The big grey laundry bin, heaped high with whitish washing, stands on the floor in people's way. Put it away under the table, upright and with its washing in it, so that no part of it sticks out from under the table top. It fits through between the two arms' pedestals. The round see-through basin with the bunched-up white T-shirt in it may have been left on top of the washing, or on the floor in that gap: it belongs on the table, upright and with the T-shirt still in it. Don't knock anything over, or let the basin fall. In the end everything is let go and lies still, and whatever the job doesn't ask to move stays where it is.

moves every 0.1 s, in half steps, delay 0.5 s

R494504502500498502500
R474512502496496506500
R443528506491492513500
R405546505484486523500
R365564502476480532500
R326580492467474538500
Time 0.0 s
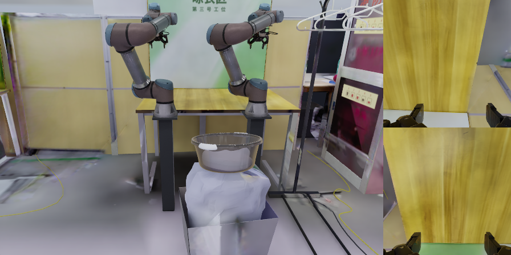C519 R625523765499589545400500498088 L440521759499587549400501495088

R289594475457470543500
R257604449447466544500
R305582452455474535500
R291584425448470532500
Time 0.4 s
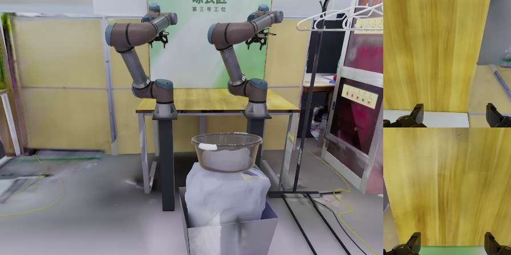C519 R619525766493590542400495495088 L440521759499587549400501495088

R277586392438468530500
R322568405448474522500
R305572370436470520500
R299572331427468513500
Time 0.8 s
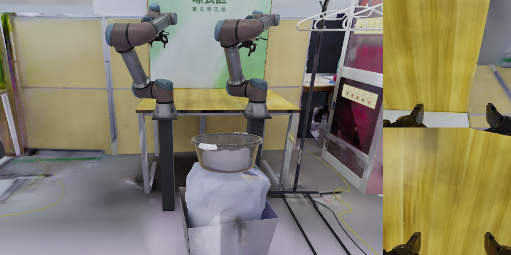C519 R595536764473593526404476486088 L440521759499587549400501495088

R340558356441474508500
R334560318432470501500
R341558284424466493500
R378544321438472492500
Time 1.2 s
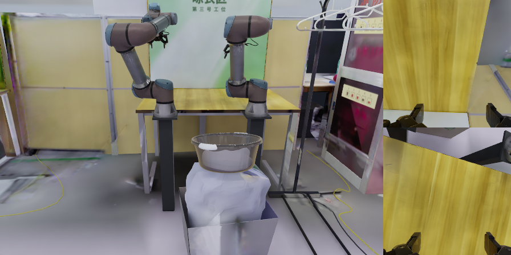C519 R570546754460592501410461482088 L440521759499587549400501495088

R383542285431468483500
R399538260428466475500
R426530304443472478500
R439526281440468468500
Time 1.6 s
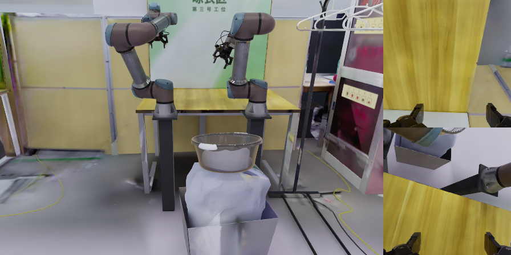C519 R549553735458586471414452483088 L440521759499587549400501495088

R458522268441466460500
R474518250439462452500
R492514245442460444500
R509510256448462442500
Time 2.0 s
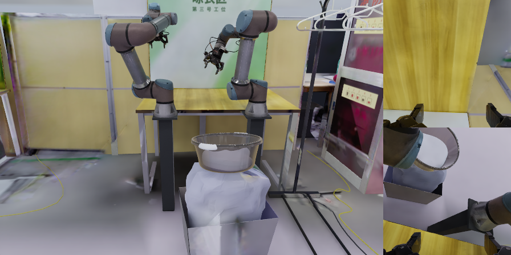C519 R534559710468575442414452485088 L440521759499587549400501495088

R524506281458464443500
R531502316465468449500
R532500354475474456500
R527498396482480469500
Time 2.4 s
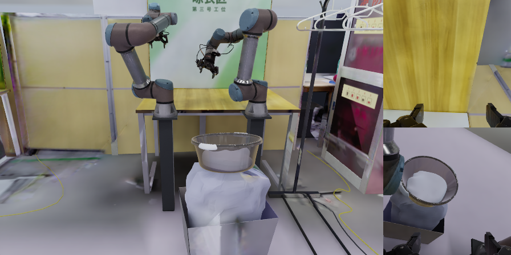C519 R527562682488561422409462483088 L440521759499587549400501495088

R519500433489488479500
R511500463495494488500
R505500480496496494500
R503500490
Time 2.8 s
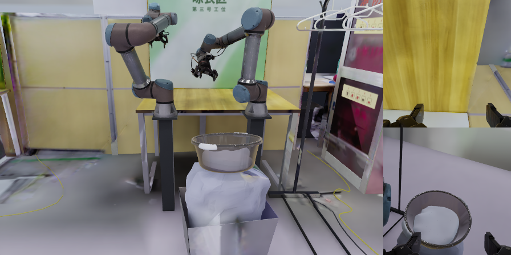C519 R529563655513545412405479475088 L440521759499587549400501495088

R500500496
hold
hold
hold
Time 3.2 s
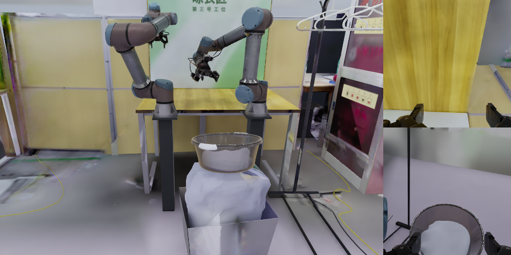C519 R532563646523538411406487470088 L440521759499587549400501495088

hold
R500502500502498500500
R500508494506492500500
R499518484510484499500
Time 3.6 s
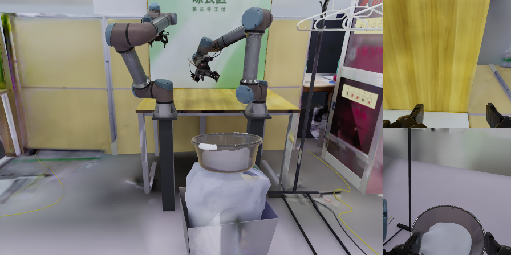C519 R532563645525537410406488469088 L440521759499587549400501495088

R498530474518472499500
R497542460524462500500
R492554447532450502500
R487564433538440505500
R480574416543432509500
R473582398549426514500
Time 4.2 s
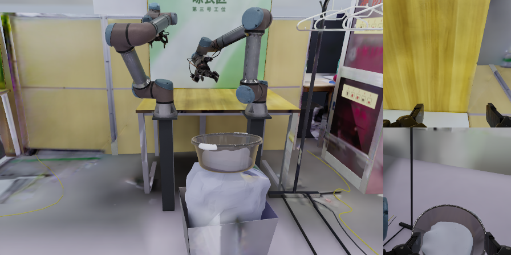C519 R532564644527539412407489466088 L440521759499587549400501495088

R467588377553424520500
R460590355554422528500
R458590329554422536500
R460590301551422544500
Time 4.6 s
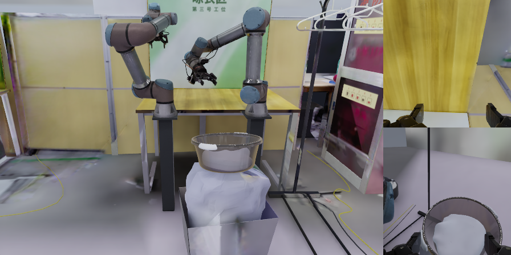C519 R531569638543549424415494448088 L440521759499587549400501495088

R468586273549424550500
R482580248542426555500
R492558299531446544500
R509552284525448548500
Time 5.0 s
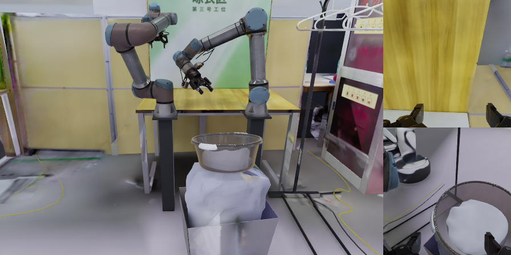C519 R527580624559566453436502423088 L440521759499587549400501495088

R528548269519452549500
R550546245514450553500
R547534295509462543500
R565530288503464542500
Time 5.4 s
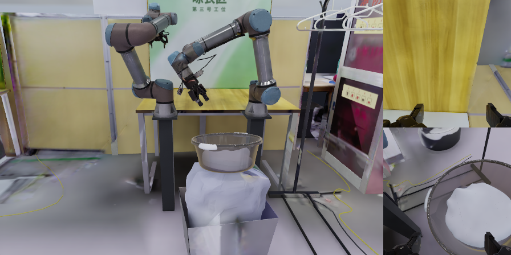C519 R523590599554583488463511408088 L440521759499587549400501495088

R581526287499466542500
R598522282497466542500
R609520287493468542500
R610516309491472537500
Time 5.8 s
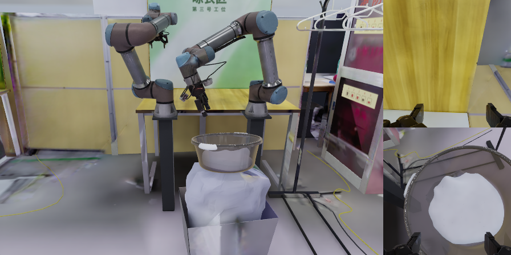C519 R525596572537593506481514403088 L440521759499587549400501495088

R599512343492478530500
R578508385492484522500
R551504427495490514500
R531502458497494508500
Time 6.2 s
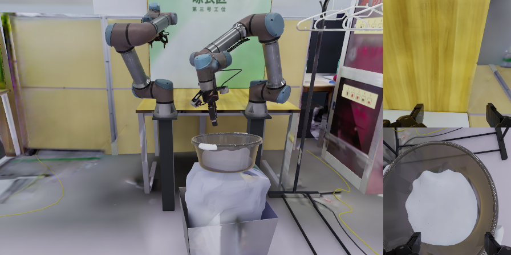C519 R534600546519598511493512401088 L440521759499587549400501495088

R516500479
R507500490
hold
hold
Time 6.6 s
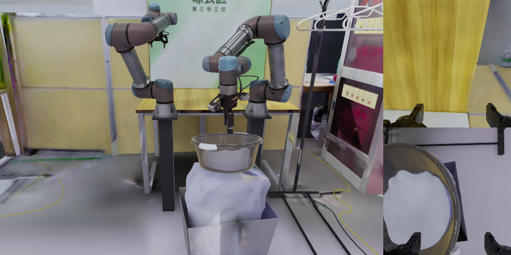C519 R546601526505599509502509400088 L440521759499587549400501495088

hold
hold
hold
R500512504500500500472
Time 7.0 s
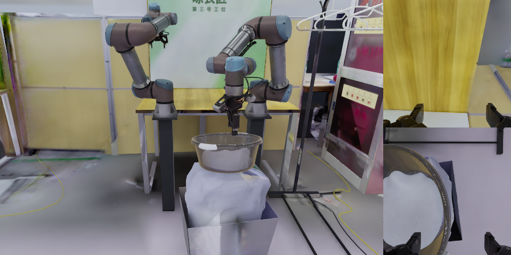C519 R549601522503600508504508400088 L440521759499587549400501495088

R501524508500500500472
R503534510500500500472
R505544514
R505546514500500500485
R505548514
R505548514
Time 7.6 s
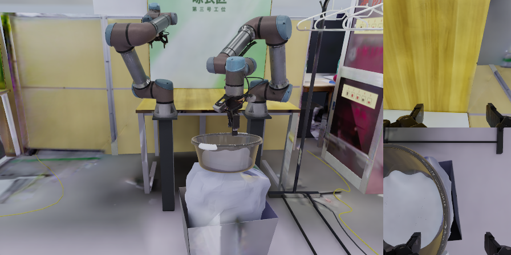C519 R549602522502600508504508400088 L440521759499587549400501495088

R505548512500500500488
R505550512500500500489
R503550510500500500489
R503550510
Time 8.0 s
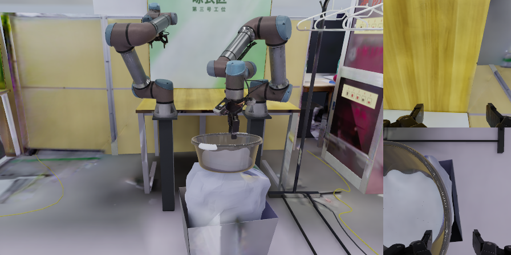C519 R550606523502600508504508400059 L440521759499587549400501495088

R503550510
R503550510
R503550510
R501546508
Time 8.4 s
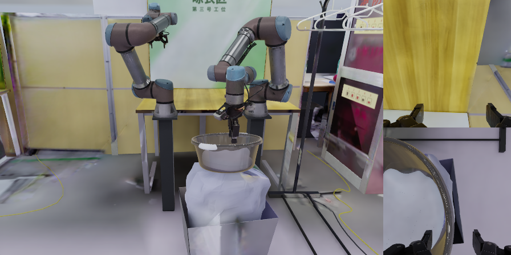C519 R550612524502600507504507400055 L440521759499587549400501495088

R501544508
R502540506
R502538506
R502536504
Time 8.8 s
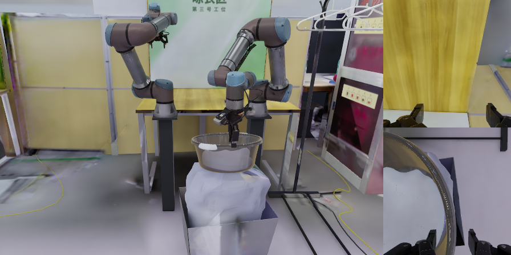C519 R551618525502600507504507400048 L440521759499587549400501495088

R502534504
R502526504502500498460
R500518504502500498460
R500510504502500498460
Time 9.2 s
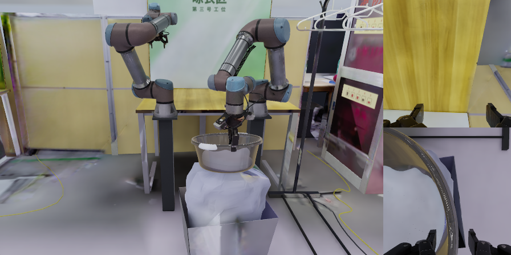C519 R551623526502600507504507400048 L440521759499587549400501495088

R500504502
R500502502500500500465
R500500502500500500480
R500500502500500500481
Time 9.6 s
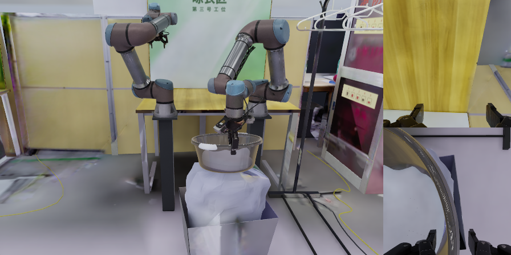C519 R551627526502600508504507400048 L440521759499587549400501495088

R500500502500500500481
R500500500500500500481
hold
hold
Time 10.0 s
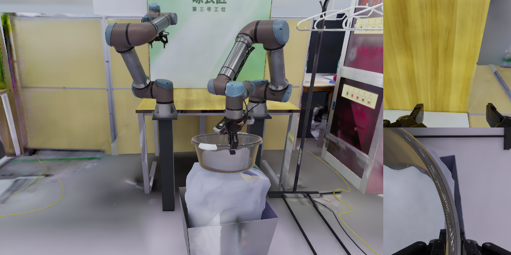C519 R551627526502600508504508400019 L440521759499587549400501495088

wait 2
R500492500
R500486500
R500474500504500500490
R500462500510500501490
R500452500514500503490
R500448500516500503490
R500446500518500503490
R500446500516500503490
R498444500514500503490
R498444500512500503490
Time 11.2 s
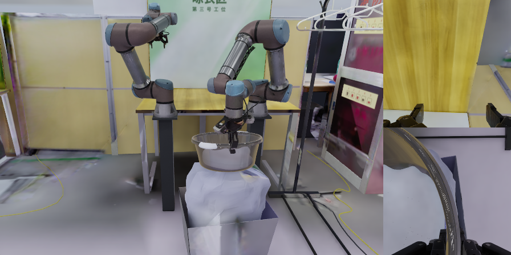C519 R551626527502599510504510401019 L440521759499587549400501495088

R498444500512500503490
R500444500510500503490
R500444500510500501490
R500452500508500501490
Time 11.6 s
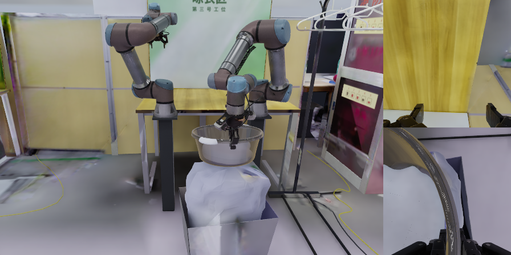C519 R551620527501599517504517401019 L440521759499587549400501495088

R500452500508500501490
R500452500506500500490
R500450500506498502490
R498448500506498502490
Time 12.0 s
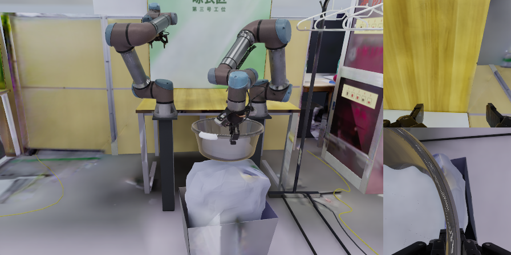C519 R551614527500598522503522402019 L440521759499587549400501495088

R498446500506500502490
R498444500506500502490
R500448500
R500448500
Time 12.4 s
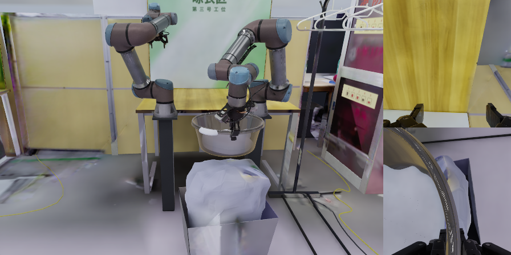C519 R551609527501597525503525403019 L440521759499587549400501495088

R500448500
R500446500
R500446500502500500490
R500444500
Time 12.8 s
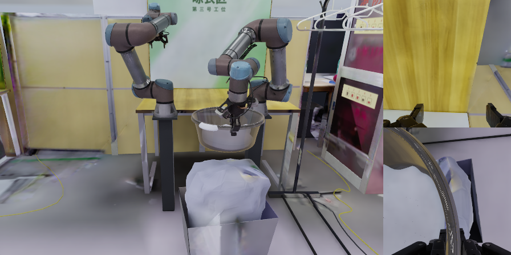C519 R551603527500596528504528404019 L440521759499587549400501495088

R500444500
R500452500
R500452500
R500452500
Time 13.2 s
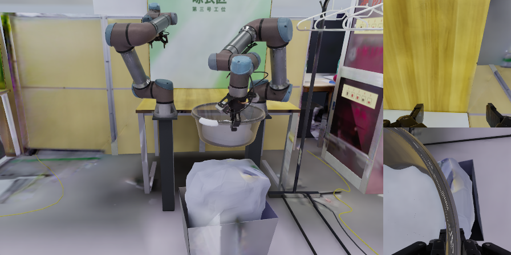C519 R551597527499596529503529404019 L440521759499587549400501495088

R500450500
R500448500
R500446500
R500446500
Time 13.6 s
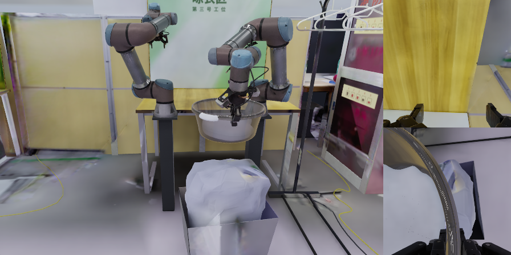C519 R551592527500596529504529404019 L440521759499587549400501495088

R500452500
R500464500
R500476500
R500484500
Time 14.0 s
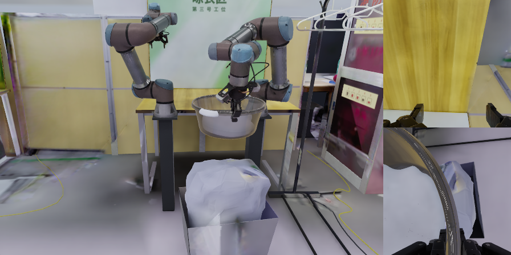C519 R551586527500596530504530405019 L440521759499587549400501495088

R500490500
R500492500
R500496500
hold
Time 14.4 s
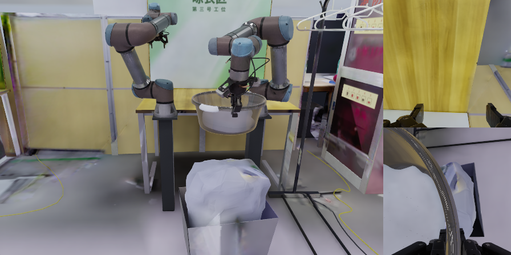C519 R551581527500596530504529405019 L440521759499587549400501495088

hold
hold
hold
R487498515
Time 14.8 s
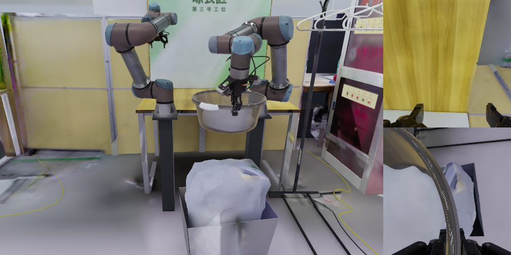C519 R551580527500596529503529404019 L440521759499587549400501495088

R450490557502508500490
R401476621504516500490
R353464700506526498490
R373468677506524498490
R359462739506530498490
R399472685506524498490
R392468751506530498490
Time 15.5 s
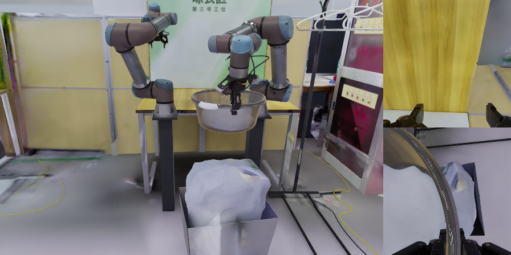C519 R549579529500596529503529404019 L440521759499587549400501495088

R424478695506524498490
R425476761506532496490
R450482703504524498490
R460484760506532496490
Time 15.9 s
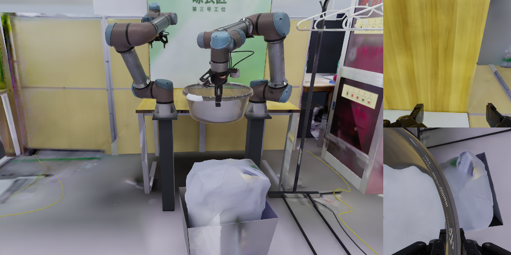C519 R532575552503595531493532405019 L440521759499587549400501495088

R476488699504524496490
R491492744506532494490
R513496764506536494490
R517500714506530494490
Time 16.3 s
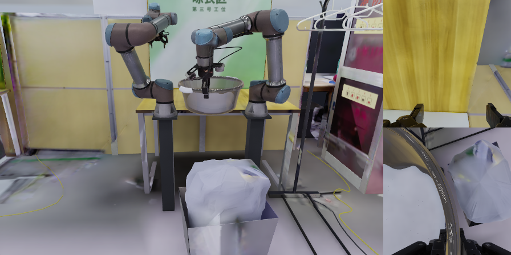C519 R521571578507594533482534408019 L440521759499587549400501495088

R535504713506530494490
R543506684504526494490
R542508649502522494490
R533506603502516496490
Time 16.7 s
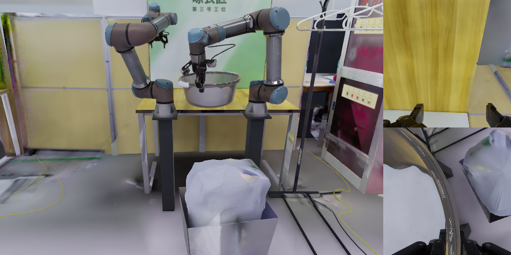C519 R517569606513593534472536411019 L440521759499587549400501495088

R522506562500510498490
R512504533
R507504517
R503502508
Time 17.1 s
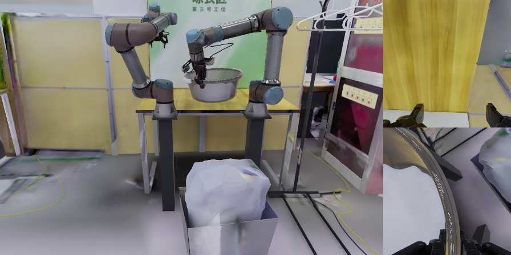C519 R520569632519592534462539416019 L440521759499587549400501495088

R502502504
hold
hold
hold
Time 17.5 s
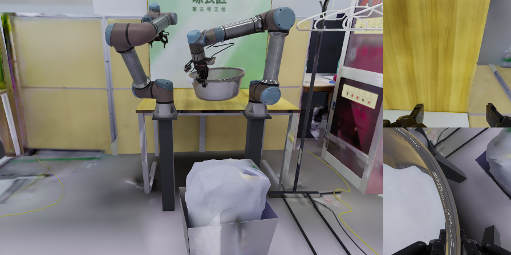C519 R523570642522592534458540419019 L440521759499587549400501495088

hold
R492500505
R470502528500504500490
R437504564496508500490
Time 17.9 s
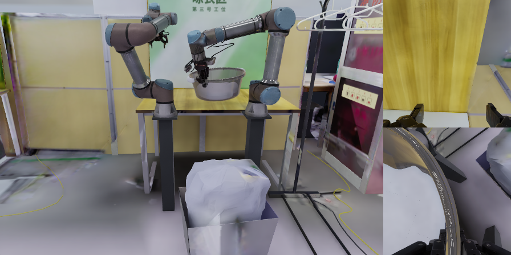C519 R524570643522592533457540419019 L440521759499587549400501495088

R402508613494514502490
R374512667492518503490
R356516724492522505490
R386514690494518506490
R389516733494522506490
R402520774493524508490
R426516727496520506490
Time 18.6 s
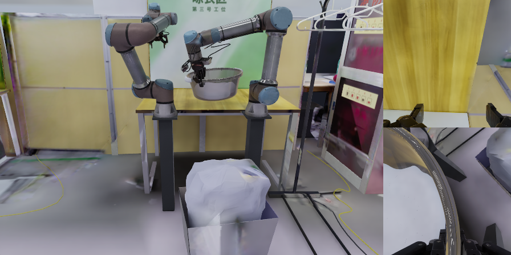C519 R517570650523592532455539420019 L440521759499587549400501495088

R439520772495522508490
R463516704498516506490
R476520747498518506490
R496522778498520506490
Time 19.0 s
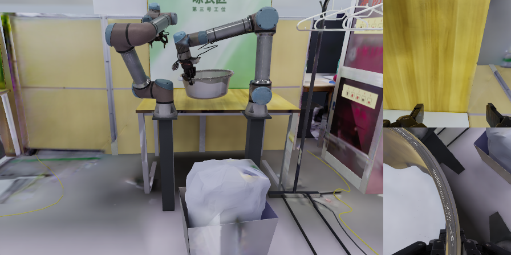C519 R502572674523594526447535423019 L440521759499587549400501495088

R504518729498516504490
R520520748500518506490
R537520739500516504490
R546520726502516504490
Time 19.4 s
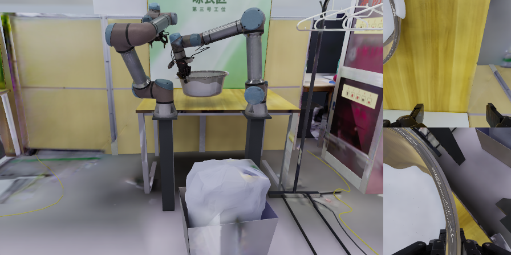C519 R494574704523595523440532427019 L440521759499587549400501495088

R543516684502512504490
R533512627502508502490
R521506576
R511504541
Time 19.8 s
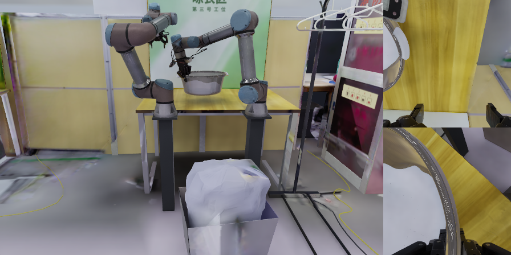C519 R494577734523595520434530431019 L440521759499587549400501495088

R505502520
R501500510
R500500506
hold
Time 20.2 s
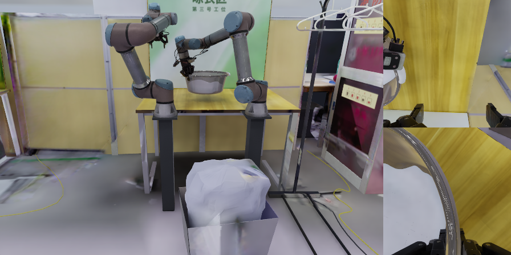C519 R499579757522596519430530435019 L440521759499587549400501495088

hold
hold
hold
hold
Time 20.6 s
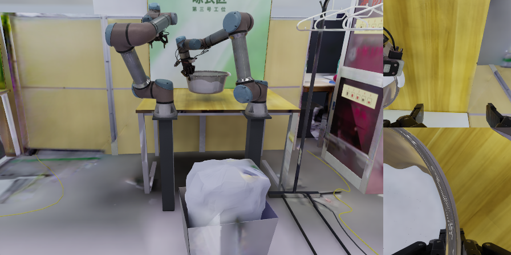C519 R500579760522595520429530436019 L440521759499587549400501495088

R498512498
R498524498
R500536498
R500546496
R502538498
R502540498
R502542498
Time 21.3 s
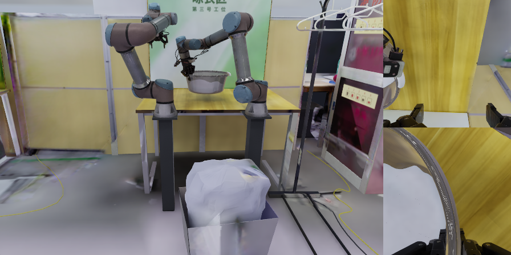C519 R500579761522595520429530436019 L440521759499587549400501495088

R502546498
R500548498
R500540498
R500540498
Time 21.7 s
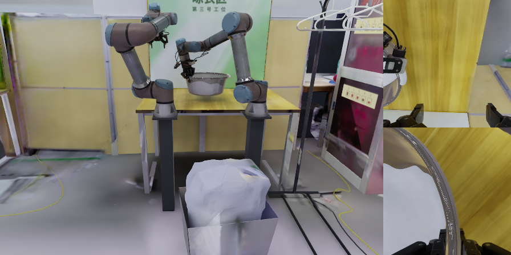C519 R500583761522595520429530436019 L440521759499587549400501495088

R502538498
R502536498
R502534498
R502528498
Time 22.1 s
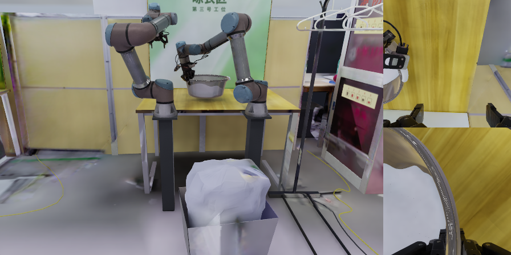C519 R500588761522595520429530436019 L440521759499587549400501495088

R502524498
R502518498
R502512498
R502510496498500500516
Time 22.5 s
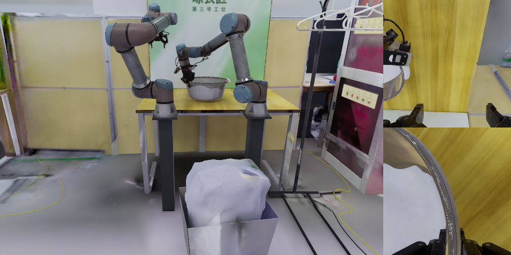C519 R500593761522595520429530436019 L440521759499587549400501495088

R502506496498500500516
R500506496498500500516
R500504496498500500516
R500504498498500500511
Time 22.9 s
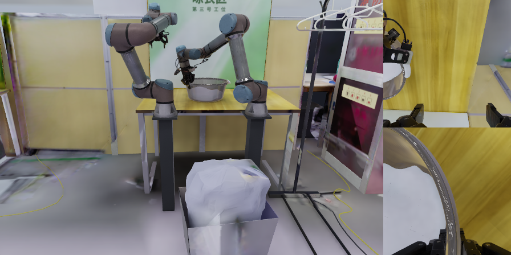C519 R500595761522595520429530436019 L440521759499587549400501495088

hold
hold
hold
hold
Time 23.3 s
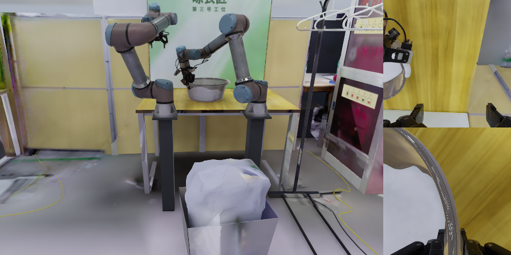C519 R500596761522595520429530436030 L440521759499587549400501495088

hold
hold
hold
R498488498
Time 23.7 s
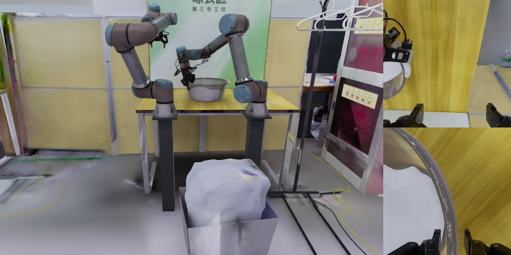C519 R500597760522596519429529435035 L440521759499587549400501495088

R496480496
R492468493
R491458491
R489452491
R489450491
R489450489
R491456491
R491456491
R491456491
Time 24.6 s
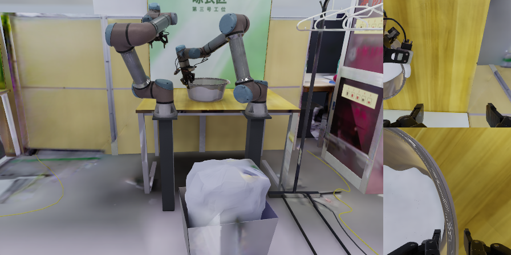C519 R499594760522596519429529435035 L440521759499587549400501495088

R491452489
R491450489
R489450489
R489448489
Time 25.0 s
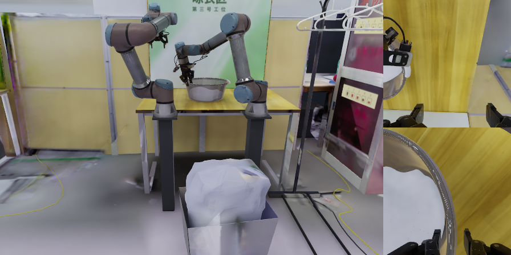C519 R498589759522596519429529435035 L440521759499587549400501495088

R491456491
R492468493
R496478496
R498486496
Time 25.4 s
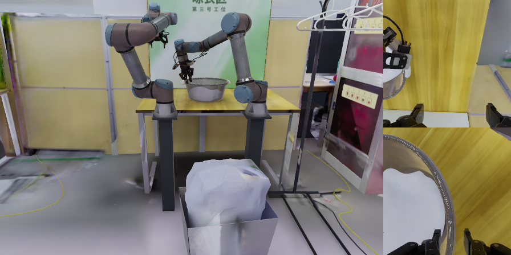C519 R497584758522596519430529435035 L440521759499587549400501495087

R498492498
R498494498
R498496498
R500496498
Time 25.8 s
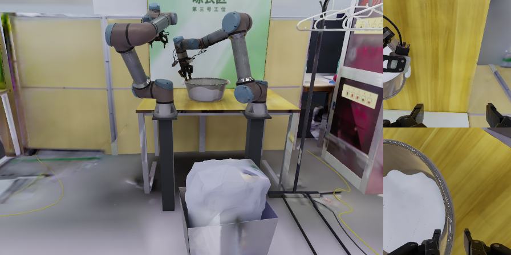C519 R496579757523596519430529435035 L440521759499587549400501495087

hold
hold
hold
hold
hold
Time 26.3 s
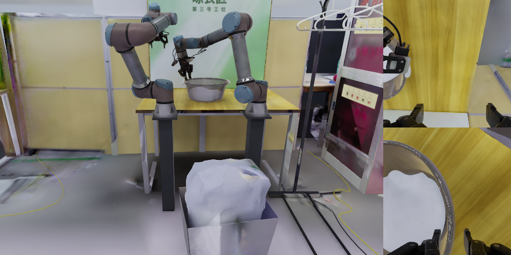C519 R496578757522596519429529435035 L440521759499587549400501495087

hold
hold
R506498504
R521490518500504502500
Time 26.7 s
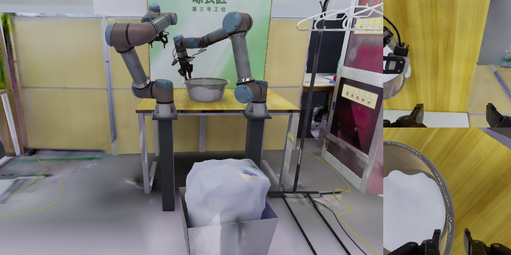C519 R496577756522596519429529435035 L440521759499587549400501495087

R545476537498508506500
R578460562495514510500
R614442582493518514500
R652428597493522518500
R685414605493526520500
R717404606494530524500
R675424581497524520500
R691418572498526522500
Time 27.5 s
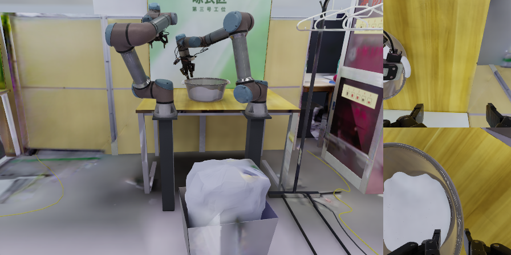C519 R501575760521596518427527437035 L440521759499587549400501495087

R710412563500528524500
R741400555504532526500
R696420538504526522500
R709416525508528523500
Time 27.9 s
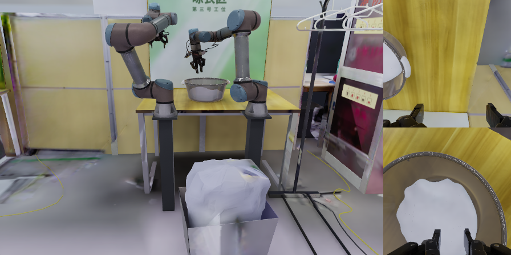C519 R521565773515598513419519445035 L440521759499587549400501495087

R718414509512530523500
R735408495516532523500
R687426489515526519500
R688426475517528517500
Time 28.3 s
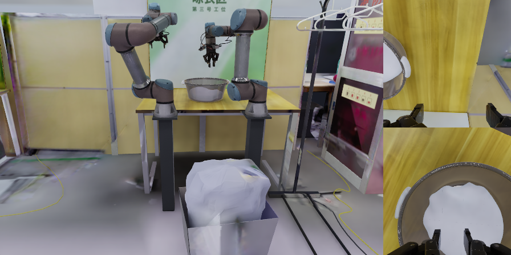C519 R546555781506599511412511455035 L440521759499587549400501495087

R683428463521528516500
R688426451525530514500
R685426441527532512500
R673430434529530510500
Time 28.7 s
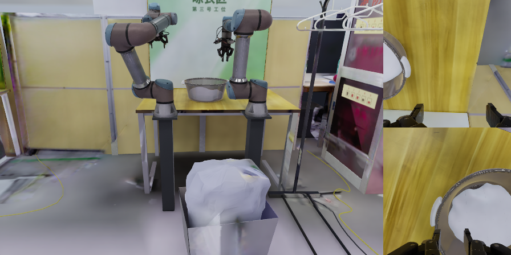C519 R572544783498599515406503466035 L440521759499587549400501495087

R653436431530530506500
R633444433528526502500
R611452438526524500500
R588462446522520498500
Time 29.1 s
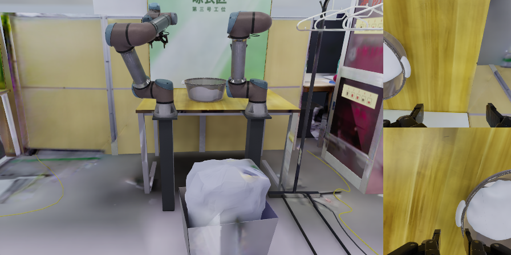C519 R595535780493597524403499478035 L440521759499587549400501495087

R567472457516516497500
R546480469512512497500
R529488480508508499500
R517494489504504498500
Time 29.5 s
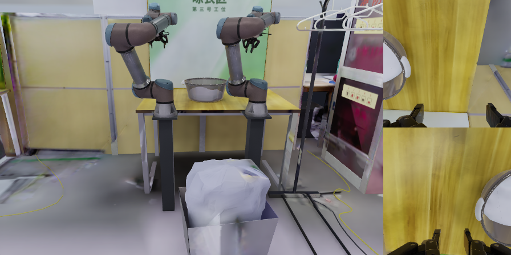C519 R614527772494593537401498490035 L440521759499587549400501495087

R508496495
R504498498
hold
hold
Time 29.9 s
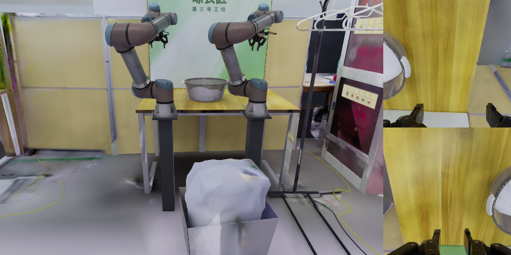C519 R623523766498590544400499497035 L440521759499587549400501495087

hold
L494506502498498500500
L480524505494492500500
L453552511490482499500
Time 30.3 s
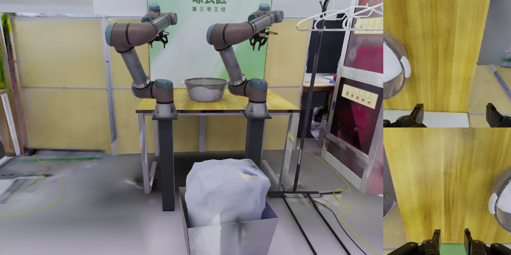C519 R624523765499589545400500498035 L440521759499587549400501495087

L421590512482470499500
L383628510474456498500
L348666497466444498500
L313702475460432493500
L348664471468446494500
L330686442465438491500
L314708405461430487500
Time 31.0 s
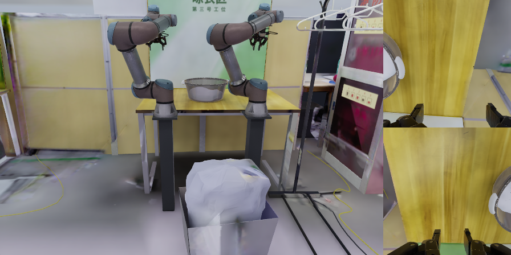C519 R625522765499589545400500498035 L435526760496589545401501489087

L352670415469442488500
L336698374463432483500
L383648397475450486500
L372680353469438482500
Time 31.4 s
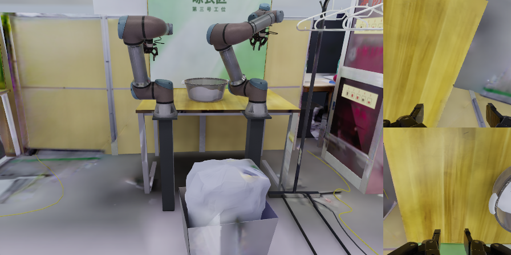C519 R625522765499589545400500498035 L416547759488595530406499465087

L408636381477454486500
L400670330471440480500
L429630365479454484500
L429662313473440478500
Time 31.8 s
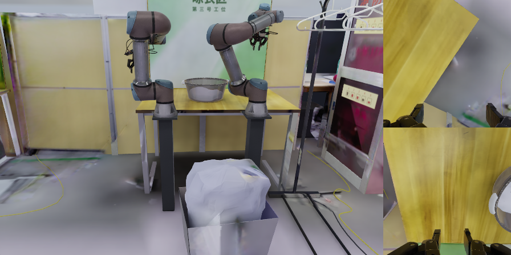C519 R625523765499589545400500498035 L397569749487598512419497442087

L444686267470428472500
L460652305476440474500
L484666272474432470500
L498618331482450477500
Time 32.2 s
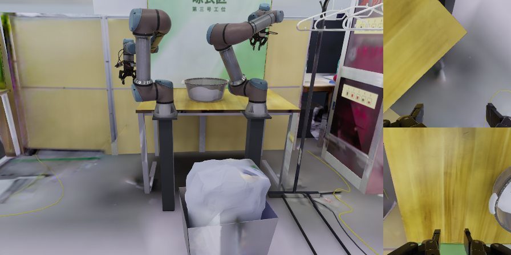C519 R625523765499589545400500498035 L383588733493600499433494426087

L522630305482442473500
L547636291482436471500
L544608331486448477500
L565610324486446473500
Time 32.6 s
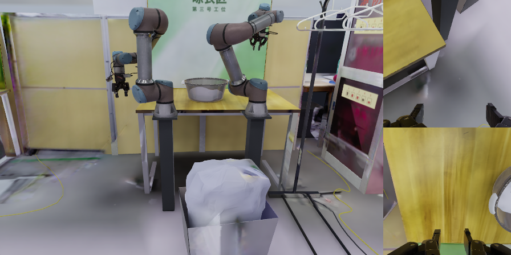C519 R625523765499589545400500498035 L375608709504599487454491412087

L580600335486448473500
L589594344488448473500
L588580364490454475500
L573560399493464481500
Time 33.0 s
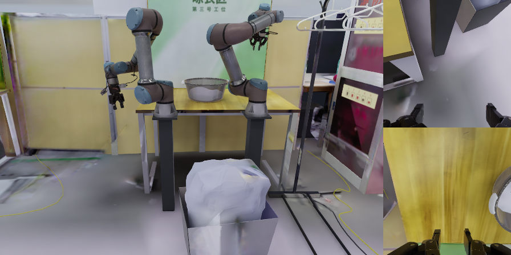C519 R625523765499589545400500498035 L377624686519597482475487404087

L551538435495476488500
L533522462499486492500
L517512481498492496500
L509506491
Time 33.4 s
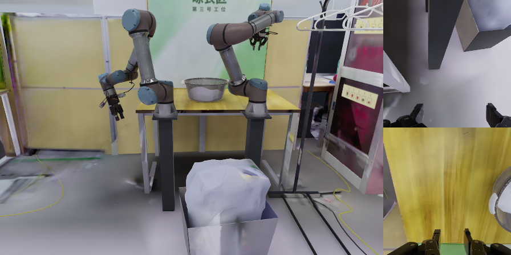C519 R625523765499589545400500498035 L385636666533593482495483402087

L504504496
hold
hold
hold
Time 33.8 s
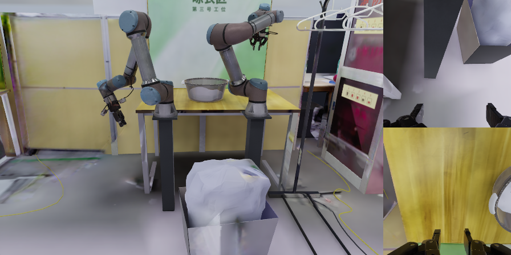C519 R625523765499589545400500498035 L392642656541590485505481402087

hold
L498500496
L491506483500494502500
L481516463498486504500
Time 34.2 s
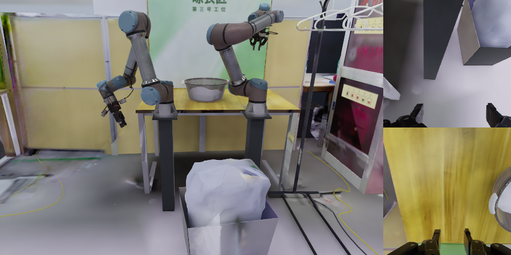C519 R625523765499589545400500498035 L393642655542590485507480402087

L468530436496476506500
L459544405491466507500
L457558371489454509500
L461572337485446511500
L474588304483436511500
L492602273479430511500
L501582318483444507500
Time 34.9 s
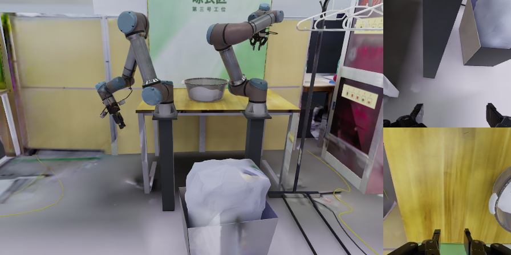C519 R625523765499589545400500498035 L391644651542590486512480403087

L526592299481440507500
L556602281479434507500
L552584325484448505500
L584598301482440505500
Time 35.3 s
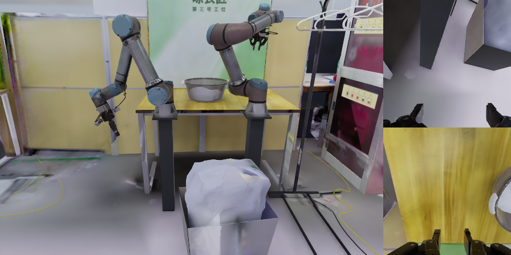C519 R625523765499589545400500498035 L386652633541591490534475409087

L621612290480434503500
L606592331484446503500
L643606320480438501500
L681616320478434498500
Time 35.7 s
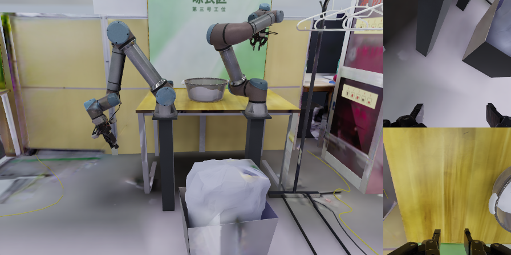C519 R625523765499589545400500498035 L389664609540591494557470423087

L652594358482448499500
L688606361482442497500
L716614373480438495500
L677590404484450497500
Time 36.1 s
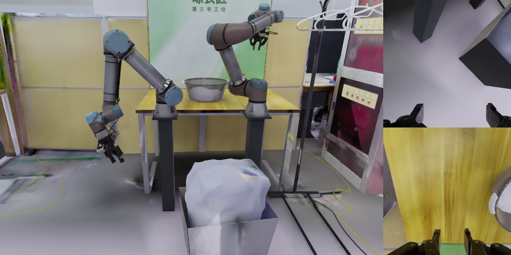C519 R625523765499589545400500498035 L400676586540592497574466442087

L703598414484446495500
L717600431484446495500
L732604446484444493500
L685582463486456493500
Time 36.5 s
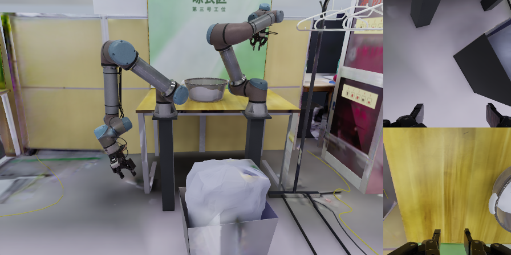C519 R625523765499589545400500498035 L420688567541591500585462465087

L678578479488460493500
L659568491490464493500
L642560498490468493500
L612548500492474495500
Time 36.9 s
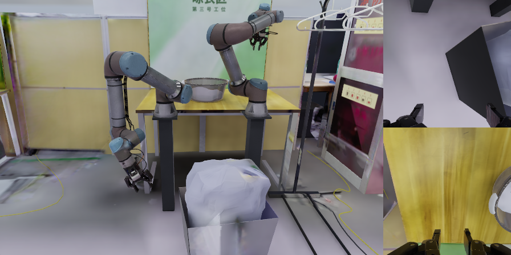C519 R625523765499589545400500498035 L445700556542591503590458488087

L574532501494482498500
L544518501496490498500
L522510500
L510504499
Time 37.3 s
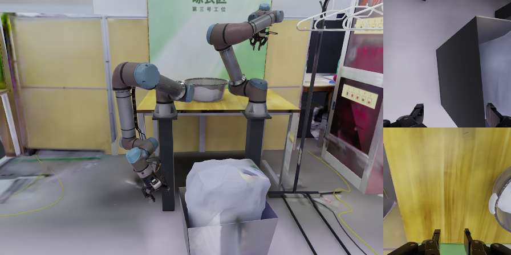C519 R625523765499589545400500498035 L467710552544590507589456507087

L504502496
hold
hold
hold
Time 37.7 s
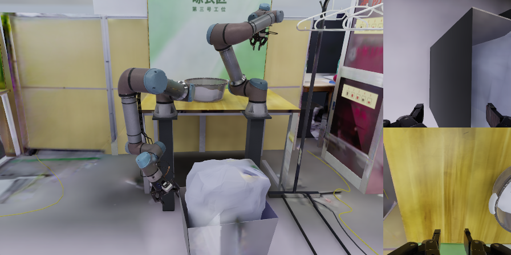C519 R625523765499589545400500498035 L478715553545589508588455516087

hold
hold
hold
hold
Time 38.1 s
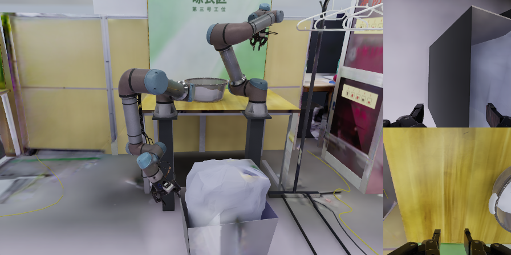C519 R625523765499589545400500498035 L479715553545589508587454516087

L508504505502500500460
L516508505500500500460
L522512508500500500460
L526516508
L526516508500500500460
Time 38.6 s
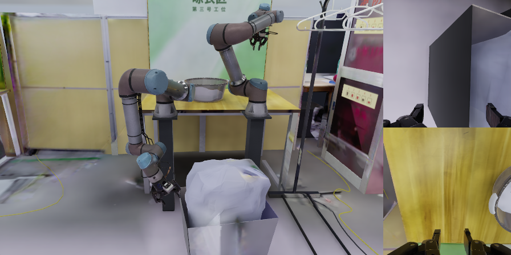C519 R625523765499589545400500498035 L479715552545589508587454516087

L526516506500500500472
L522512506500502500484
L520512505500502500484
L518510503500500500492
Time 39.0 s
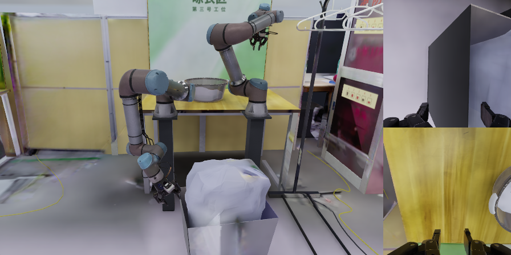C519 R625523765499589545400500498035 L480716553545589508587454516067

L516510503
L516508503
L514508503
L514508503
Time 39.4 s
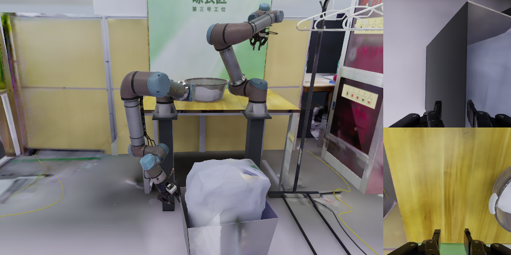C519 R625523765499589545400500498035 L483718554545589508587454516036

L512508503
L512506503
L510506503
L510504503
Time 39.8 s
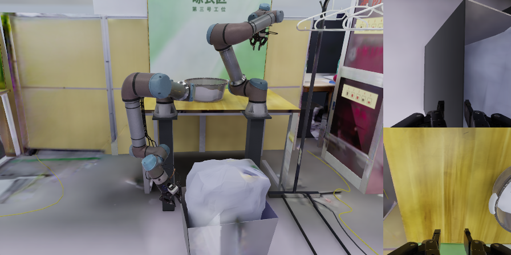C519 R625523765499589545400500498035 L485719554545589508587454516031

L508504501
L508504501
L508504501
L508504501
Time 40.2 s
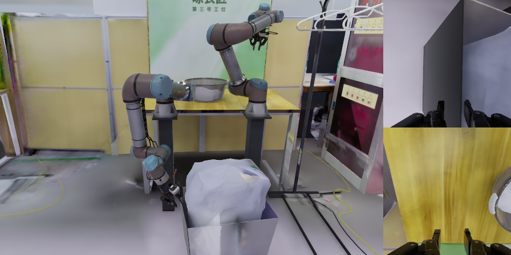C519 R625523765499589545400500498035 L487720555545589508587454516031

L508504503500502502500
L508504503
L508504503
L506506502
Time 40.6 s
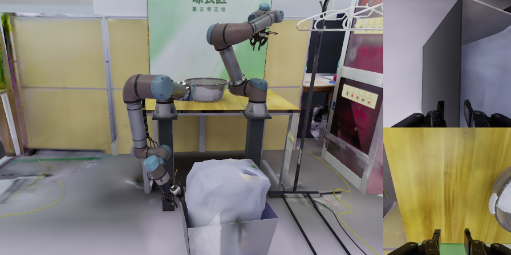C519 R625523765499589545400500498035 L488720555545589508587454516031

L506506504
L506504502
L504502502
hold
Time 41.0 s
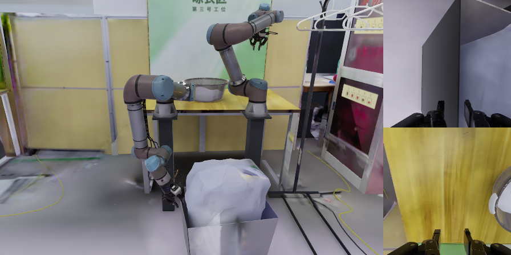C519 R625523765499589545400500498035 L489721555545589508588455515031

hold
hold
hold
L504510500
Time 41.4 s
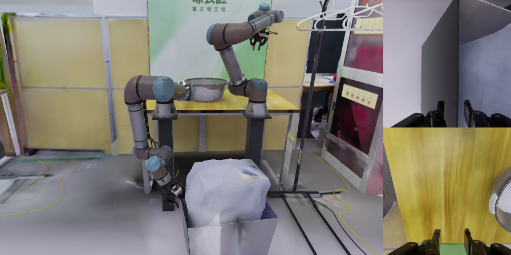C519 R625523765499589545400500498035 L489721555544589508588455515031

L508518499
L512528501
L516534499
L520538501
L520538503
L518530503
L516528503
L516528501
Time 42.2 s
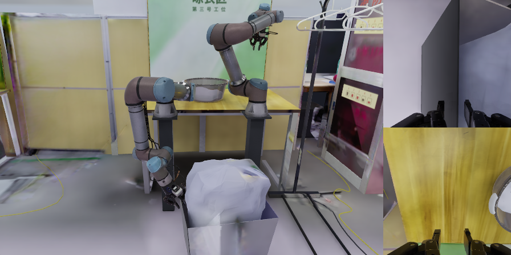C519 R625523765499589545400500498035 L490723555544589508588455515031

L514526501
L512526501
L512526501
L510524501
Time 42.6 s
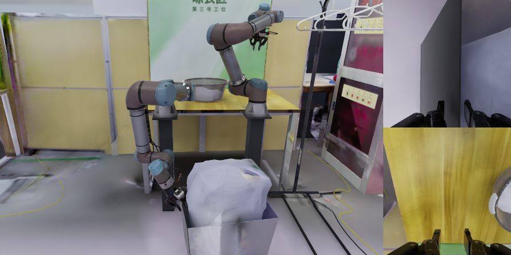C519 R625523765499589545400500498035 L492728556544589508588455515031

L508522501
L506516500500500498468
L504510500500500498468
L502506500500500498468
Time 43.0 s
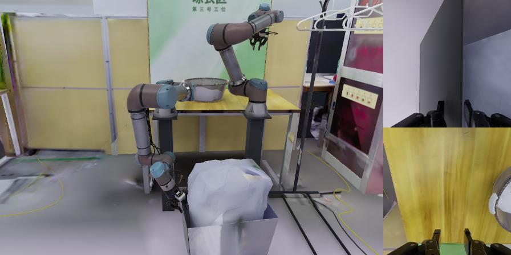C519 R625523765499589545400500498035 L494731556544589508588455515031

hold
L502502500500500500477
L502500500500500500477
L502500500500500500477
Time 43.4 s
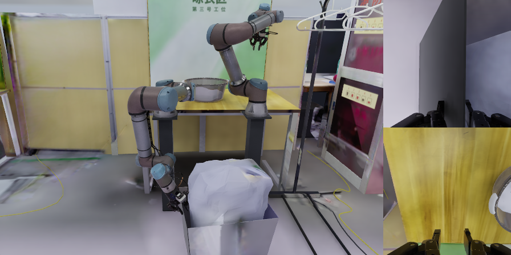C519 R625523765499589545400500498035 L495734556544589508588455515031

hold
hold
hold
hold
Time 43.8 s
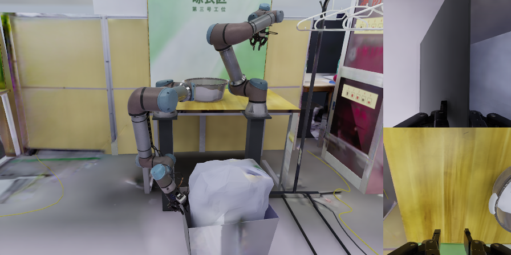C519 R625523765499589545400500498035 L495734556544589508588455515023

L504498500
L506496500
L510492503
L514488503
L518482503
L520480503
L520476497
L520474497
L516478497
L512484497
L508488495
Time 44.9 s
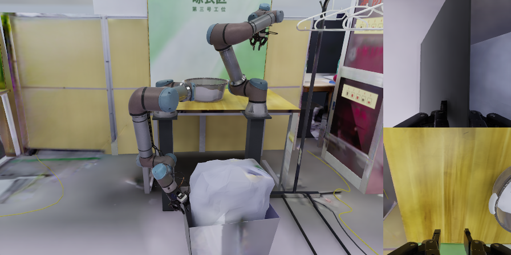C519 R625523765499589545400500498035 L496734557544589508588455515023

L506492494
L504492494
L502494494
L502494496
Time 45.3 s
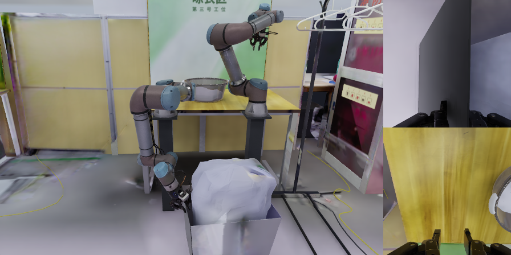C519 R625523765499589545400500498035 L498731557544590509588455515023

L500496496
L500496496
hold
hold
hold
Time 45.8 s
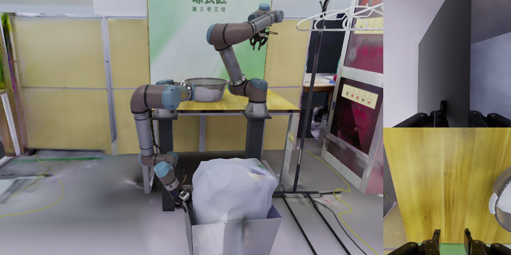C519 R625523765499589545400500498035 L499731557544589508588455515024

hold
hold
L496502502
L492502501
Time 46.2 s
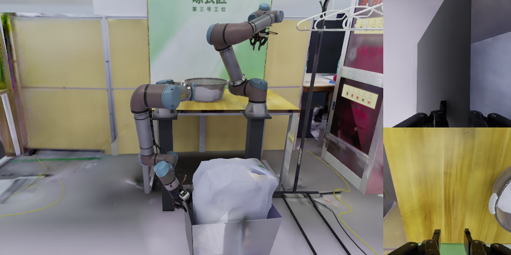C519 R625523765499589545400500498035 L499730557545589508588455515024

L486502505
L481502507500502500490
L477500510
L473500510500504500490
L473500512
L473502512
L473502512500504500490
L473502512
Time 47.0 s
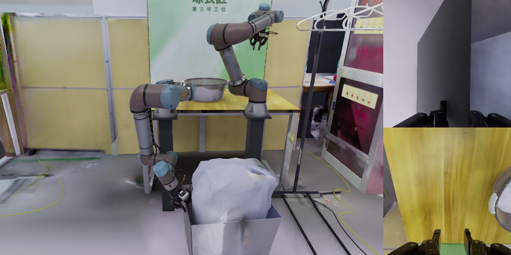C519 R625523765499589545400500498035 L498730557545589508588455515024

L471502512
L473502514502504500490
L473502514
L473502514
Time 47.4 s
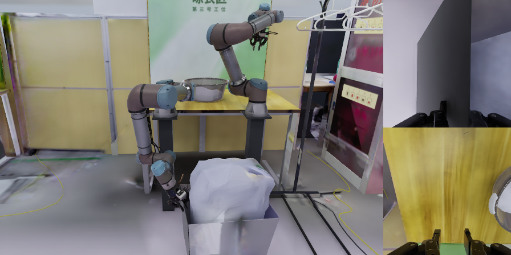C519 R625523765499589545400500498035 L495730558545589507588455514025

L473502514502504500490
L473502514
L473502514
L473502514502504500490
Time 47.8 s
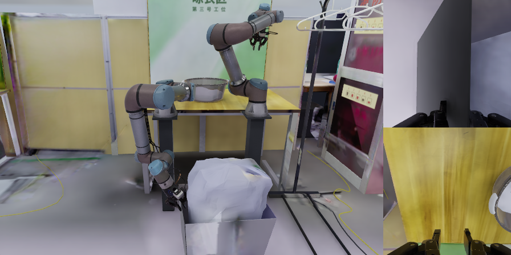C519 R625523765499589545400500498035 L491730558545589506588455513025

L473502514
L473502514
L473502514500504500490
L473502514
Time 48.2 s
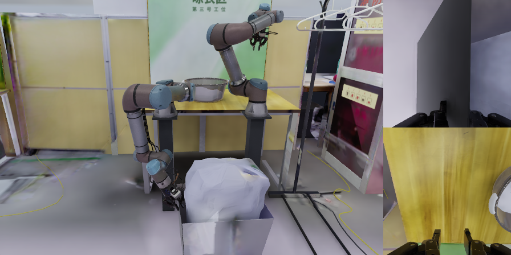C519 R625523765499589545400500498035 L488730559545589506588455512025

L473502514
L475502512500504500490
L475502512
L475502514
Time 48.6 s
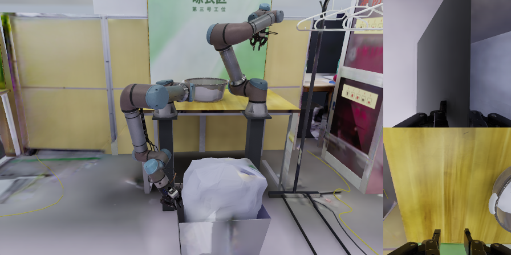C519 R625523765499589545400500498035 L485729561545589505589455511025

L475502514
L475504514502504498490
L475504514
L475502514
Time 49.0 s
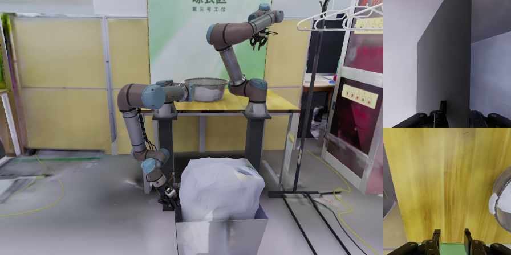C519 R625523765499589545400500498035 L481729561545589504589455510025

L477502514
L477502514
L477502514
L475502514502502500490
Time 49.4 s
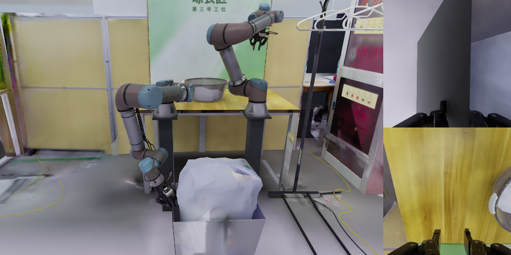C519 R625523765499589545400500498035 L478729562545589503589455509024

L475502512
L475502512
L475502510502504500490
L475502510
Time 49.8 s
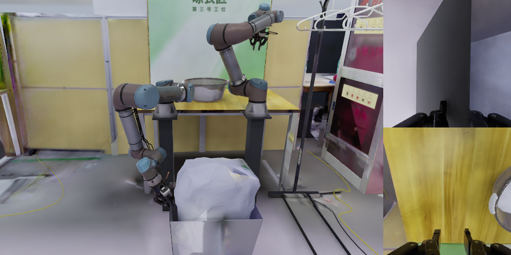C519 R625523765499589545400500498035 L475729563545589503589454508025

L475500510
L475500510
L475500510
L475500510
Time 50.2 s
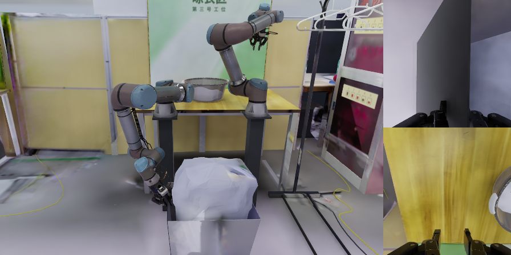C519 R625523765499589545400500498035 L472729564545589503589454508024

L475500510
L475500510502502500490
L475500508
L475500508
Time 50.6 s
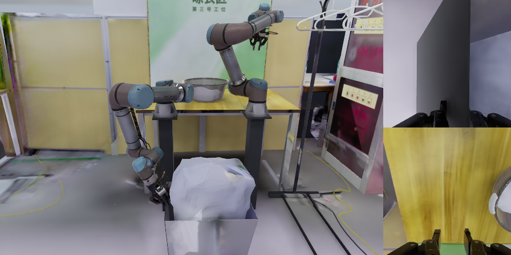C519 R625523765499589545400500498035 L469729565545589503589455507024

L475500508
L475500508
L475502508502502500490
L475502508
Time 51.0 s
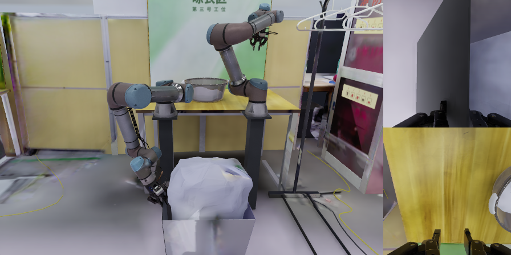C519 R625523765499589545400500498035 L466729565545589503589455506024

L475502508
L475502508
L479500507
L480500505500502500490
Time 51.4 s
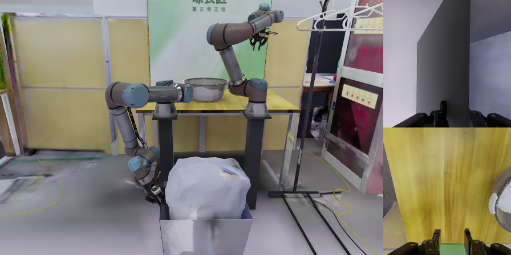C519 R625523765499589545400500498035 L463729566545589503589455506024

L482500505
L484500505
L484500505
L486500505
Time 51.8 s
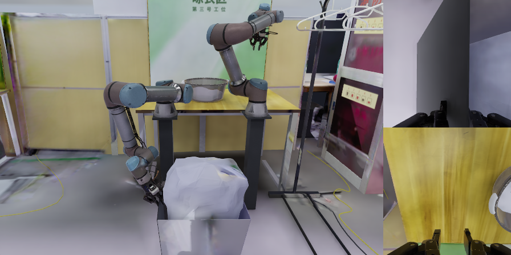C519 R625523765499589545400500498035 L460729567545589503589455505024

L488500505
L488502505
L490502505
L490502503
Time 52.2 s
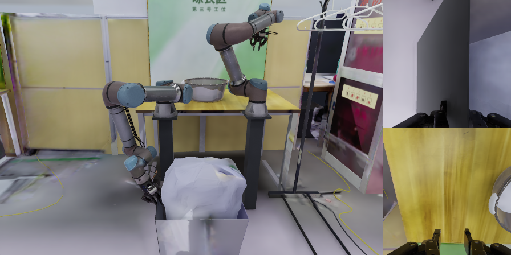C519 R625523765499589545400500498035 L457729567545589502589455505024

L490502503
L490500503
L492500503
L492500503
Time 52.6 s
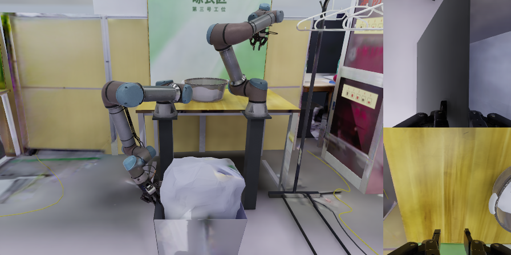C519 R625523765499589545400500498035 L456729567545589502589455505024

L492500503
L492502503
L492502503
L492502503
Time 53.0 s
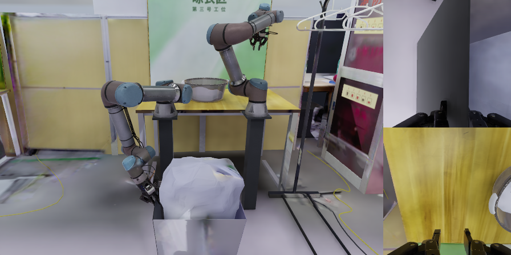C519 R625523765499589545400500498035 L455729567545589502589455505024

L492502503
L492502503
L492502501
L494500502
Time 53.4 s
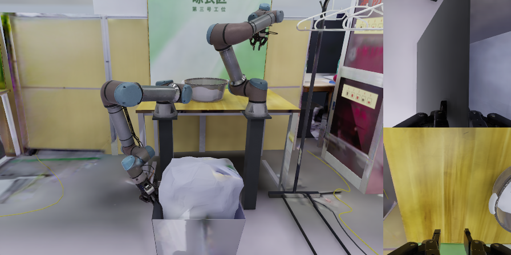C519 R625523765499589545400500498035 L454729567545589502589455505024

L496500502
hold
hold
hold
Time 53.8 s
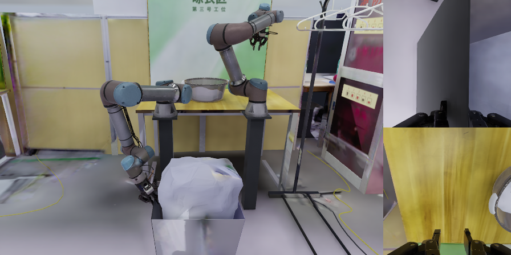C519 R625523765499589545400500498035 L453729567545589502589454505024

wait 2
L498502502
L496502500
L488502497
L482500497
L478500494
L474498492
L472498492
L472498492
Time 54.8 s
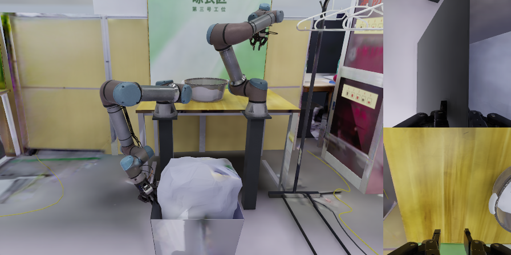C519 R625523765499589545400500498035 L452729568545589502589455504023

L472500492
L473500490500498500490
L473500490
L471498490
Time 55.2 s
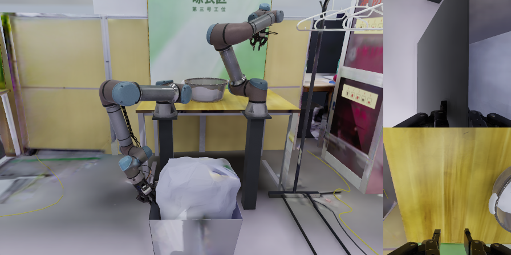C519 R625523765499589545400500498035 L450729567545589502589454504023

L471498490
L471498490
L473498490498498500490
L473498490
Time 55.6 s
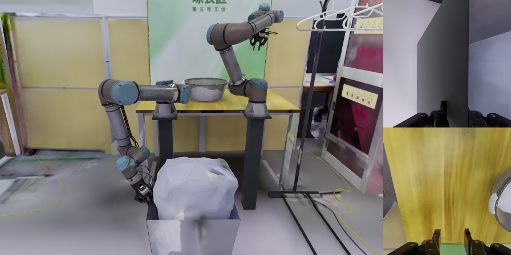C519 R625523765499589545400500498035 L446729567545589503589454504023

L473498490
L471500490
L471500490500498500490
L471500490
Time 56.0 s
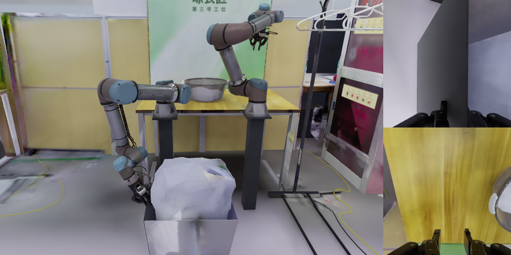C519 R625523765499589545400500498035 L443729566545589503589454505023

L471498490
L471498490500498500490
L473498490
L473498490
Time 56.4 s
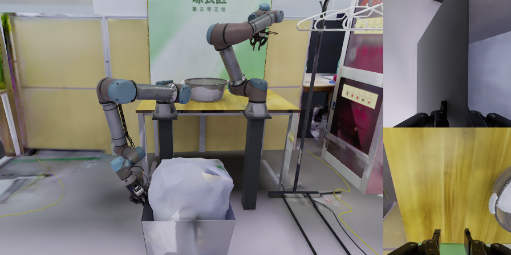C519 R625523765499589545400500498035 L440729565546589503589454505023

L473498488498498500490
L471500488
L471500488498496502490
L471500488
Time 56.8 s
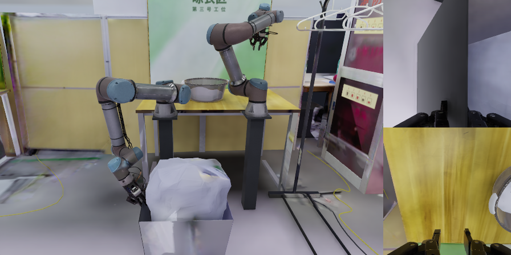C519 R625523765499589545400500498035 L436729564546589504589454506022

L471498488
L471498488
L471498488
L471498486
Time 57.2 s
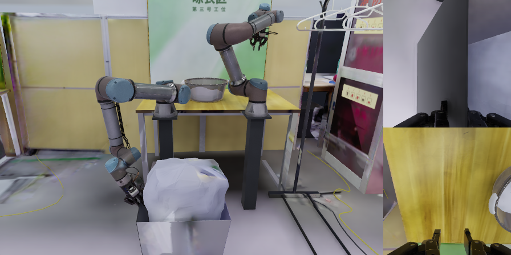C519 R625523765499589545400500498035 L433729563546589504589454507022

L471498486500498500490
L471498486
L471498486
L471498486500496500490
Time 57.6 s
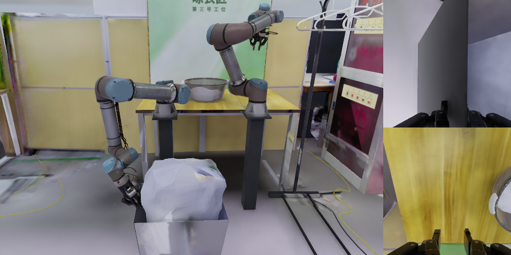C519 R625523765499589545400500498035 L430729562545589504589455508022

L471500486
L471500486
L471500486
L471498484
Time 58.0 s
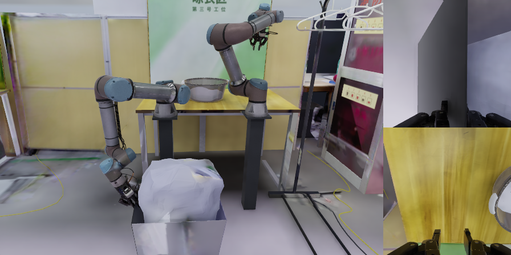C519 R625523765499589545400500498035 L426729560545589504589455508021

L471498484500498500490
L471498484
L471498484500496500490
L471498484
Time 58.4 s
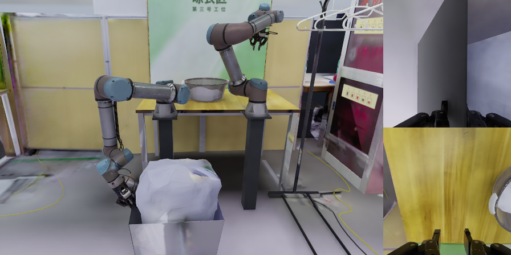C519 R625523765499589545400500498035 L423729559545589505589455509021

L471498482
L471498482
L471498480498496500490
L471498480
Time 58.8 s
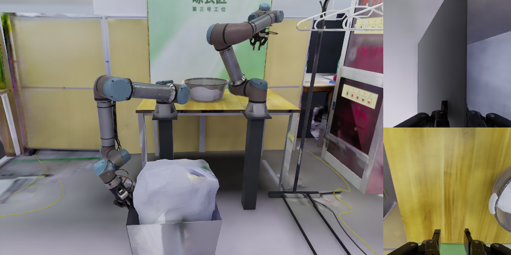C519 R625523765499589545400500498035 L420729557545589506588454510021

L471498480
L471500480498496500490
L471500480
L471500480500496500490
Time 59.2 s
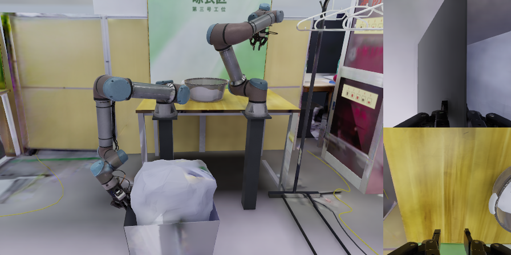C519 R625523765499589545400500498035 L417729556545589506588454511021

L479502484
L481502487
L483502487500496500490
L487502489
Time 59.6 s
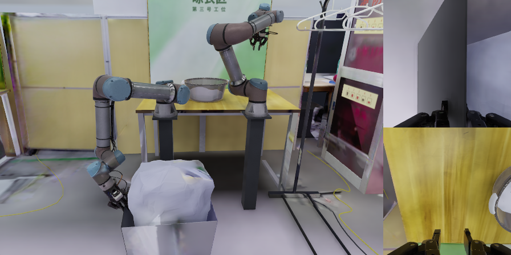C519 R625523765499589545400500498035 L413729553545589507588454512021

L487502487
L487502487
L489504487
L489504489500498500490
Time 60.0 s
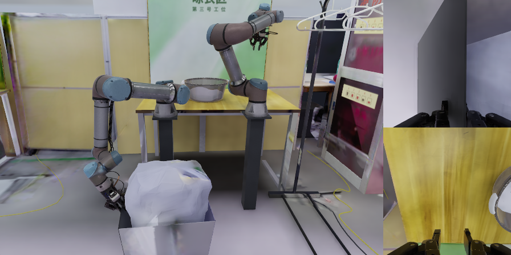C519 R625523765499589545400500498035 L410728551545589507588454513020

L491504489
L493504491
L493502491500496500490
L495502492
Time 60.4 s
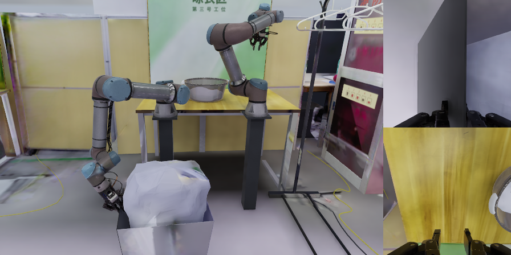C519 R625523765499589545400500498035 L408728550545589507588455514020

L495502492
L495502492
L496504494
L498504494
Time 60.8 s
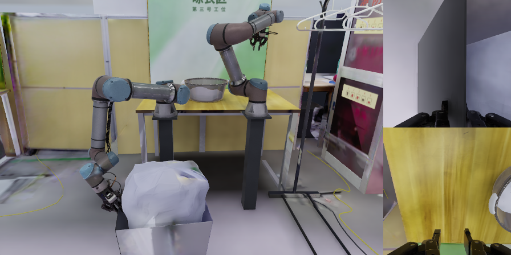C519 R625523765499589545400500498035 L406728548545589508588455515020

L498504496
L498504494
L498502494
L496502494
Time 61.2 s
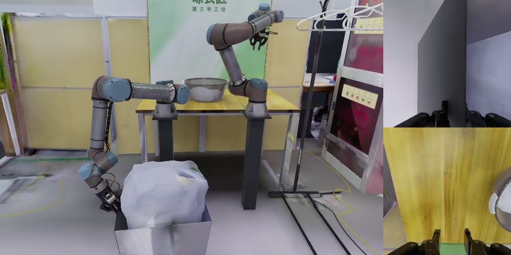C519 R625523765499589545400500498035 L405728547545589508588455516020

L496502494500498500490
L496502494
L498504494
L498504494
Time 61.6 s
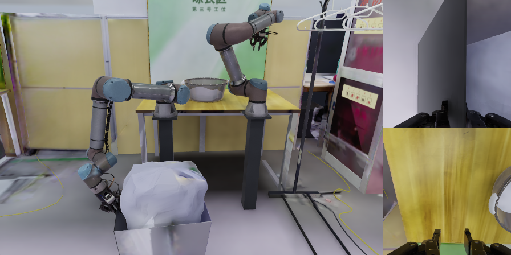C519 R625523765499589545400500498035 L405728547545589508588455516020

L498504496
L500504496
hold
hold
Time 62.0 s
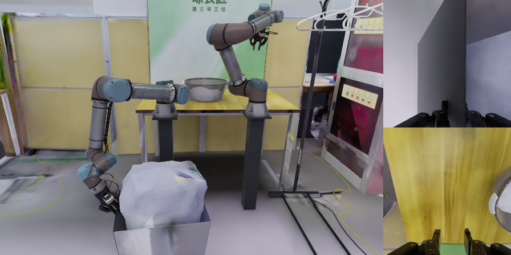C519 R625523765499589545400500498035 L404728546545589509588455516020

hold
hold
hold
hold
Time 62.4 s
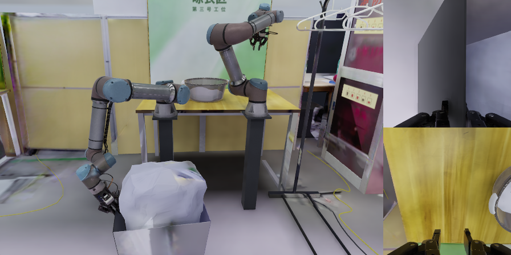C519 R625523765499589545400500498035 L403728545544589509588455516020

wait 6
L500498500
L498498496
L497498490500498500490
L493498481500496500490
L490498471500494500490
L487500463500492500490
L486500465500492500490
L485498461500490502490
L485498457498490502490
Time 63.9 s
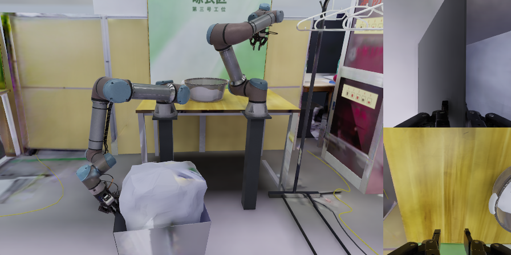C519 R625523765499589545400500498035 L404729545545589509587454517020

L485498453498490502490
L483498451498490502490
L484498449500490502490
L484498449500490502490
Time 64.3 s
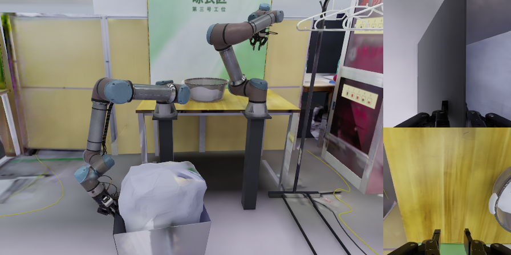C519 R625523765499589545400500498035 L403729542545589510587454519020

L484498447500488502490
L486498449500488502490
L487498459500490500490
L489498457498492500490
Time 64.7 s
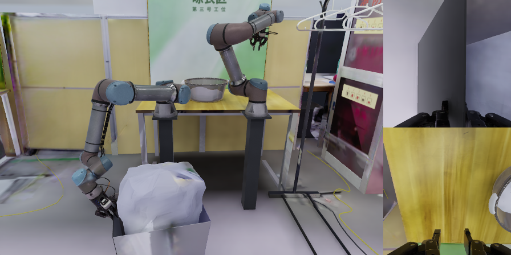C519 R625523765499589545400500498035 L402729537544589512586454523020

L491498457498490500490
L493498453498490502490
L496496450498490502490
L496496448500488502490
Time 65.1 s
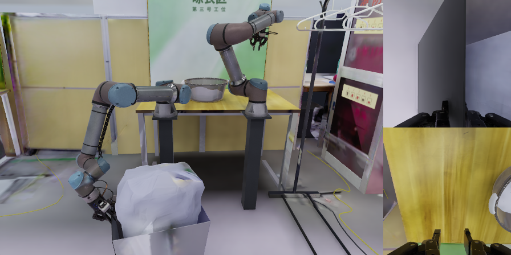C519 R625523765499589545400500498035 L401729531544589514585454527019

L496498448500488502490
L496498448500488502490
L496498448500488502490
L495498458500492502490
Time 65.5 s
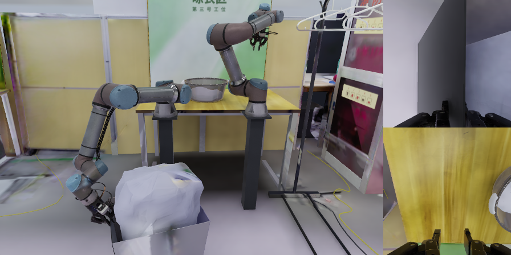C519 R625523765499589545400500498035 L401729526543589516584454530019

L501498458500492502490
L505498458500490500490
L509498457498490500490
L513498455498488500490
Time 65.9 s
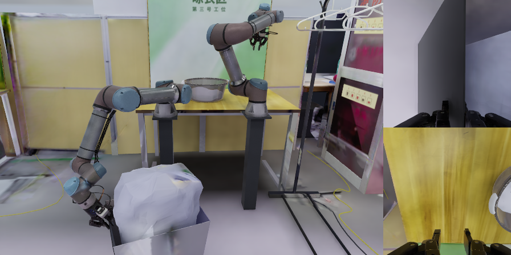C519 R625523765499589545400500498035 L401729520542589518582454534019

L515498453498488500490
L516498451498488502490
L516496451500488502490
L516496451500488502490
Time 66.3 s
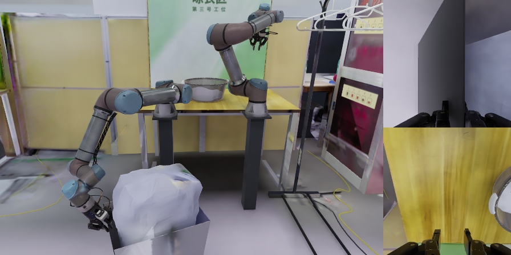C519 R625523765499589545400500498035 L401729516542589520581454537019

L519498455500488502490
L525498458500488500490
L529498462500488500490
L533498462500486500490
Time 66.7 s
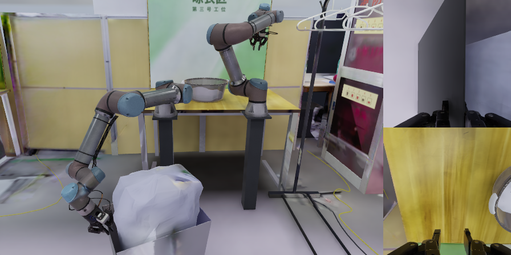C519 R625523765499589545400500498035 L403729511541589521579454541019

L533498464500488500490
L535498464500486502490
L535498464498488502490
L535498464498488502490
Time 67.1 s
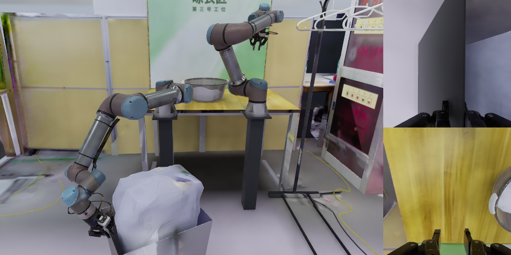C519 R625523765499589545400500498035 L406729505540589523577454545019

L536498468498488502490
L538498473500488500490
L540498477500488500490
L542498479500488500490
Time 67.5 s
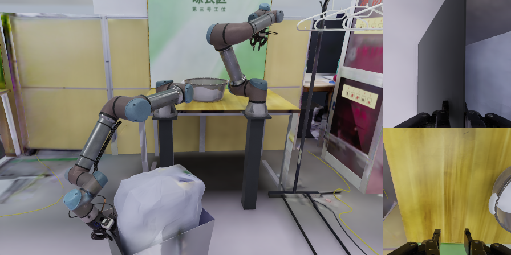C519 R625523765499589545400500498035 L410729501539589525574454548019

L543498481500488500490
L545498481500488500490
L545498481500490502490
L545498481500490502490
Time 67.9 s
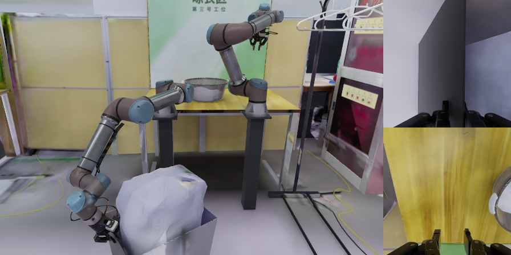C519 R625523765499589545400500498035 L415728498537589527572454552019

L533500484500492502490
L533500488500492500490
L535500488500492500490
L539500491500490500490
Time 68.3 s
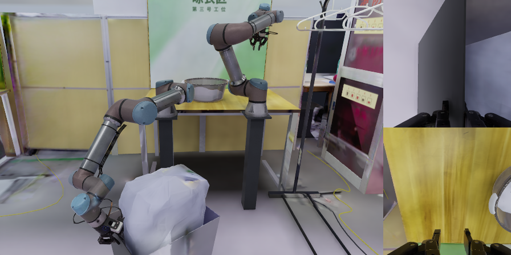C519 R625523765499589545400500498035 L420728496536589529569454555019

L545498491500490500490
L547498491500490500490
L547498491500490500490
L547498489498490500490
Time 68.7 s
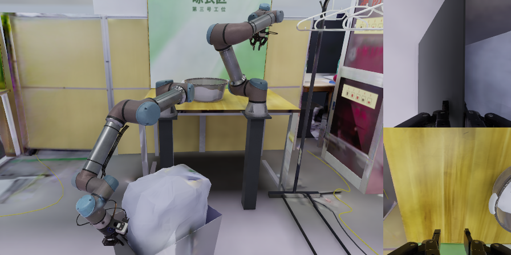C519 R625523765499589545400500498035 L425728494535589530568454558018

L547498489498490502490
L535498490498492502490
L537498493500492502490
L537496493500492502490
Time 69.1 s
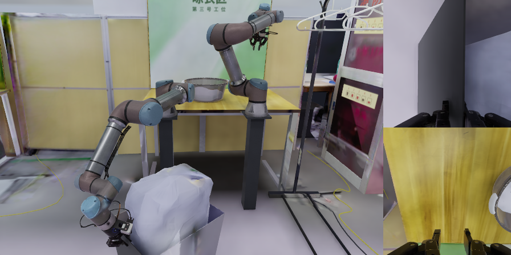C519 R625523765499589545400500498035 L430728493534589531565454560018

L539496493500492500490
L543494493500490500490
L545494491498490500490
L547494491498490500490
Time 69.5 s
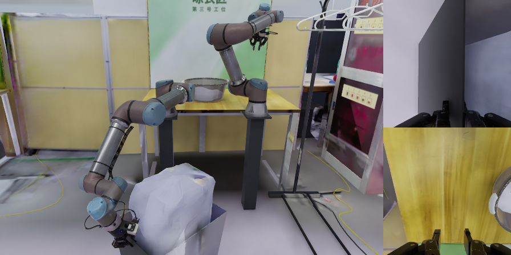C519 R625523765499589545400500498035 L436729492532589532563454563018

L547496491498490500490
L547494491498490502490
L535494490498492502490
L535492492500492502490
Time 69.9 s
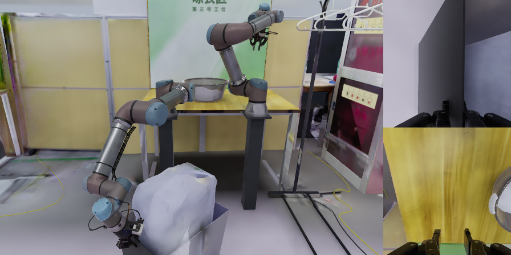C519 R625523765499589545400500498035 L441729492531589534561454565018

L535492492500492502490
L539492493500492500490
L543492493498490500490
L545492493498490500490
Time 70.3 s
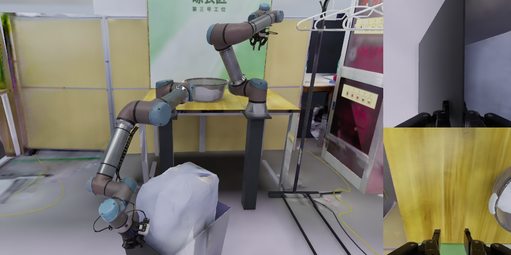C519 R625523765499589545400500498035 L447729492530589535558454567018

L547494493498490500490
L547492493498490500490
L547492493498490502490
L535492492498492502490
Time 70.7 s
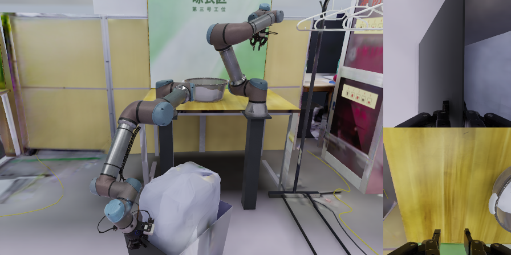C519 R625523765499589545400500498035 L452729492529589536556454569018

L534492494498492502490
L536492495500492502490
L538492495500490500490
L542492495500490500490
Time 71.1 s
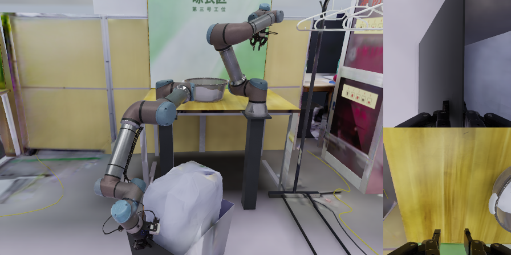C519 R625523765499589545400500498035 L457729492528589537553454571018

L544492495498490500490
L546496497498490500490
L548496499498490500490
L548496499498490502490
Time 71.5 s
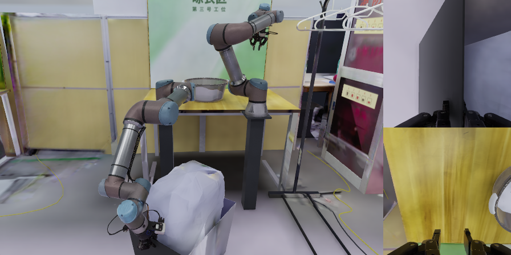C519 R625523765499589545400500498035 L462729492526589538551454573017

L536494497498492502490
L536492497498492502490
L536492497498492502490
L538492497500490500490
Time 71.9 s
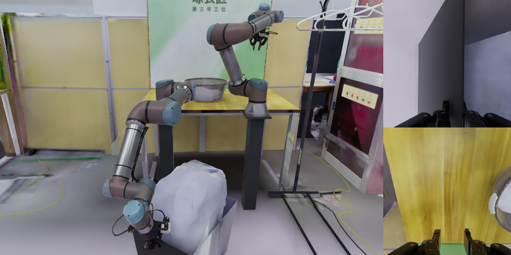C519 R625523765499589545400500498035 L468728492525589539548454575017

L542492499500490500490
L544492499500490500490
L546494499498490500490
L546496501498490500490
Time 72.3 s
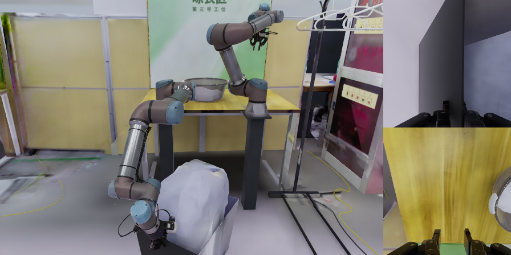C519 R625523765499589545400500498035 L473729493523589540545454577017

L548496501498490500490
L536496501500492500490
L536494501500492502490
L536494501500490502490
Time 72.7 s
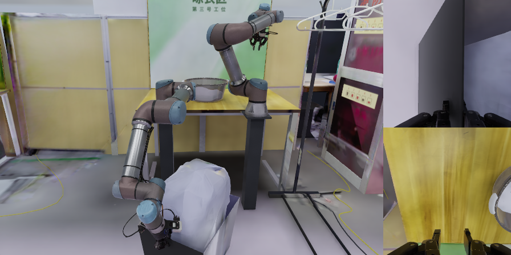C519 R625523765499589545400500498035 L478728493522589541542454578017

L540494503498490502490
L544496503498490500490
L546496505498490500490
L546494505498490500490
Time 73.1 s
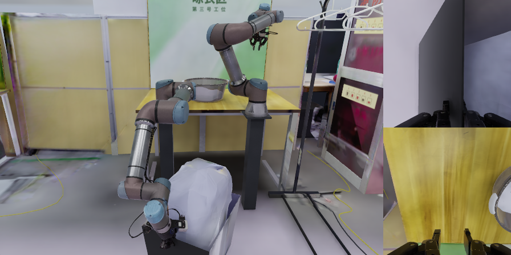C519 R625523765499589545400500498035 L484728494520589541539454580017

L548494503498490500490
L548492501498490500490
L536492501498492500490
L536492501500492500490
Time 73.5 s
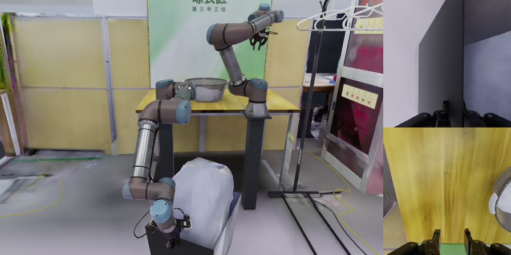C519 R625523765499589545400500498035 L488728495519589542536454581017

L536492503500490502490
L540492503500490502490
L542494505498490502490
L544494507498490500490
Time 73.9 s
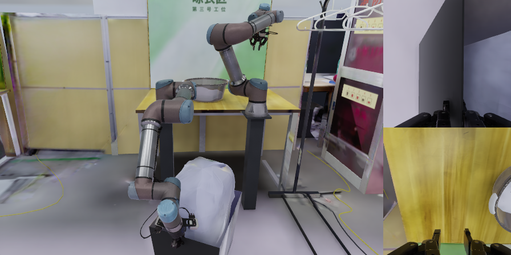C519 R625523765499589545400500498035 L494728496517589543533454583017

L546496507498490500490
L548494507498488500490
L548492505498488500490
L536492503498492500490
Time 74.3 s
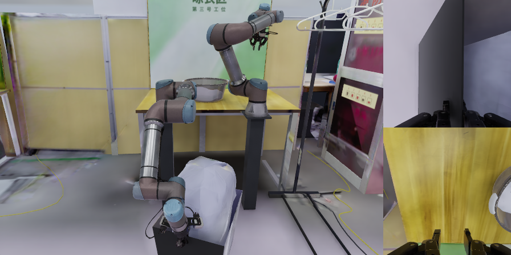C519 R625523765499589545400500498035 L499728497515589543530454584017

L534492504498492500490
L534492504498492500490
L538492507498490502490
L541492509500490502490
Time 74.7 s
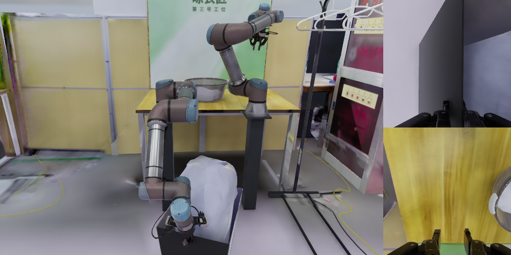C519 R625523765499589545400500498035 L504728499514589544526454585017

L543492511500490502490
L545492511500490500490
L545492511498490500490
L545492509498490500490
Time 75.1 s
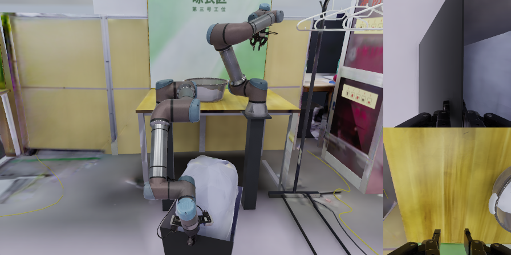C519 R625523765499589545400500498035 L509728500512589544523454586017

L536492507498492500490
L534492506498492500490
L530492508498492500490
L528492508498492500490
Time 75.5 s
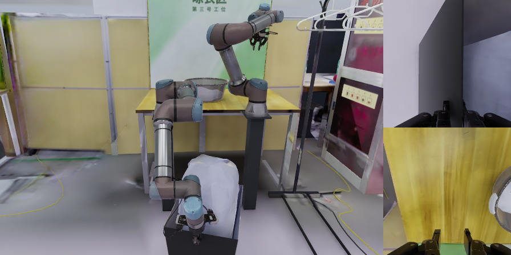C519 R625523765499589545400500498035 L514728502510589545520454586017

L527492510498492500490
L526494508498494500490
L524494508498494500490
L522494506
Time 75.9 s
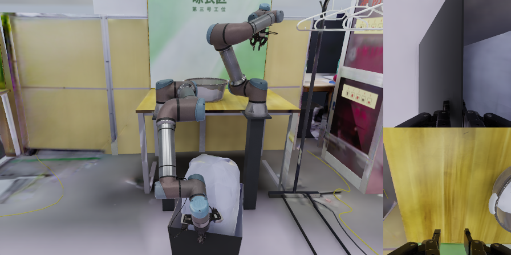C519 R625523765499589545400500498035 L519728504509589545517454587016

L520492505
L518492503498496500490
L516492503
L516492501498496502490
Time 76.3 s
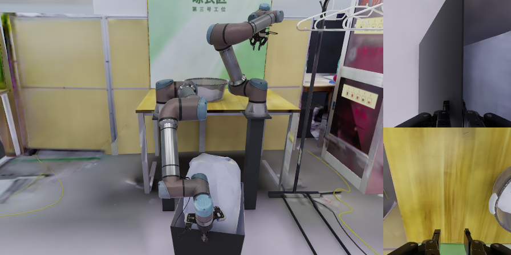C519 R625523765499589545400500498035 L522728506508589545514454588016

L514492501
L512494499
L510494499500496500490
L510494499
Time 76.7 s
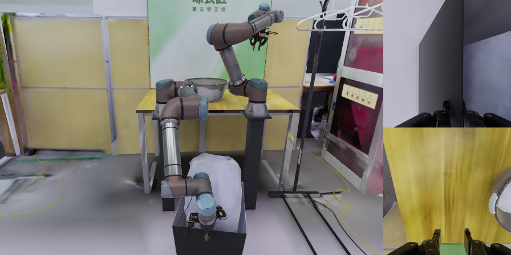C519 R625523765499589545400500498035 L524728507507589546513454588016

L508494499
L508494497
L508496497
L508496499
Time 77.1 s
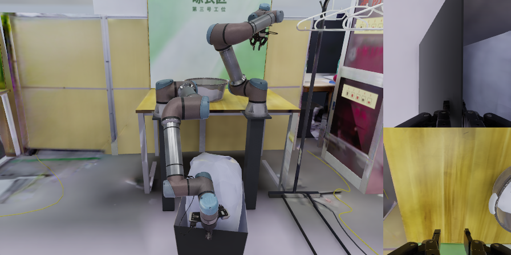C519 R625523765499589545400500498035 L526728508506589545512454588016

L508496499498498500490
L508496499
L508496499
L508496501
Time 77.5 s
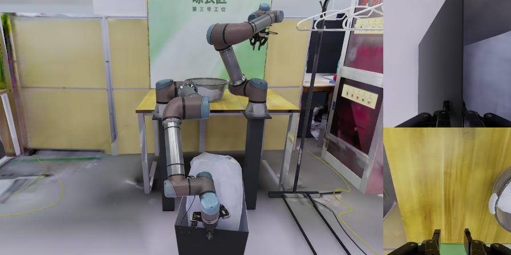C519 R625523765499589545400500498035 L527727509506589546511454588016

L506494498498498502490
L506494496
L506492496
L504494494
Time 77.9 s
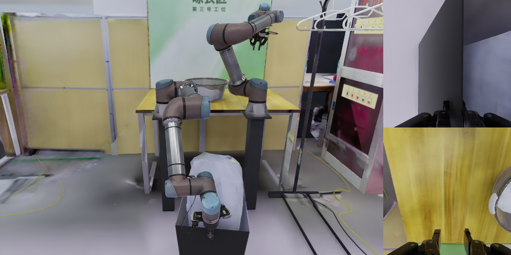C519 R625523765499589545400500498035 L528727509506589546510454588016

L502492494
L501494492
L501494492
L501494492
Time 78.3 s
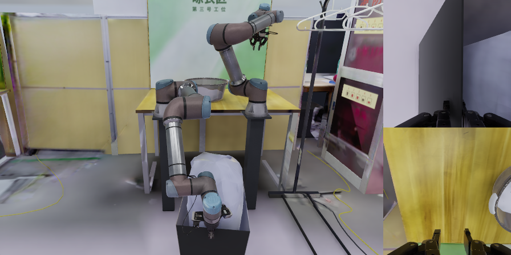C519 R625523765499589545400500498035 L529728510505589546510454588016

L501494492
L501494492
L501494492
L500494494
L498496494
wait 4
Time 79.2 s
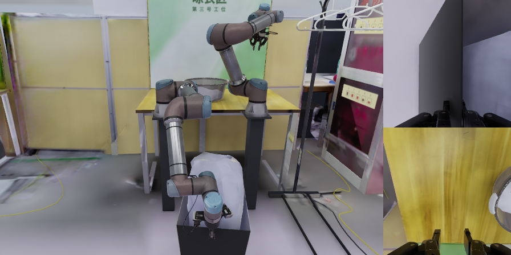C519 R625523765499589545400500498035 L529727510504589546510454588016

L502502502
L506502504
L511500509500496498490
L517500513
L525500520500494500490
L532500526502492500490
L530502528502492500490
L532504532502492500490
L534504536502492500490
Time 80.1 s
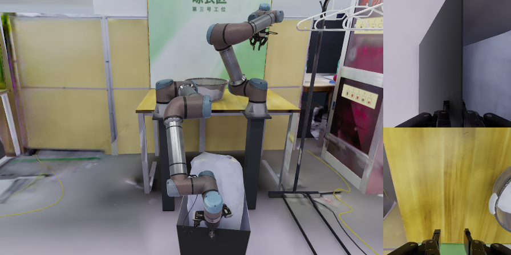C519 R625523765499589545400500498035 L529727509505589545509455589016

L535504539502492500490
L537504541502490500490
L537504543502490500490
L539504545502490500490
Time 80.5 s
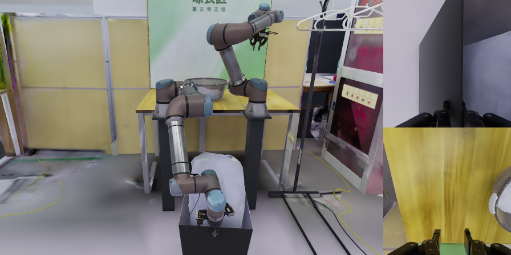C519 R625523765499589545400500498035 L533726510504589544507455589016

L537504545502490500490
L537504545502490502490
L530504536502492502490
L527504538502494502490
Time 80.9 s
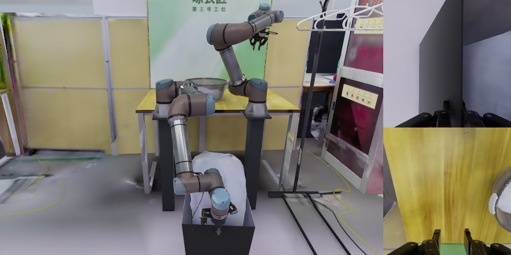C519 R625523765499589545400500498035 L536726514502589545504455589016

L525502542502494500490
L525502546502494500490
L525502550502494500490
L524504552502494500490
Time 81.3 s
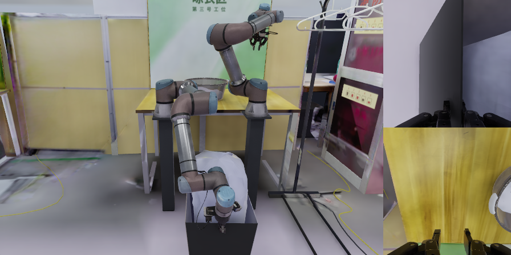C519 R625523765499589545400500498035 L541726518501590545500455590016

L524504554502492500490
L524504554502492500490
L524504554502492500490
L519504543502494502490
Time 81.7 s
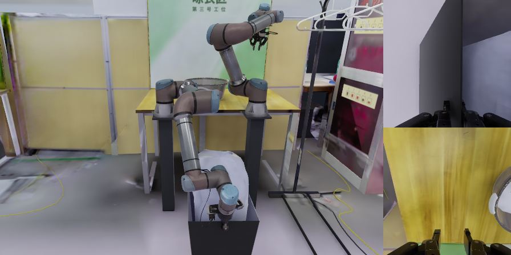C519 R625523765499589545400500498035 L544726521499590544498455590015

L515502545
L513502547
L510502553502496502490
L510504557
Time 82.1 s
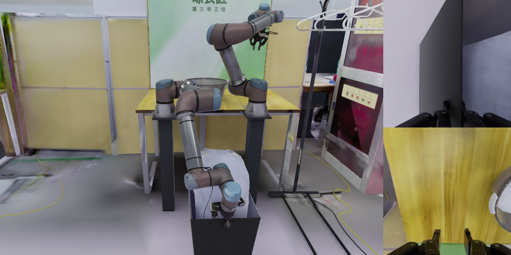C519 R625523765499589545400500498035 L547726526498590544496456589015

L510504559
L510504559502496500490
L508502561
L508502561
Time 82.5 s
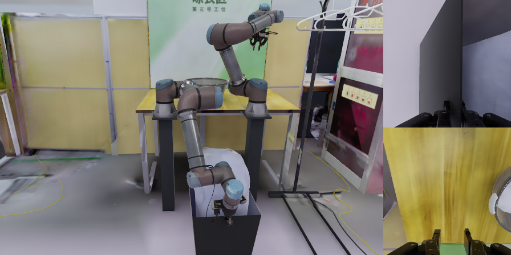C519 R625523765499589545400500498035 L549726531497590544494456589015

L507502549
L504504550504498500490
L502504550
L500504554
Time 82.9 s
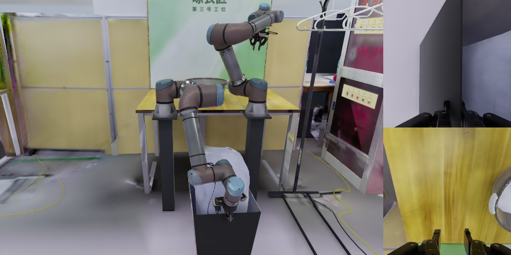C519 R625523765499589545400500498035 L550725536497590544493456589015

L500502558
L500502560502498502490
L498502560
L498502560
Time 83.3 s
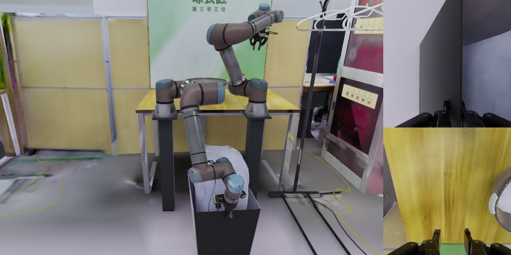C519 R625523765499589545400500498035 L551725541497590544492456589015

L498502560
L498504550
L496504550
L496504552
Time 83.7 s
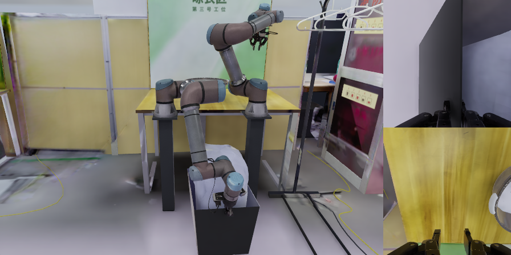C519 R625523765499589545400500498035 L551725547496589545492455589015

L494502556
L494502558
L494502560
L494502560
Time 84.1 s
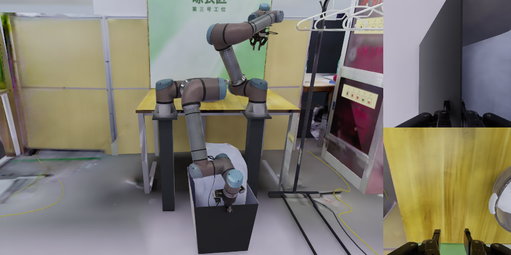C519 R625523765499589545400500498035 L551725552496589544492455589015

L494502562
L494502562
L494504552
L492504552
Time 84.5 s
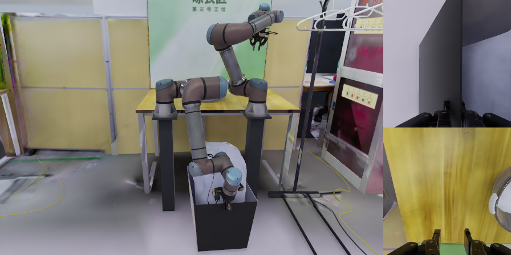C519 R625523765499589545400500498035 L550725557496589544492455589015

L492502552
L492502554
L492502558
L492502560
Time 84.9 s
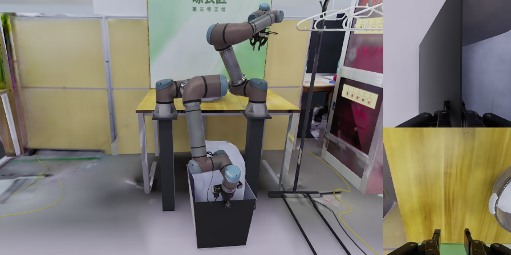C519 R625523765499589545400500498035 L550725563496589544492455589015

L492502562
L492502562
L490502561
L492502550
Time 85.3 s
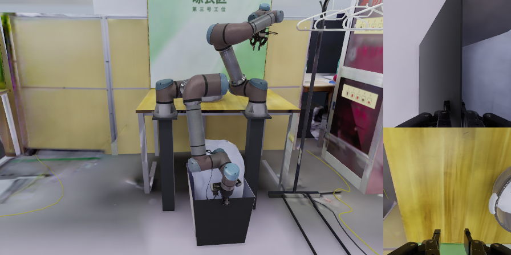C519 R625523765499589545400500498035 L549725568496590544492455589015

L492502550
L492502552
L492502556
L490502559
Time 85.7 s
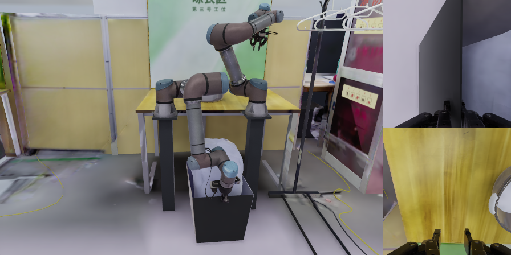C519 R625523765499589545400500498035 L549724574496590544492455589015

L490502561
L490502561
L490502561
L490502561
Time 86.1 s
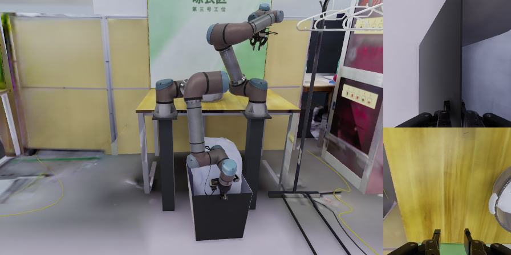C519 R625523765499589545400500498035 L548724578496590544492455589015

L492502552
L490502551502502500490
L490502551
L490502555
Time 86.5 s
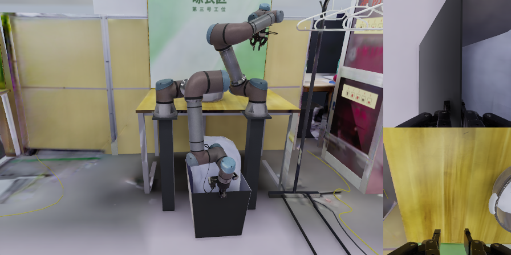C519 R625523765499589545400500498035 L547724584496590544492455589015

L490502557
L490502559
L490502561
L490502561
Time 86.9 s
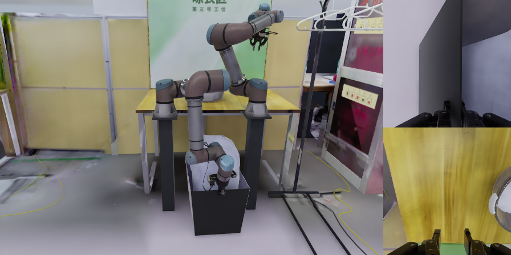C519 R625523765499589545400500498035 L546724589496590544492456589015

L490502561
L490502551
L490500551
L490500551
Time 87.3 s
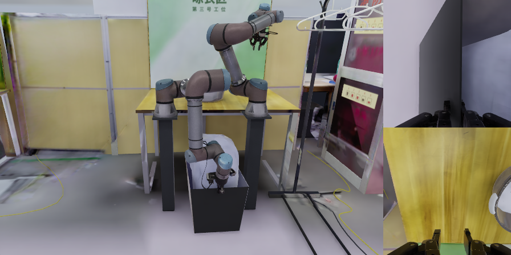C519 R625523765499589545400500498035 L545724595497590544492456589015

L490500555
L490502559
L488502561502502502490
L488502561
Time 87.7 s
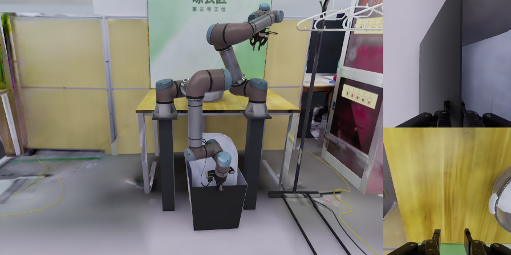C519 R625523765499589545400500498035 L545724600497590544492456589015

L487502563
L487502563
L488502553
L488502555
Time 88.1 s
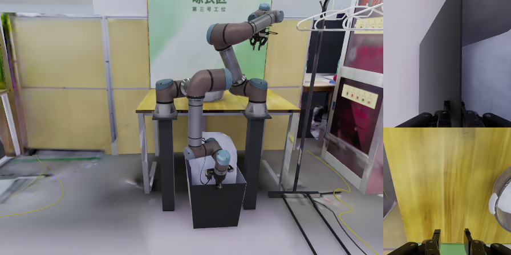C519 R625523765499589545400500498035 L544723605497590544492456589014

L488502555
L486504559
L485504563504502500490
L485504565
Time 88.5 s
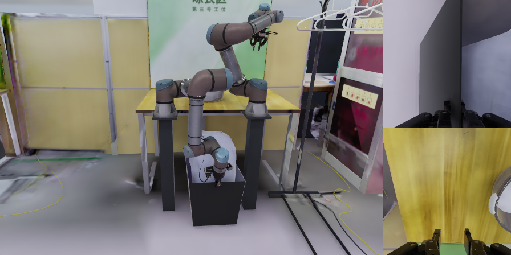C519 R625523765499589545400500498035 L543723610497590544493456590014

L485504567
L485504567
L485502567
L486502555
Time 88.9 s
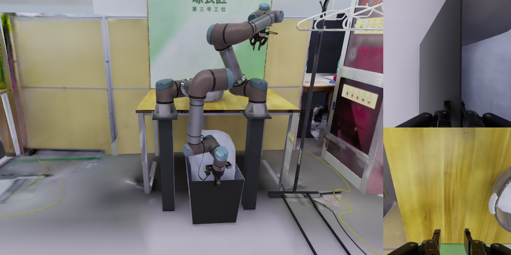C519 R625523765499589545400500498035 L543723615497590544493456590014

L486502555
L486502557
L486504559
L484504563
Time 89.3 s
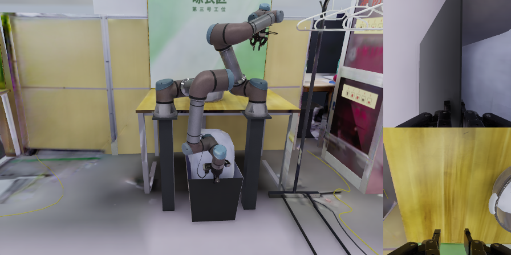C519 R625523765499589545400500498035 L542723621498590544494456590014

L483504565
L483502565504502502490
L483502567
L483502567
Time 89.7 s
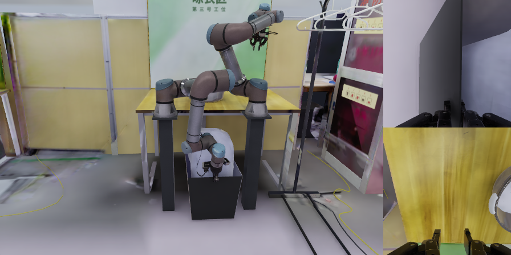C519 R625523765499589545400500498035 L541723626498590544494456590014

L486502555
L486502555
L486502555
L484502559
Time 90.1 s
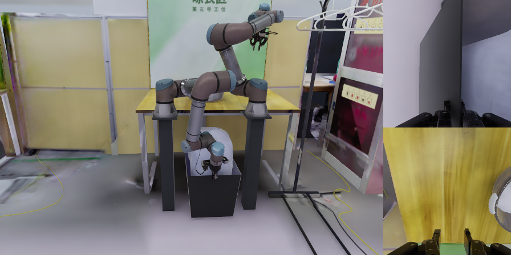C519 R625523765499589545400500498035 L540723631498590544494456590014

L484502563
L484502561
L484502559504502502490
L484502557
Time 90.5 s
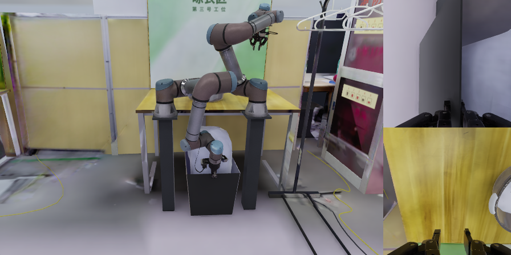C519 R625523765499589545400500498035 L539723636498590544495456590014

L484502553
L486500549
L487500545
L487500541
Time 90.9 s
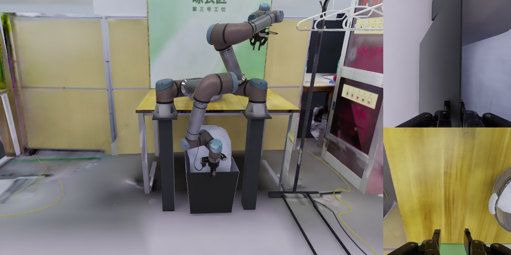C519 R625523765499589545400500498035 L539722642499590544495456590014

L487502539
L487502537
L487502535
L488502533
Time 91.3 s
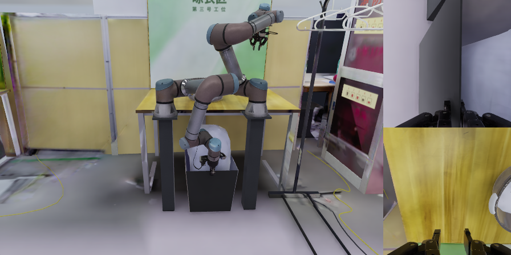C519 R625523765499589545400500498035 L538722646499590544496456590014

L488502531
L488502531
L488502529
L488502527
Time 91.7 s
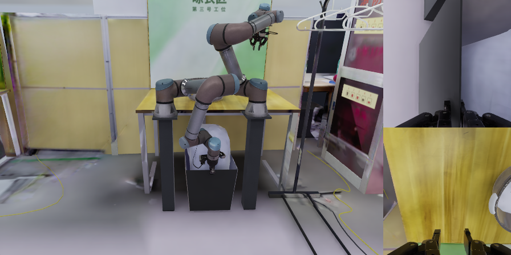C519 R625523765499589545400500498035 L537722649499590544496456590014

L488502527
L488502525
L488502525
L488502525
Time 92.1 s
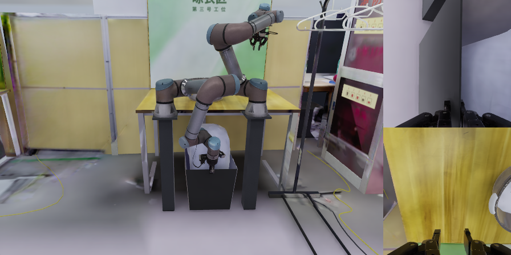C519 R625523765499589545400500498035 L537722651499590544496456590014

L488502525
L488500525502502502490
L490500523
L490500523
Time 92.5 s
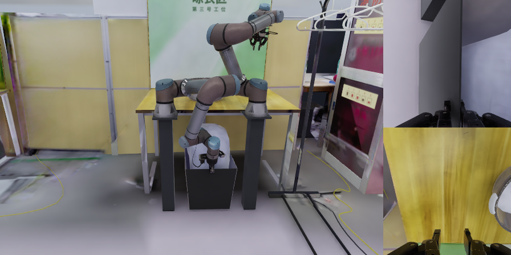C519 R625523765499589545400500498035 L537722652499590544496456590014

L490502523
L488502523
L488502523
L488502521
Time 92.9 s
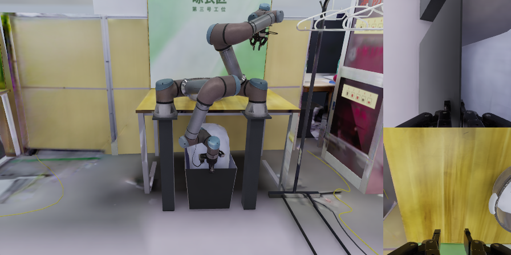C519 R625523765499589545400500498035 L537722654499590544496456590014

L489502519
L491502517
L491502515
L491502515
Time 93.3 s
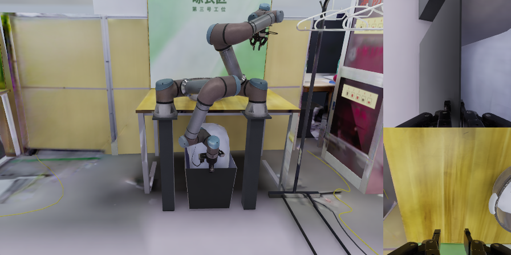C519 R625523765499589545400500498035 L537722654499590544497456590014

L493500512
L493500508
L498500504
hold
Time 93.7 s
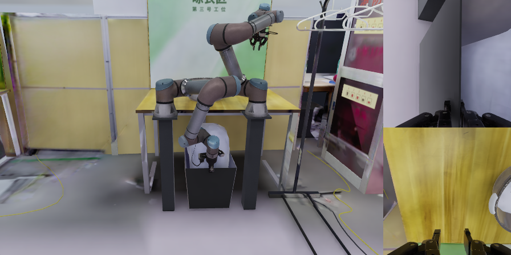C519 R625523765499589545400500498035 L536722655499590544497456590014

hold
L502500496
L502500496
L502500496
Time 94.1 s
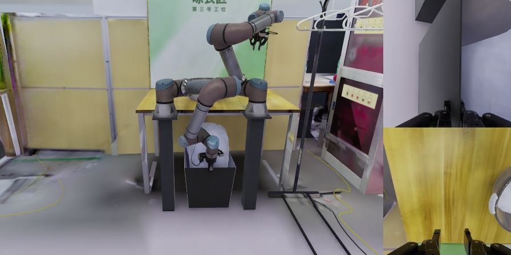C519 R625523765499589545400500498035 L535722657499589545497455589014

L502500496
L502500496
L502500496
L502500496
L502504496
L502508496
L502516498
L500524500
L498524502
L496524504
L498520504
L498516504
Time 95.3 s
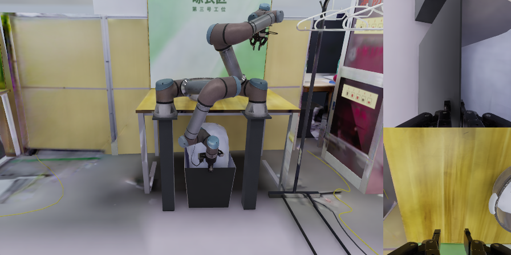C519 R625523765499589545400500498035 L535723657498589545497455589014

L498510504502500500514
L498506506502500500514
L498504506502500500514
L498504506502500500514
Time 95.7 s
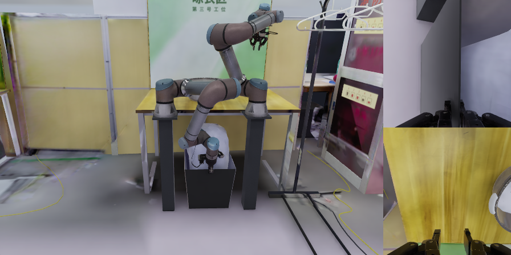C519 R625523765499589545400500498035 L536725656499589545497455589013

L498504504500500500510
L498502502
hold
hold
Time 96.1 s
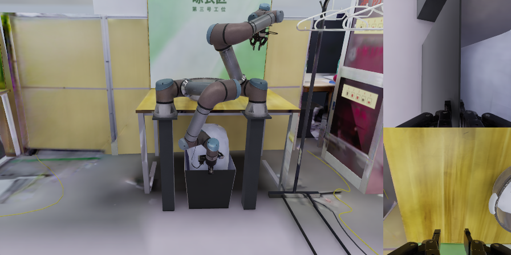C519 R625523765499589545400500498035 L536726656499589545497455589014

hold
hold
hold
hold
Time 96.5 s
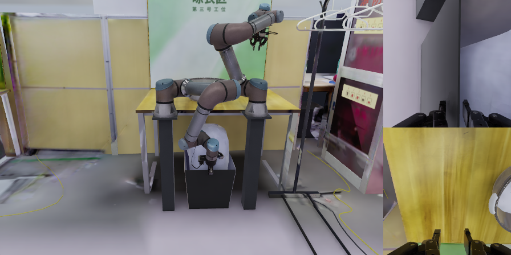C519 R625523765499589545400500498035 L535727657499589545497455589026

L497494512
L496490522
L496486528502502500500
L496488532
L498490534
L499492538
L499496544
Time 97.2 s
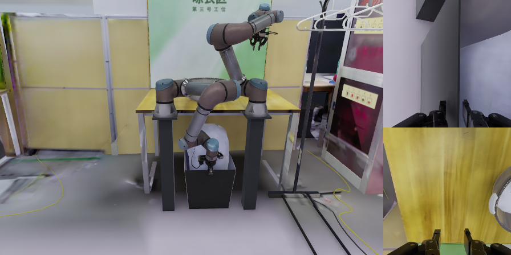C519 R625523765499589545400500498035 L535727657499589545497455589026

L499498540
L499498544
L499498546504500500500
L499498548
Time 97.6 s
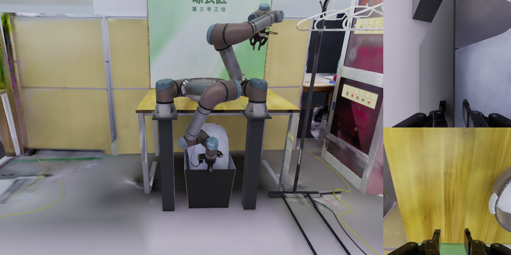C519 R625523765499589545400500498035 L535725660499589545497455589026

L498496552506498500500
L498496554506498500500
L498496554506498500500
L498498550506500500500
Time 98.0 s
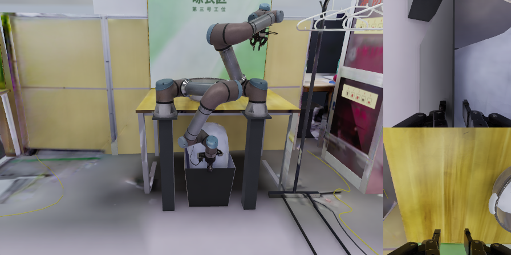C519 R625523765499589545400500498035 L535725665499589545498455589026

L498498550508500501500
L498498550510500501500
L498496552510500501500
L498496554512500501500
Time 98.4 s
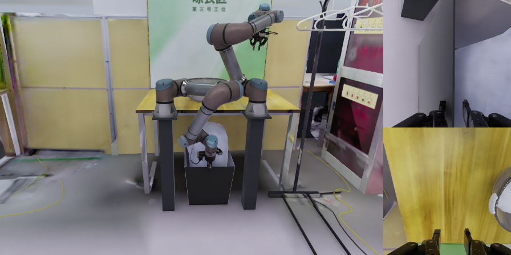C519 R625523765499589545400500498035 L535725670499588547497453588026

L498496554512500501500
L498496556512500501500
L498498550512500501500
L498498550512500501500
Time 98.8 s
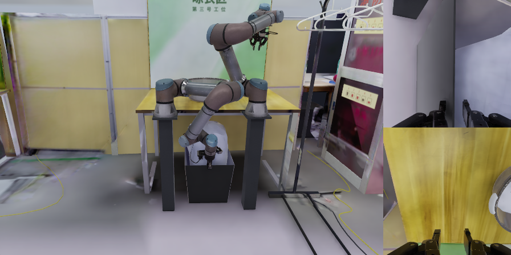C519 R625523765499589545400500498035 L535725676499587549497451587026

L499498548512500501500
L498498550512500501500
L498498552512500501500
L498498552512498501500
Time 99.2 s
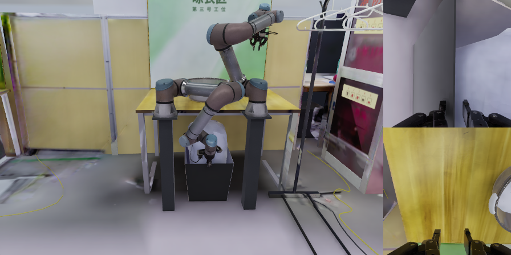C519 R625523765499589545400500498035 L534724682499585553497447585026

L498498552512498501500
L499498548510498501500
L499498548510500501500
L501498548510500501500
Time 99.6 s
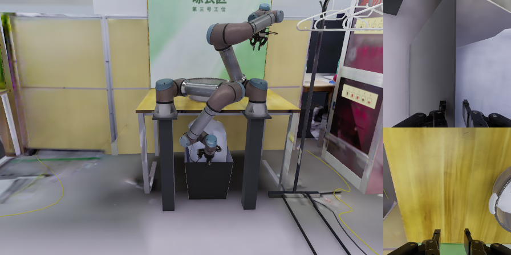C519 R625523765499589545400500498035 L534724688498582557498443582026

L500496550512500501500
L500496552512500501500
L500496552512500499500
L498498552512500499500
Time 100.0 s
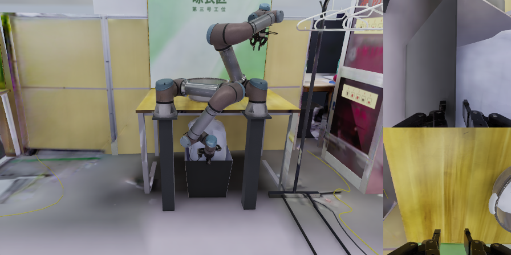C519 R625523765499589545400500498035 L534723693498580560497440580026

L499498548512500499500
L499498548512500501500
L499498548512500501500
L498498550512500501500
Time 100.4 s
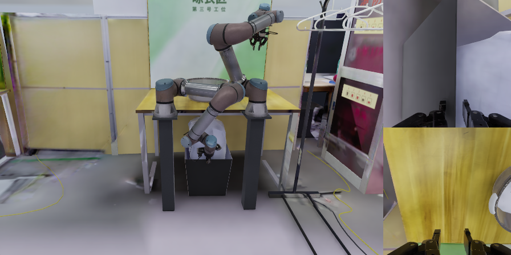C519 R625523765499589545400500498035 L534723699498577564498436577026

L498498550512500501500
L500498552512500501500
L500498552512500501500
L499498546510500501500
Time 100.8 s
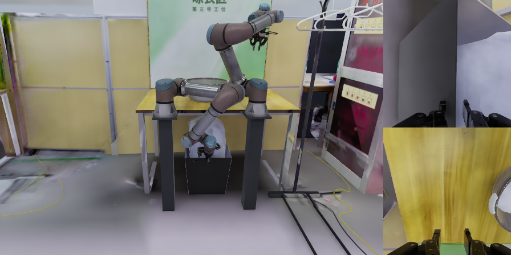C519 R625523765499589545400500498035 L534723705498574567497433574026

L499498542508500501500
L499498536508500501500
L500496524
L501496514
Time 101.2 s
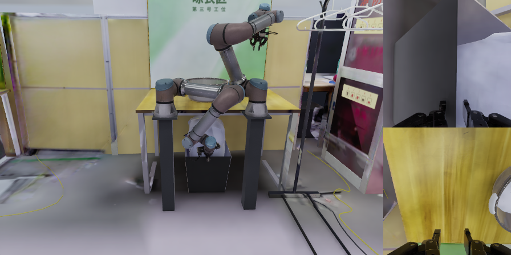C519 R625523765499589545400500498035 L534723711498571571498429571026

L500490498
L501484486
L502478476
L504472466
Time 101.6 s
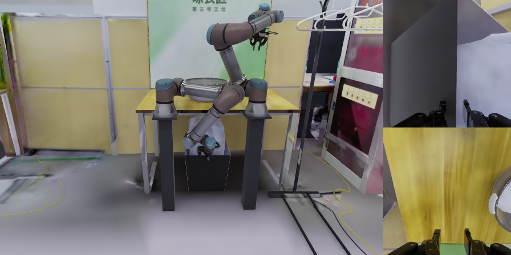C519 R625523765499589545400500498035 L533722716497568573498427568026

L505470462
L505470460
L505470460
L505470460
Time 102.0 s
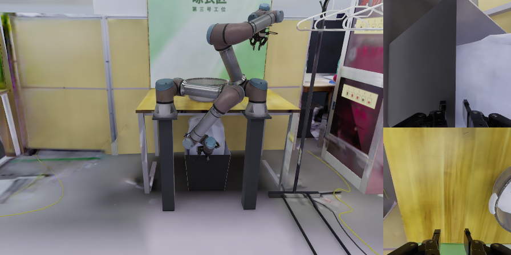C519 R625523765499589545400500498035 L533721716497567574498426567026

L505474464
L505472464
L505472464
L505470462
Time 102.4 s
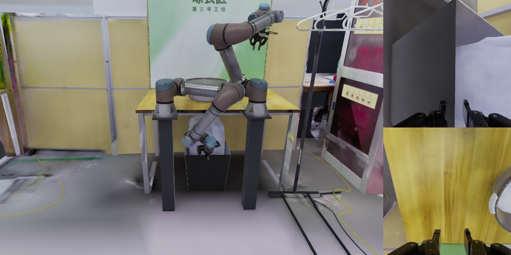C519 R625523765499589545400500498035 L533718712497567574498426567026

L505470460
L505470460
L505468458
L504474466
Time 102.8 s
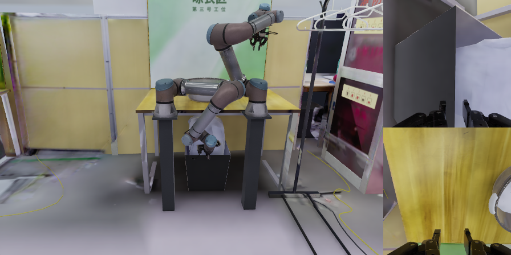C519 R625523765499589545400500498035 L533715708497567574498426567026

L504482474
L503488484
L503494490
L502496494
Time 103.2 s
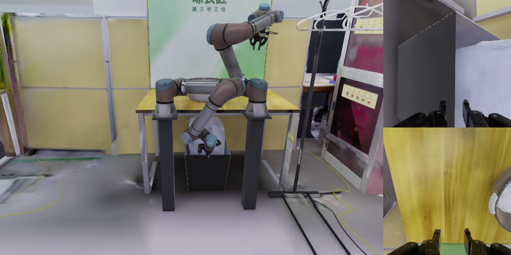C519 R625523765499589545400500498035 L534711704497567574498426567026

L502498496
L502498498
hold
hold
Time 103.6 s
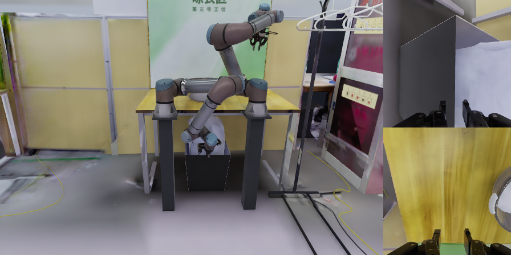C519 R625523765499589545400500498035 L534709700497567574498426567026

hold
hold
hold
hold
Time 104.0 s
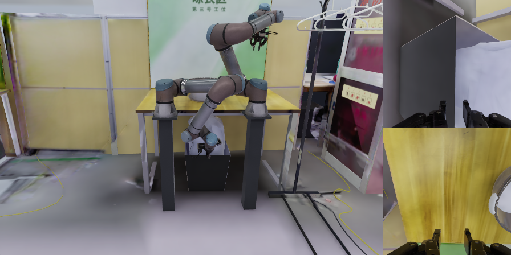C519 R625523765499589545400500498035 L534709700497567574498426567026

hold
hold
hold
hold
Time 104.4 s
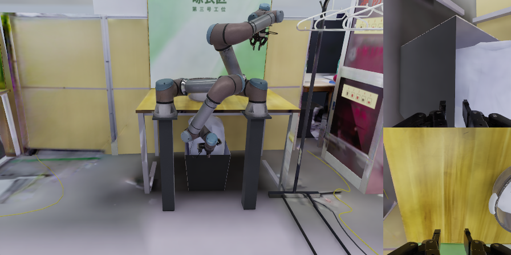C519 R625523765499589545400500498035 L534709700497567574498426567026

hold
hold
hold
hold
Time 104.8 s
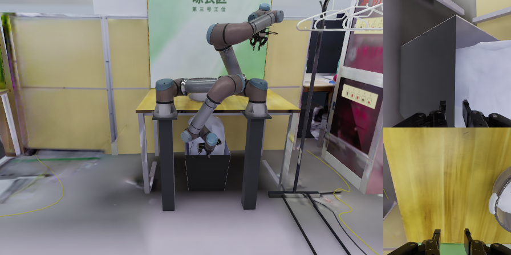C519 R625523765499589545400500498035 L534709700497567574498426567026

done
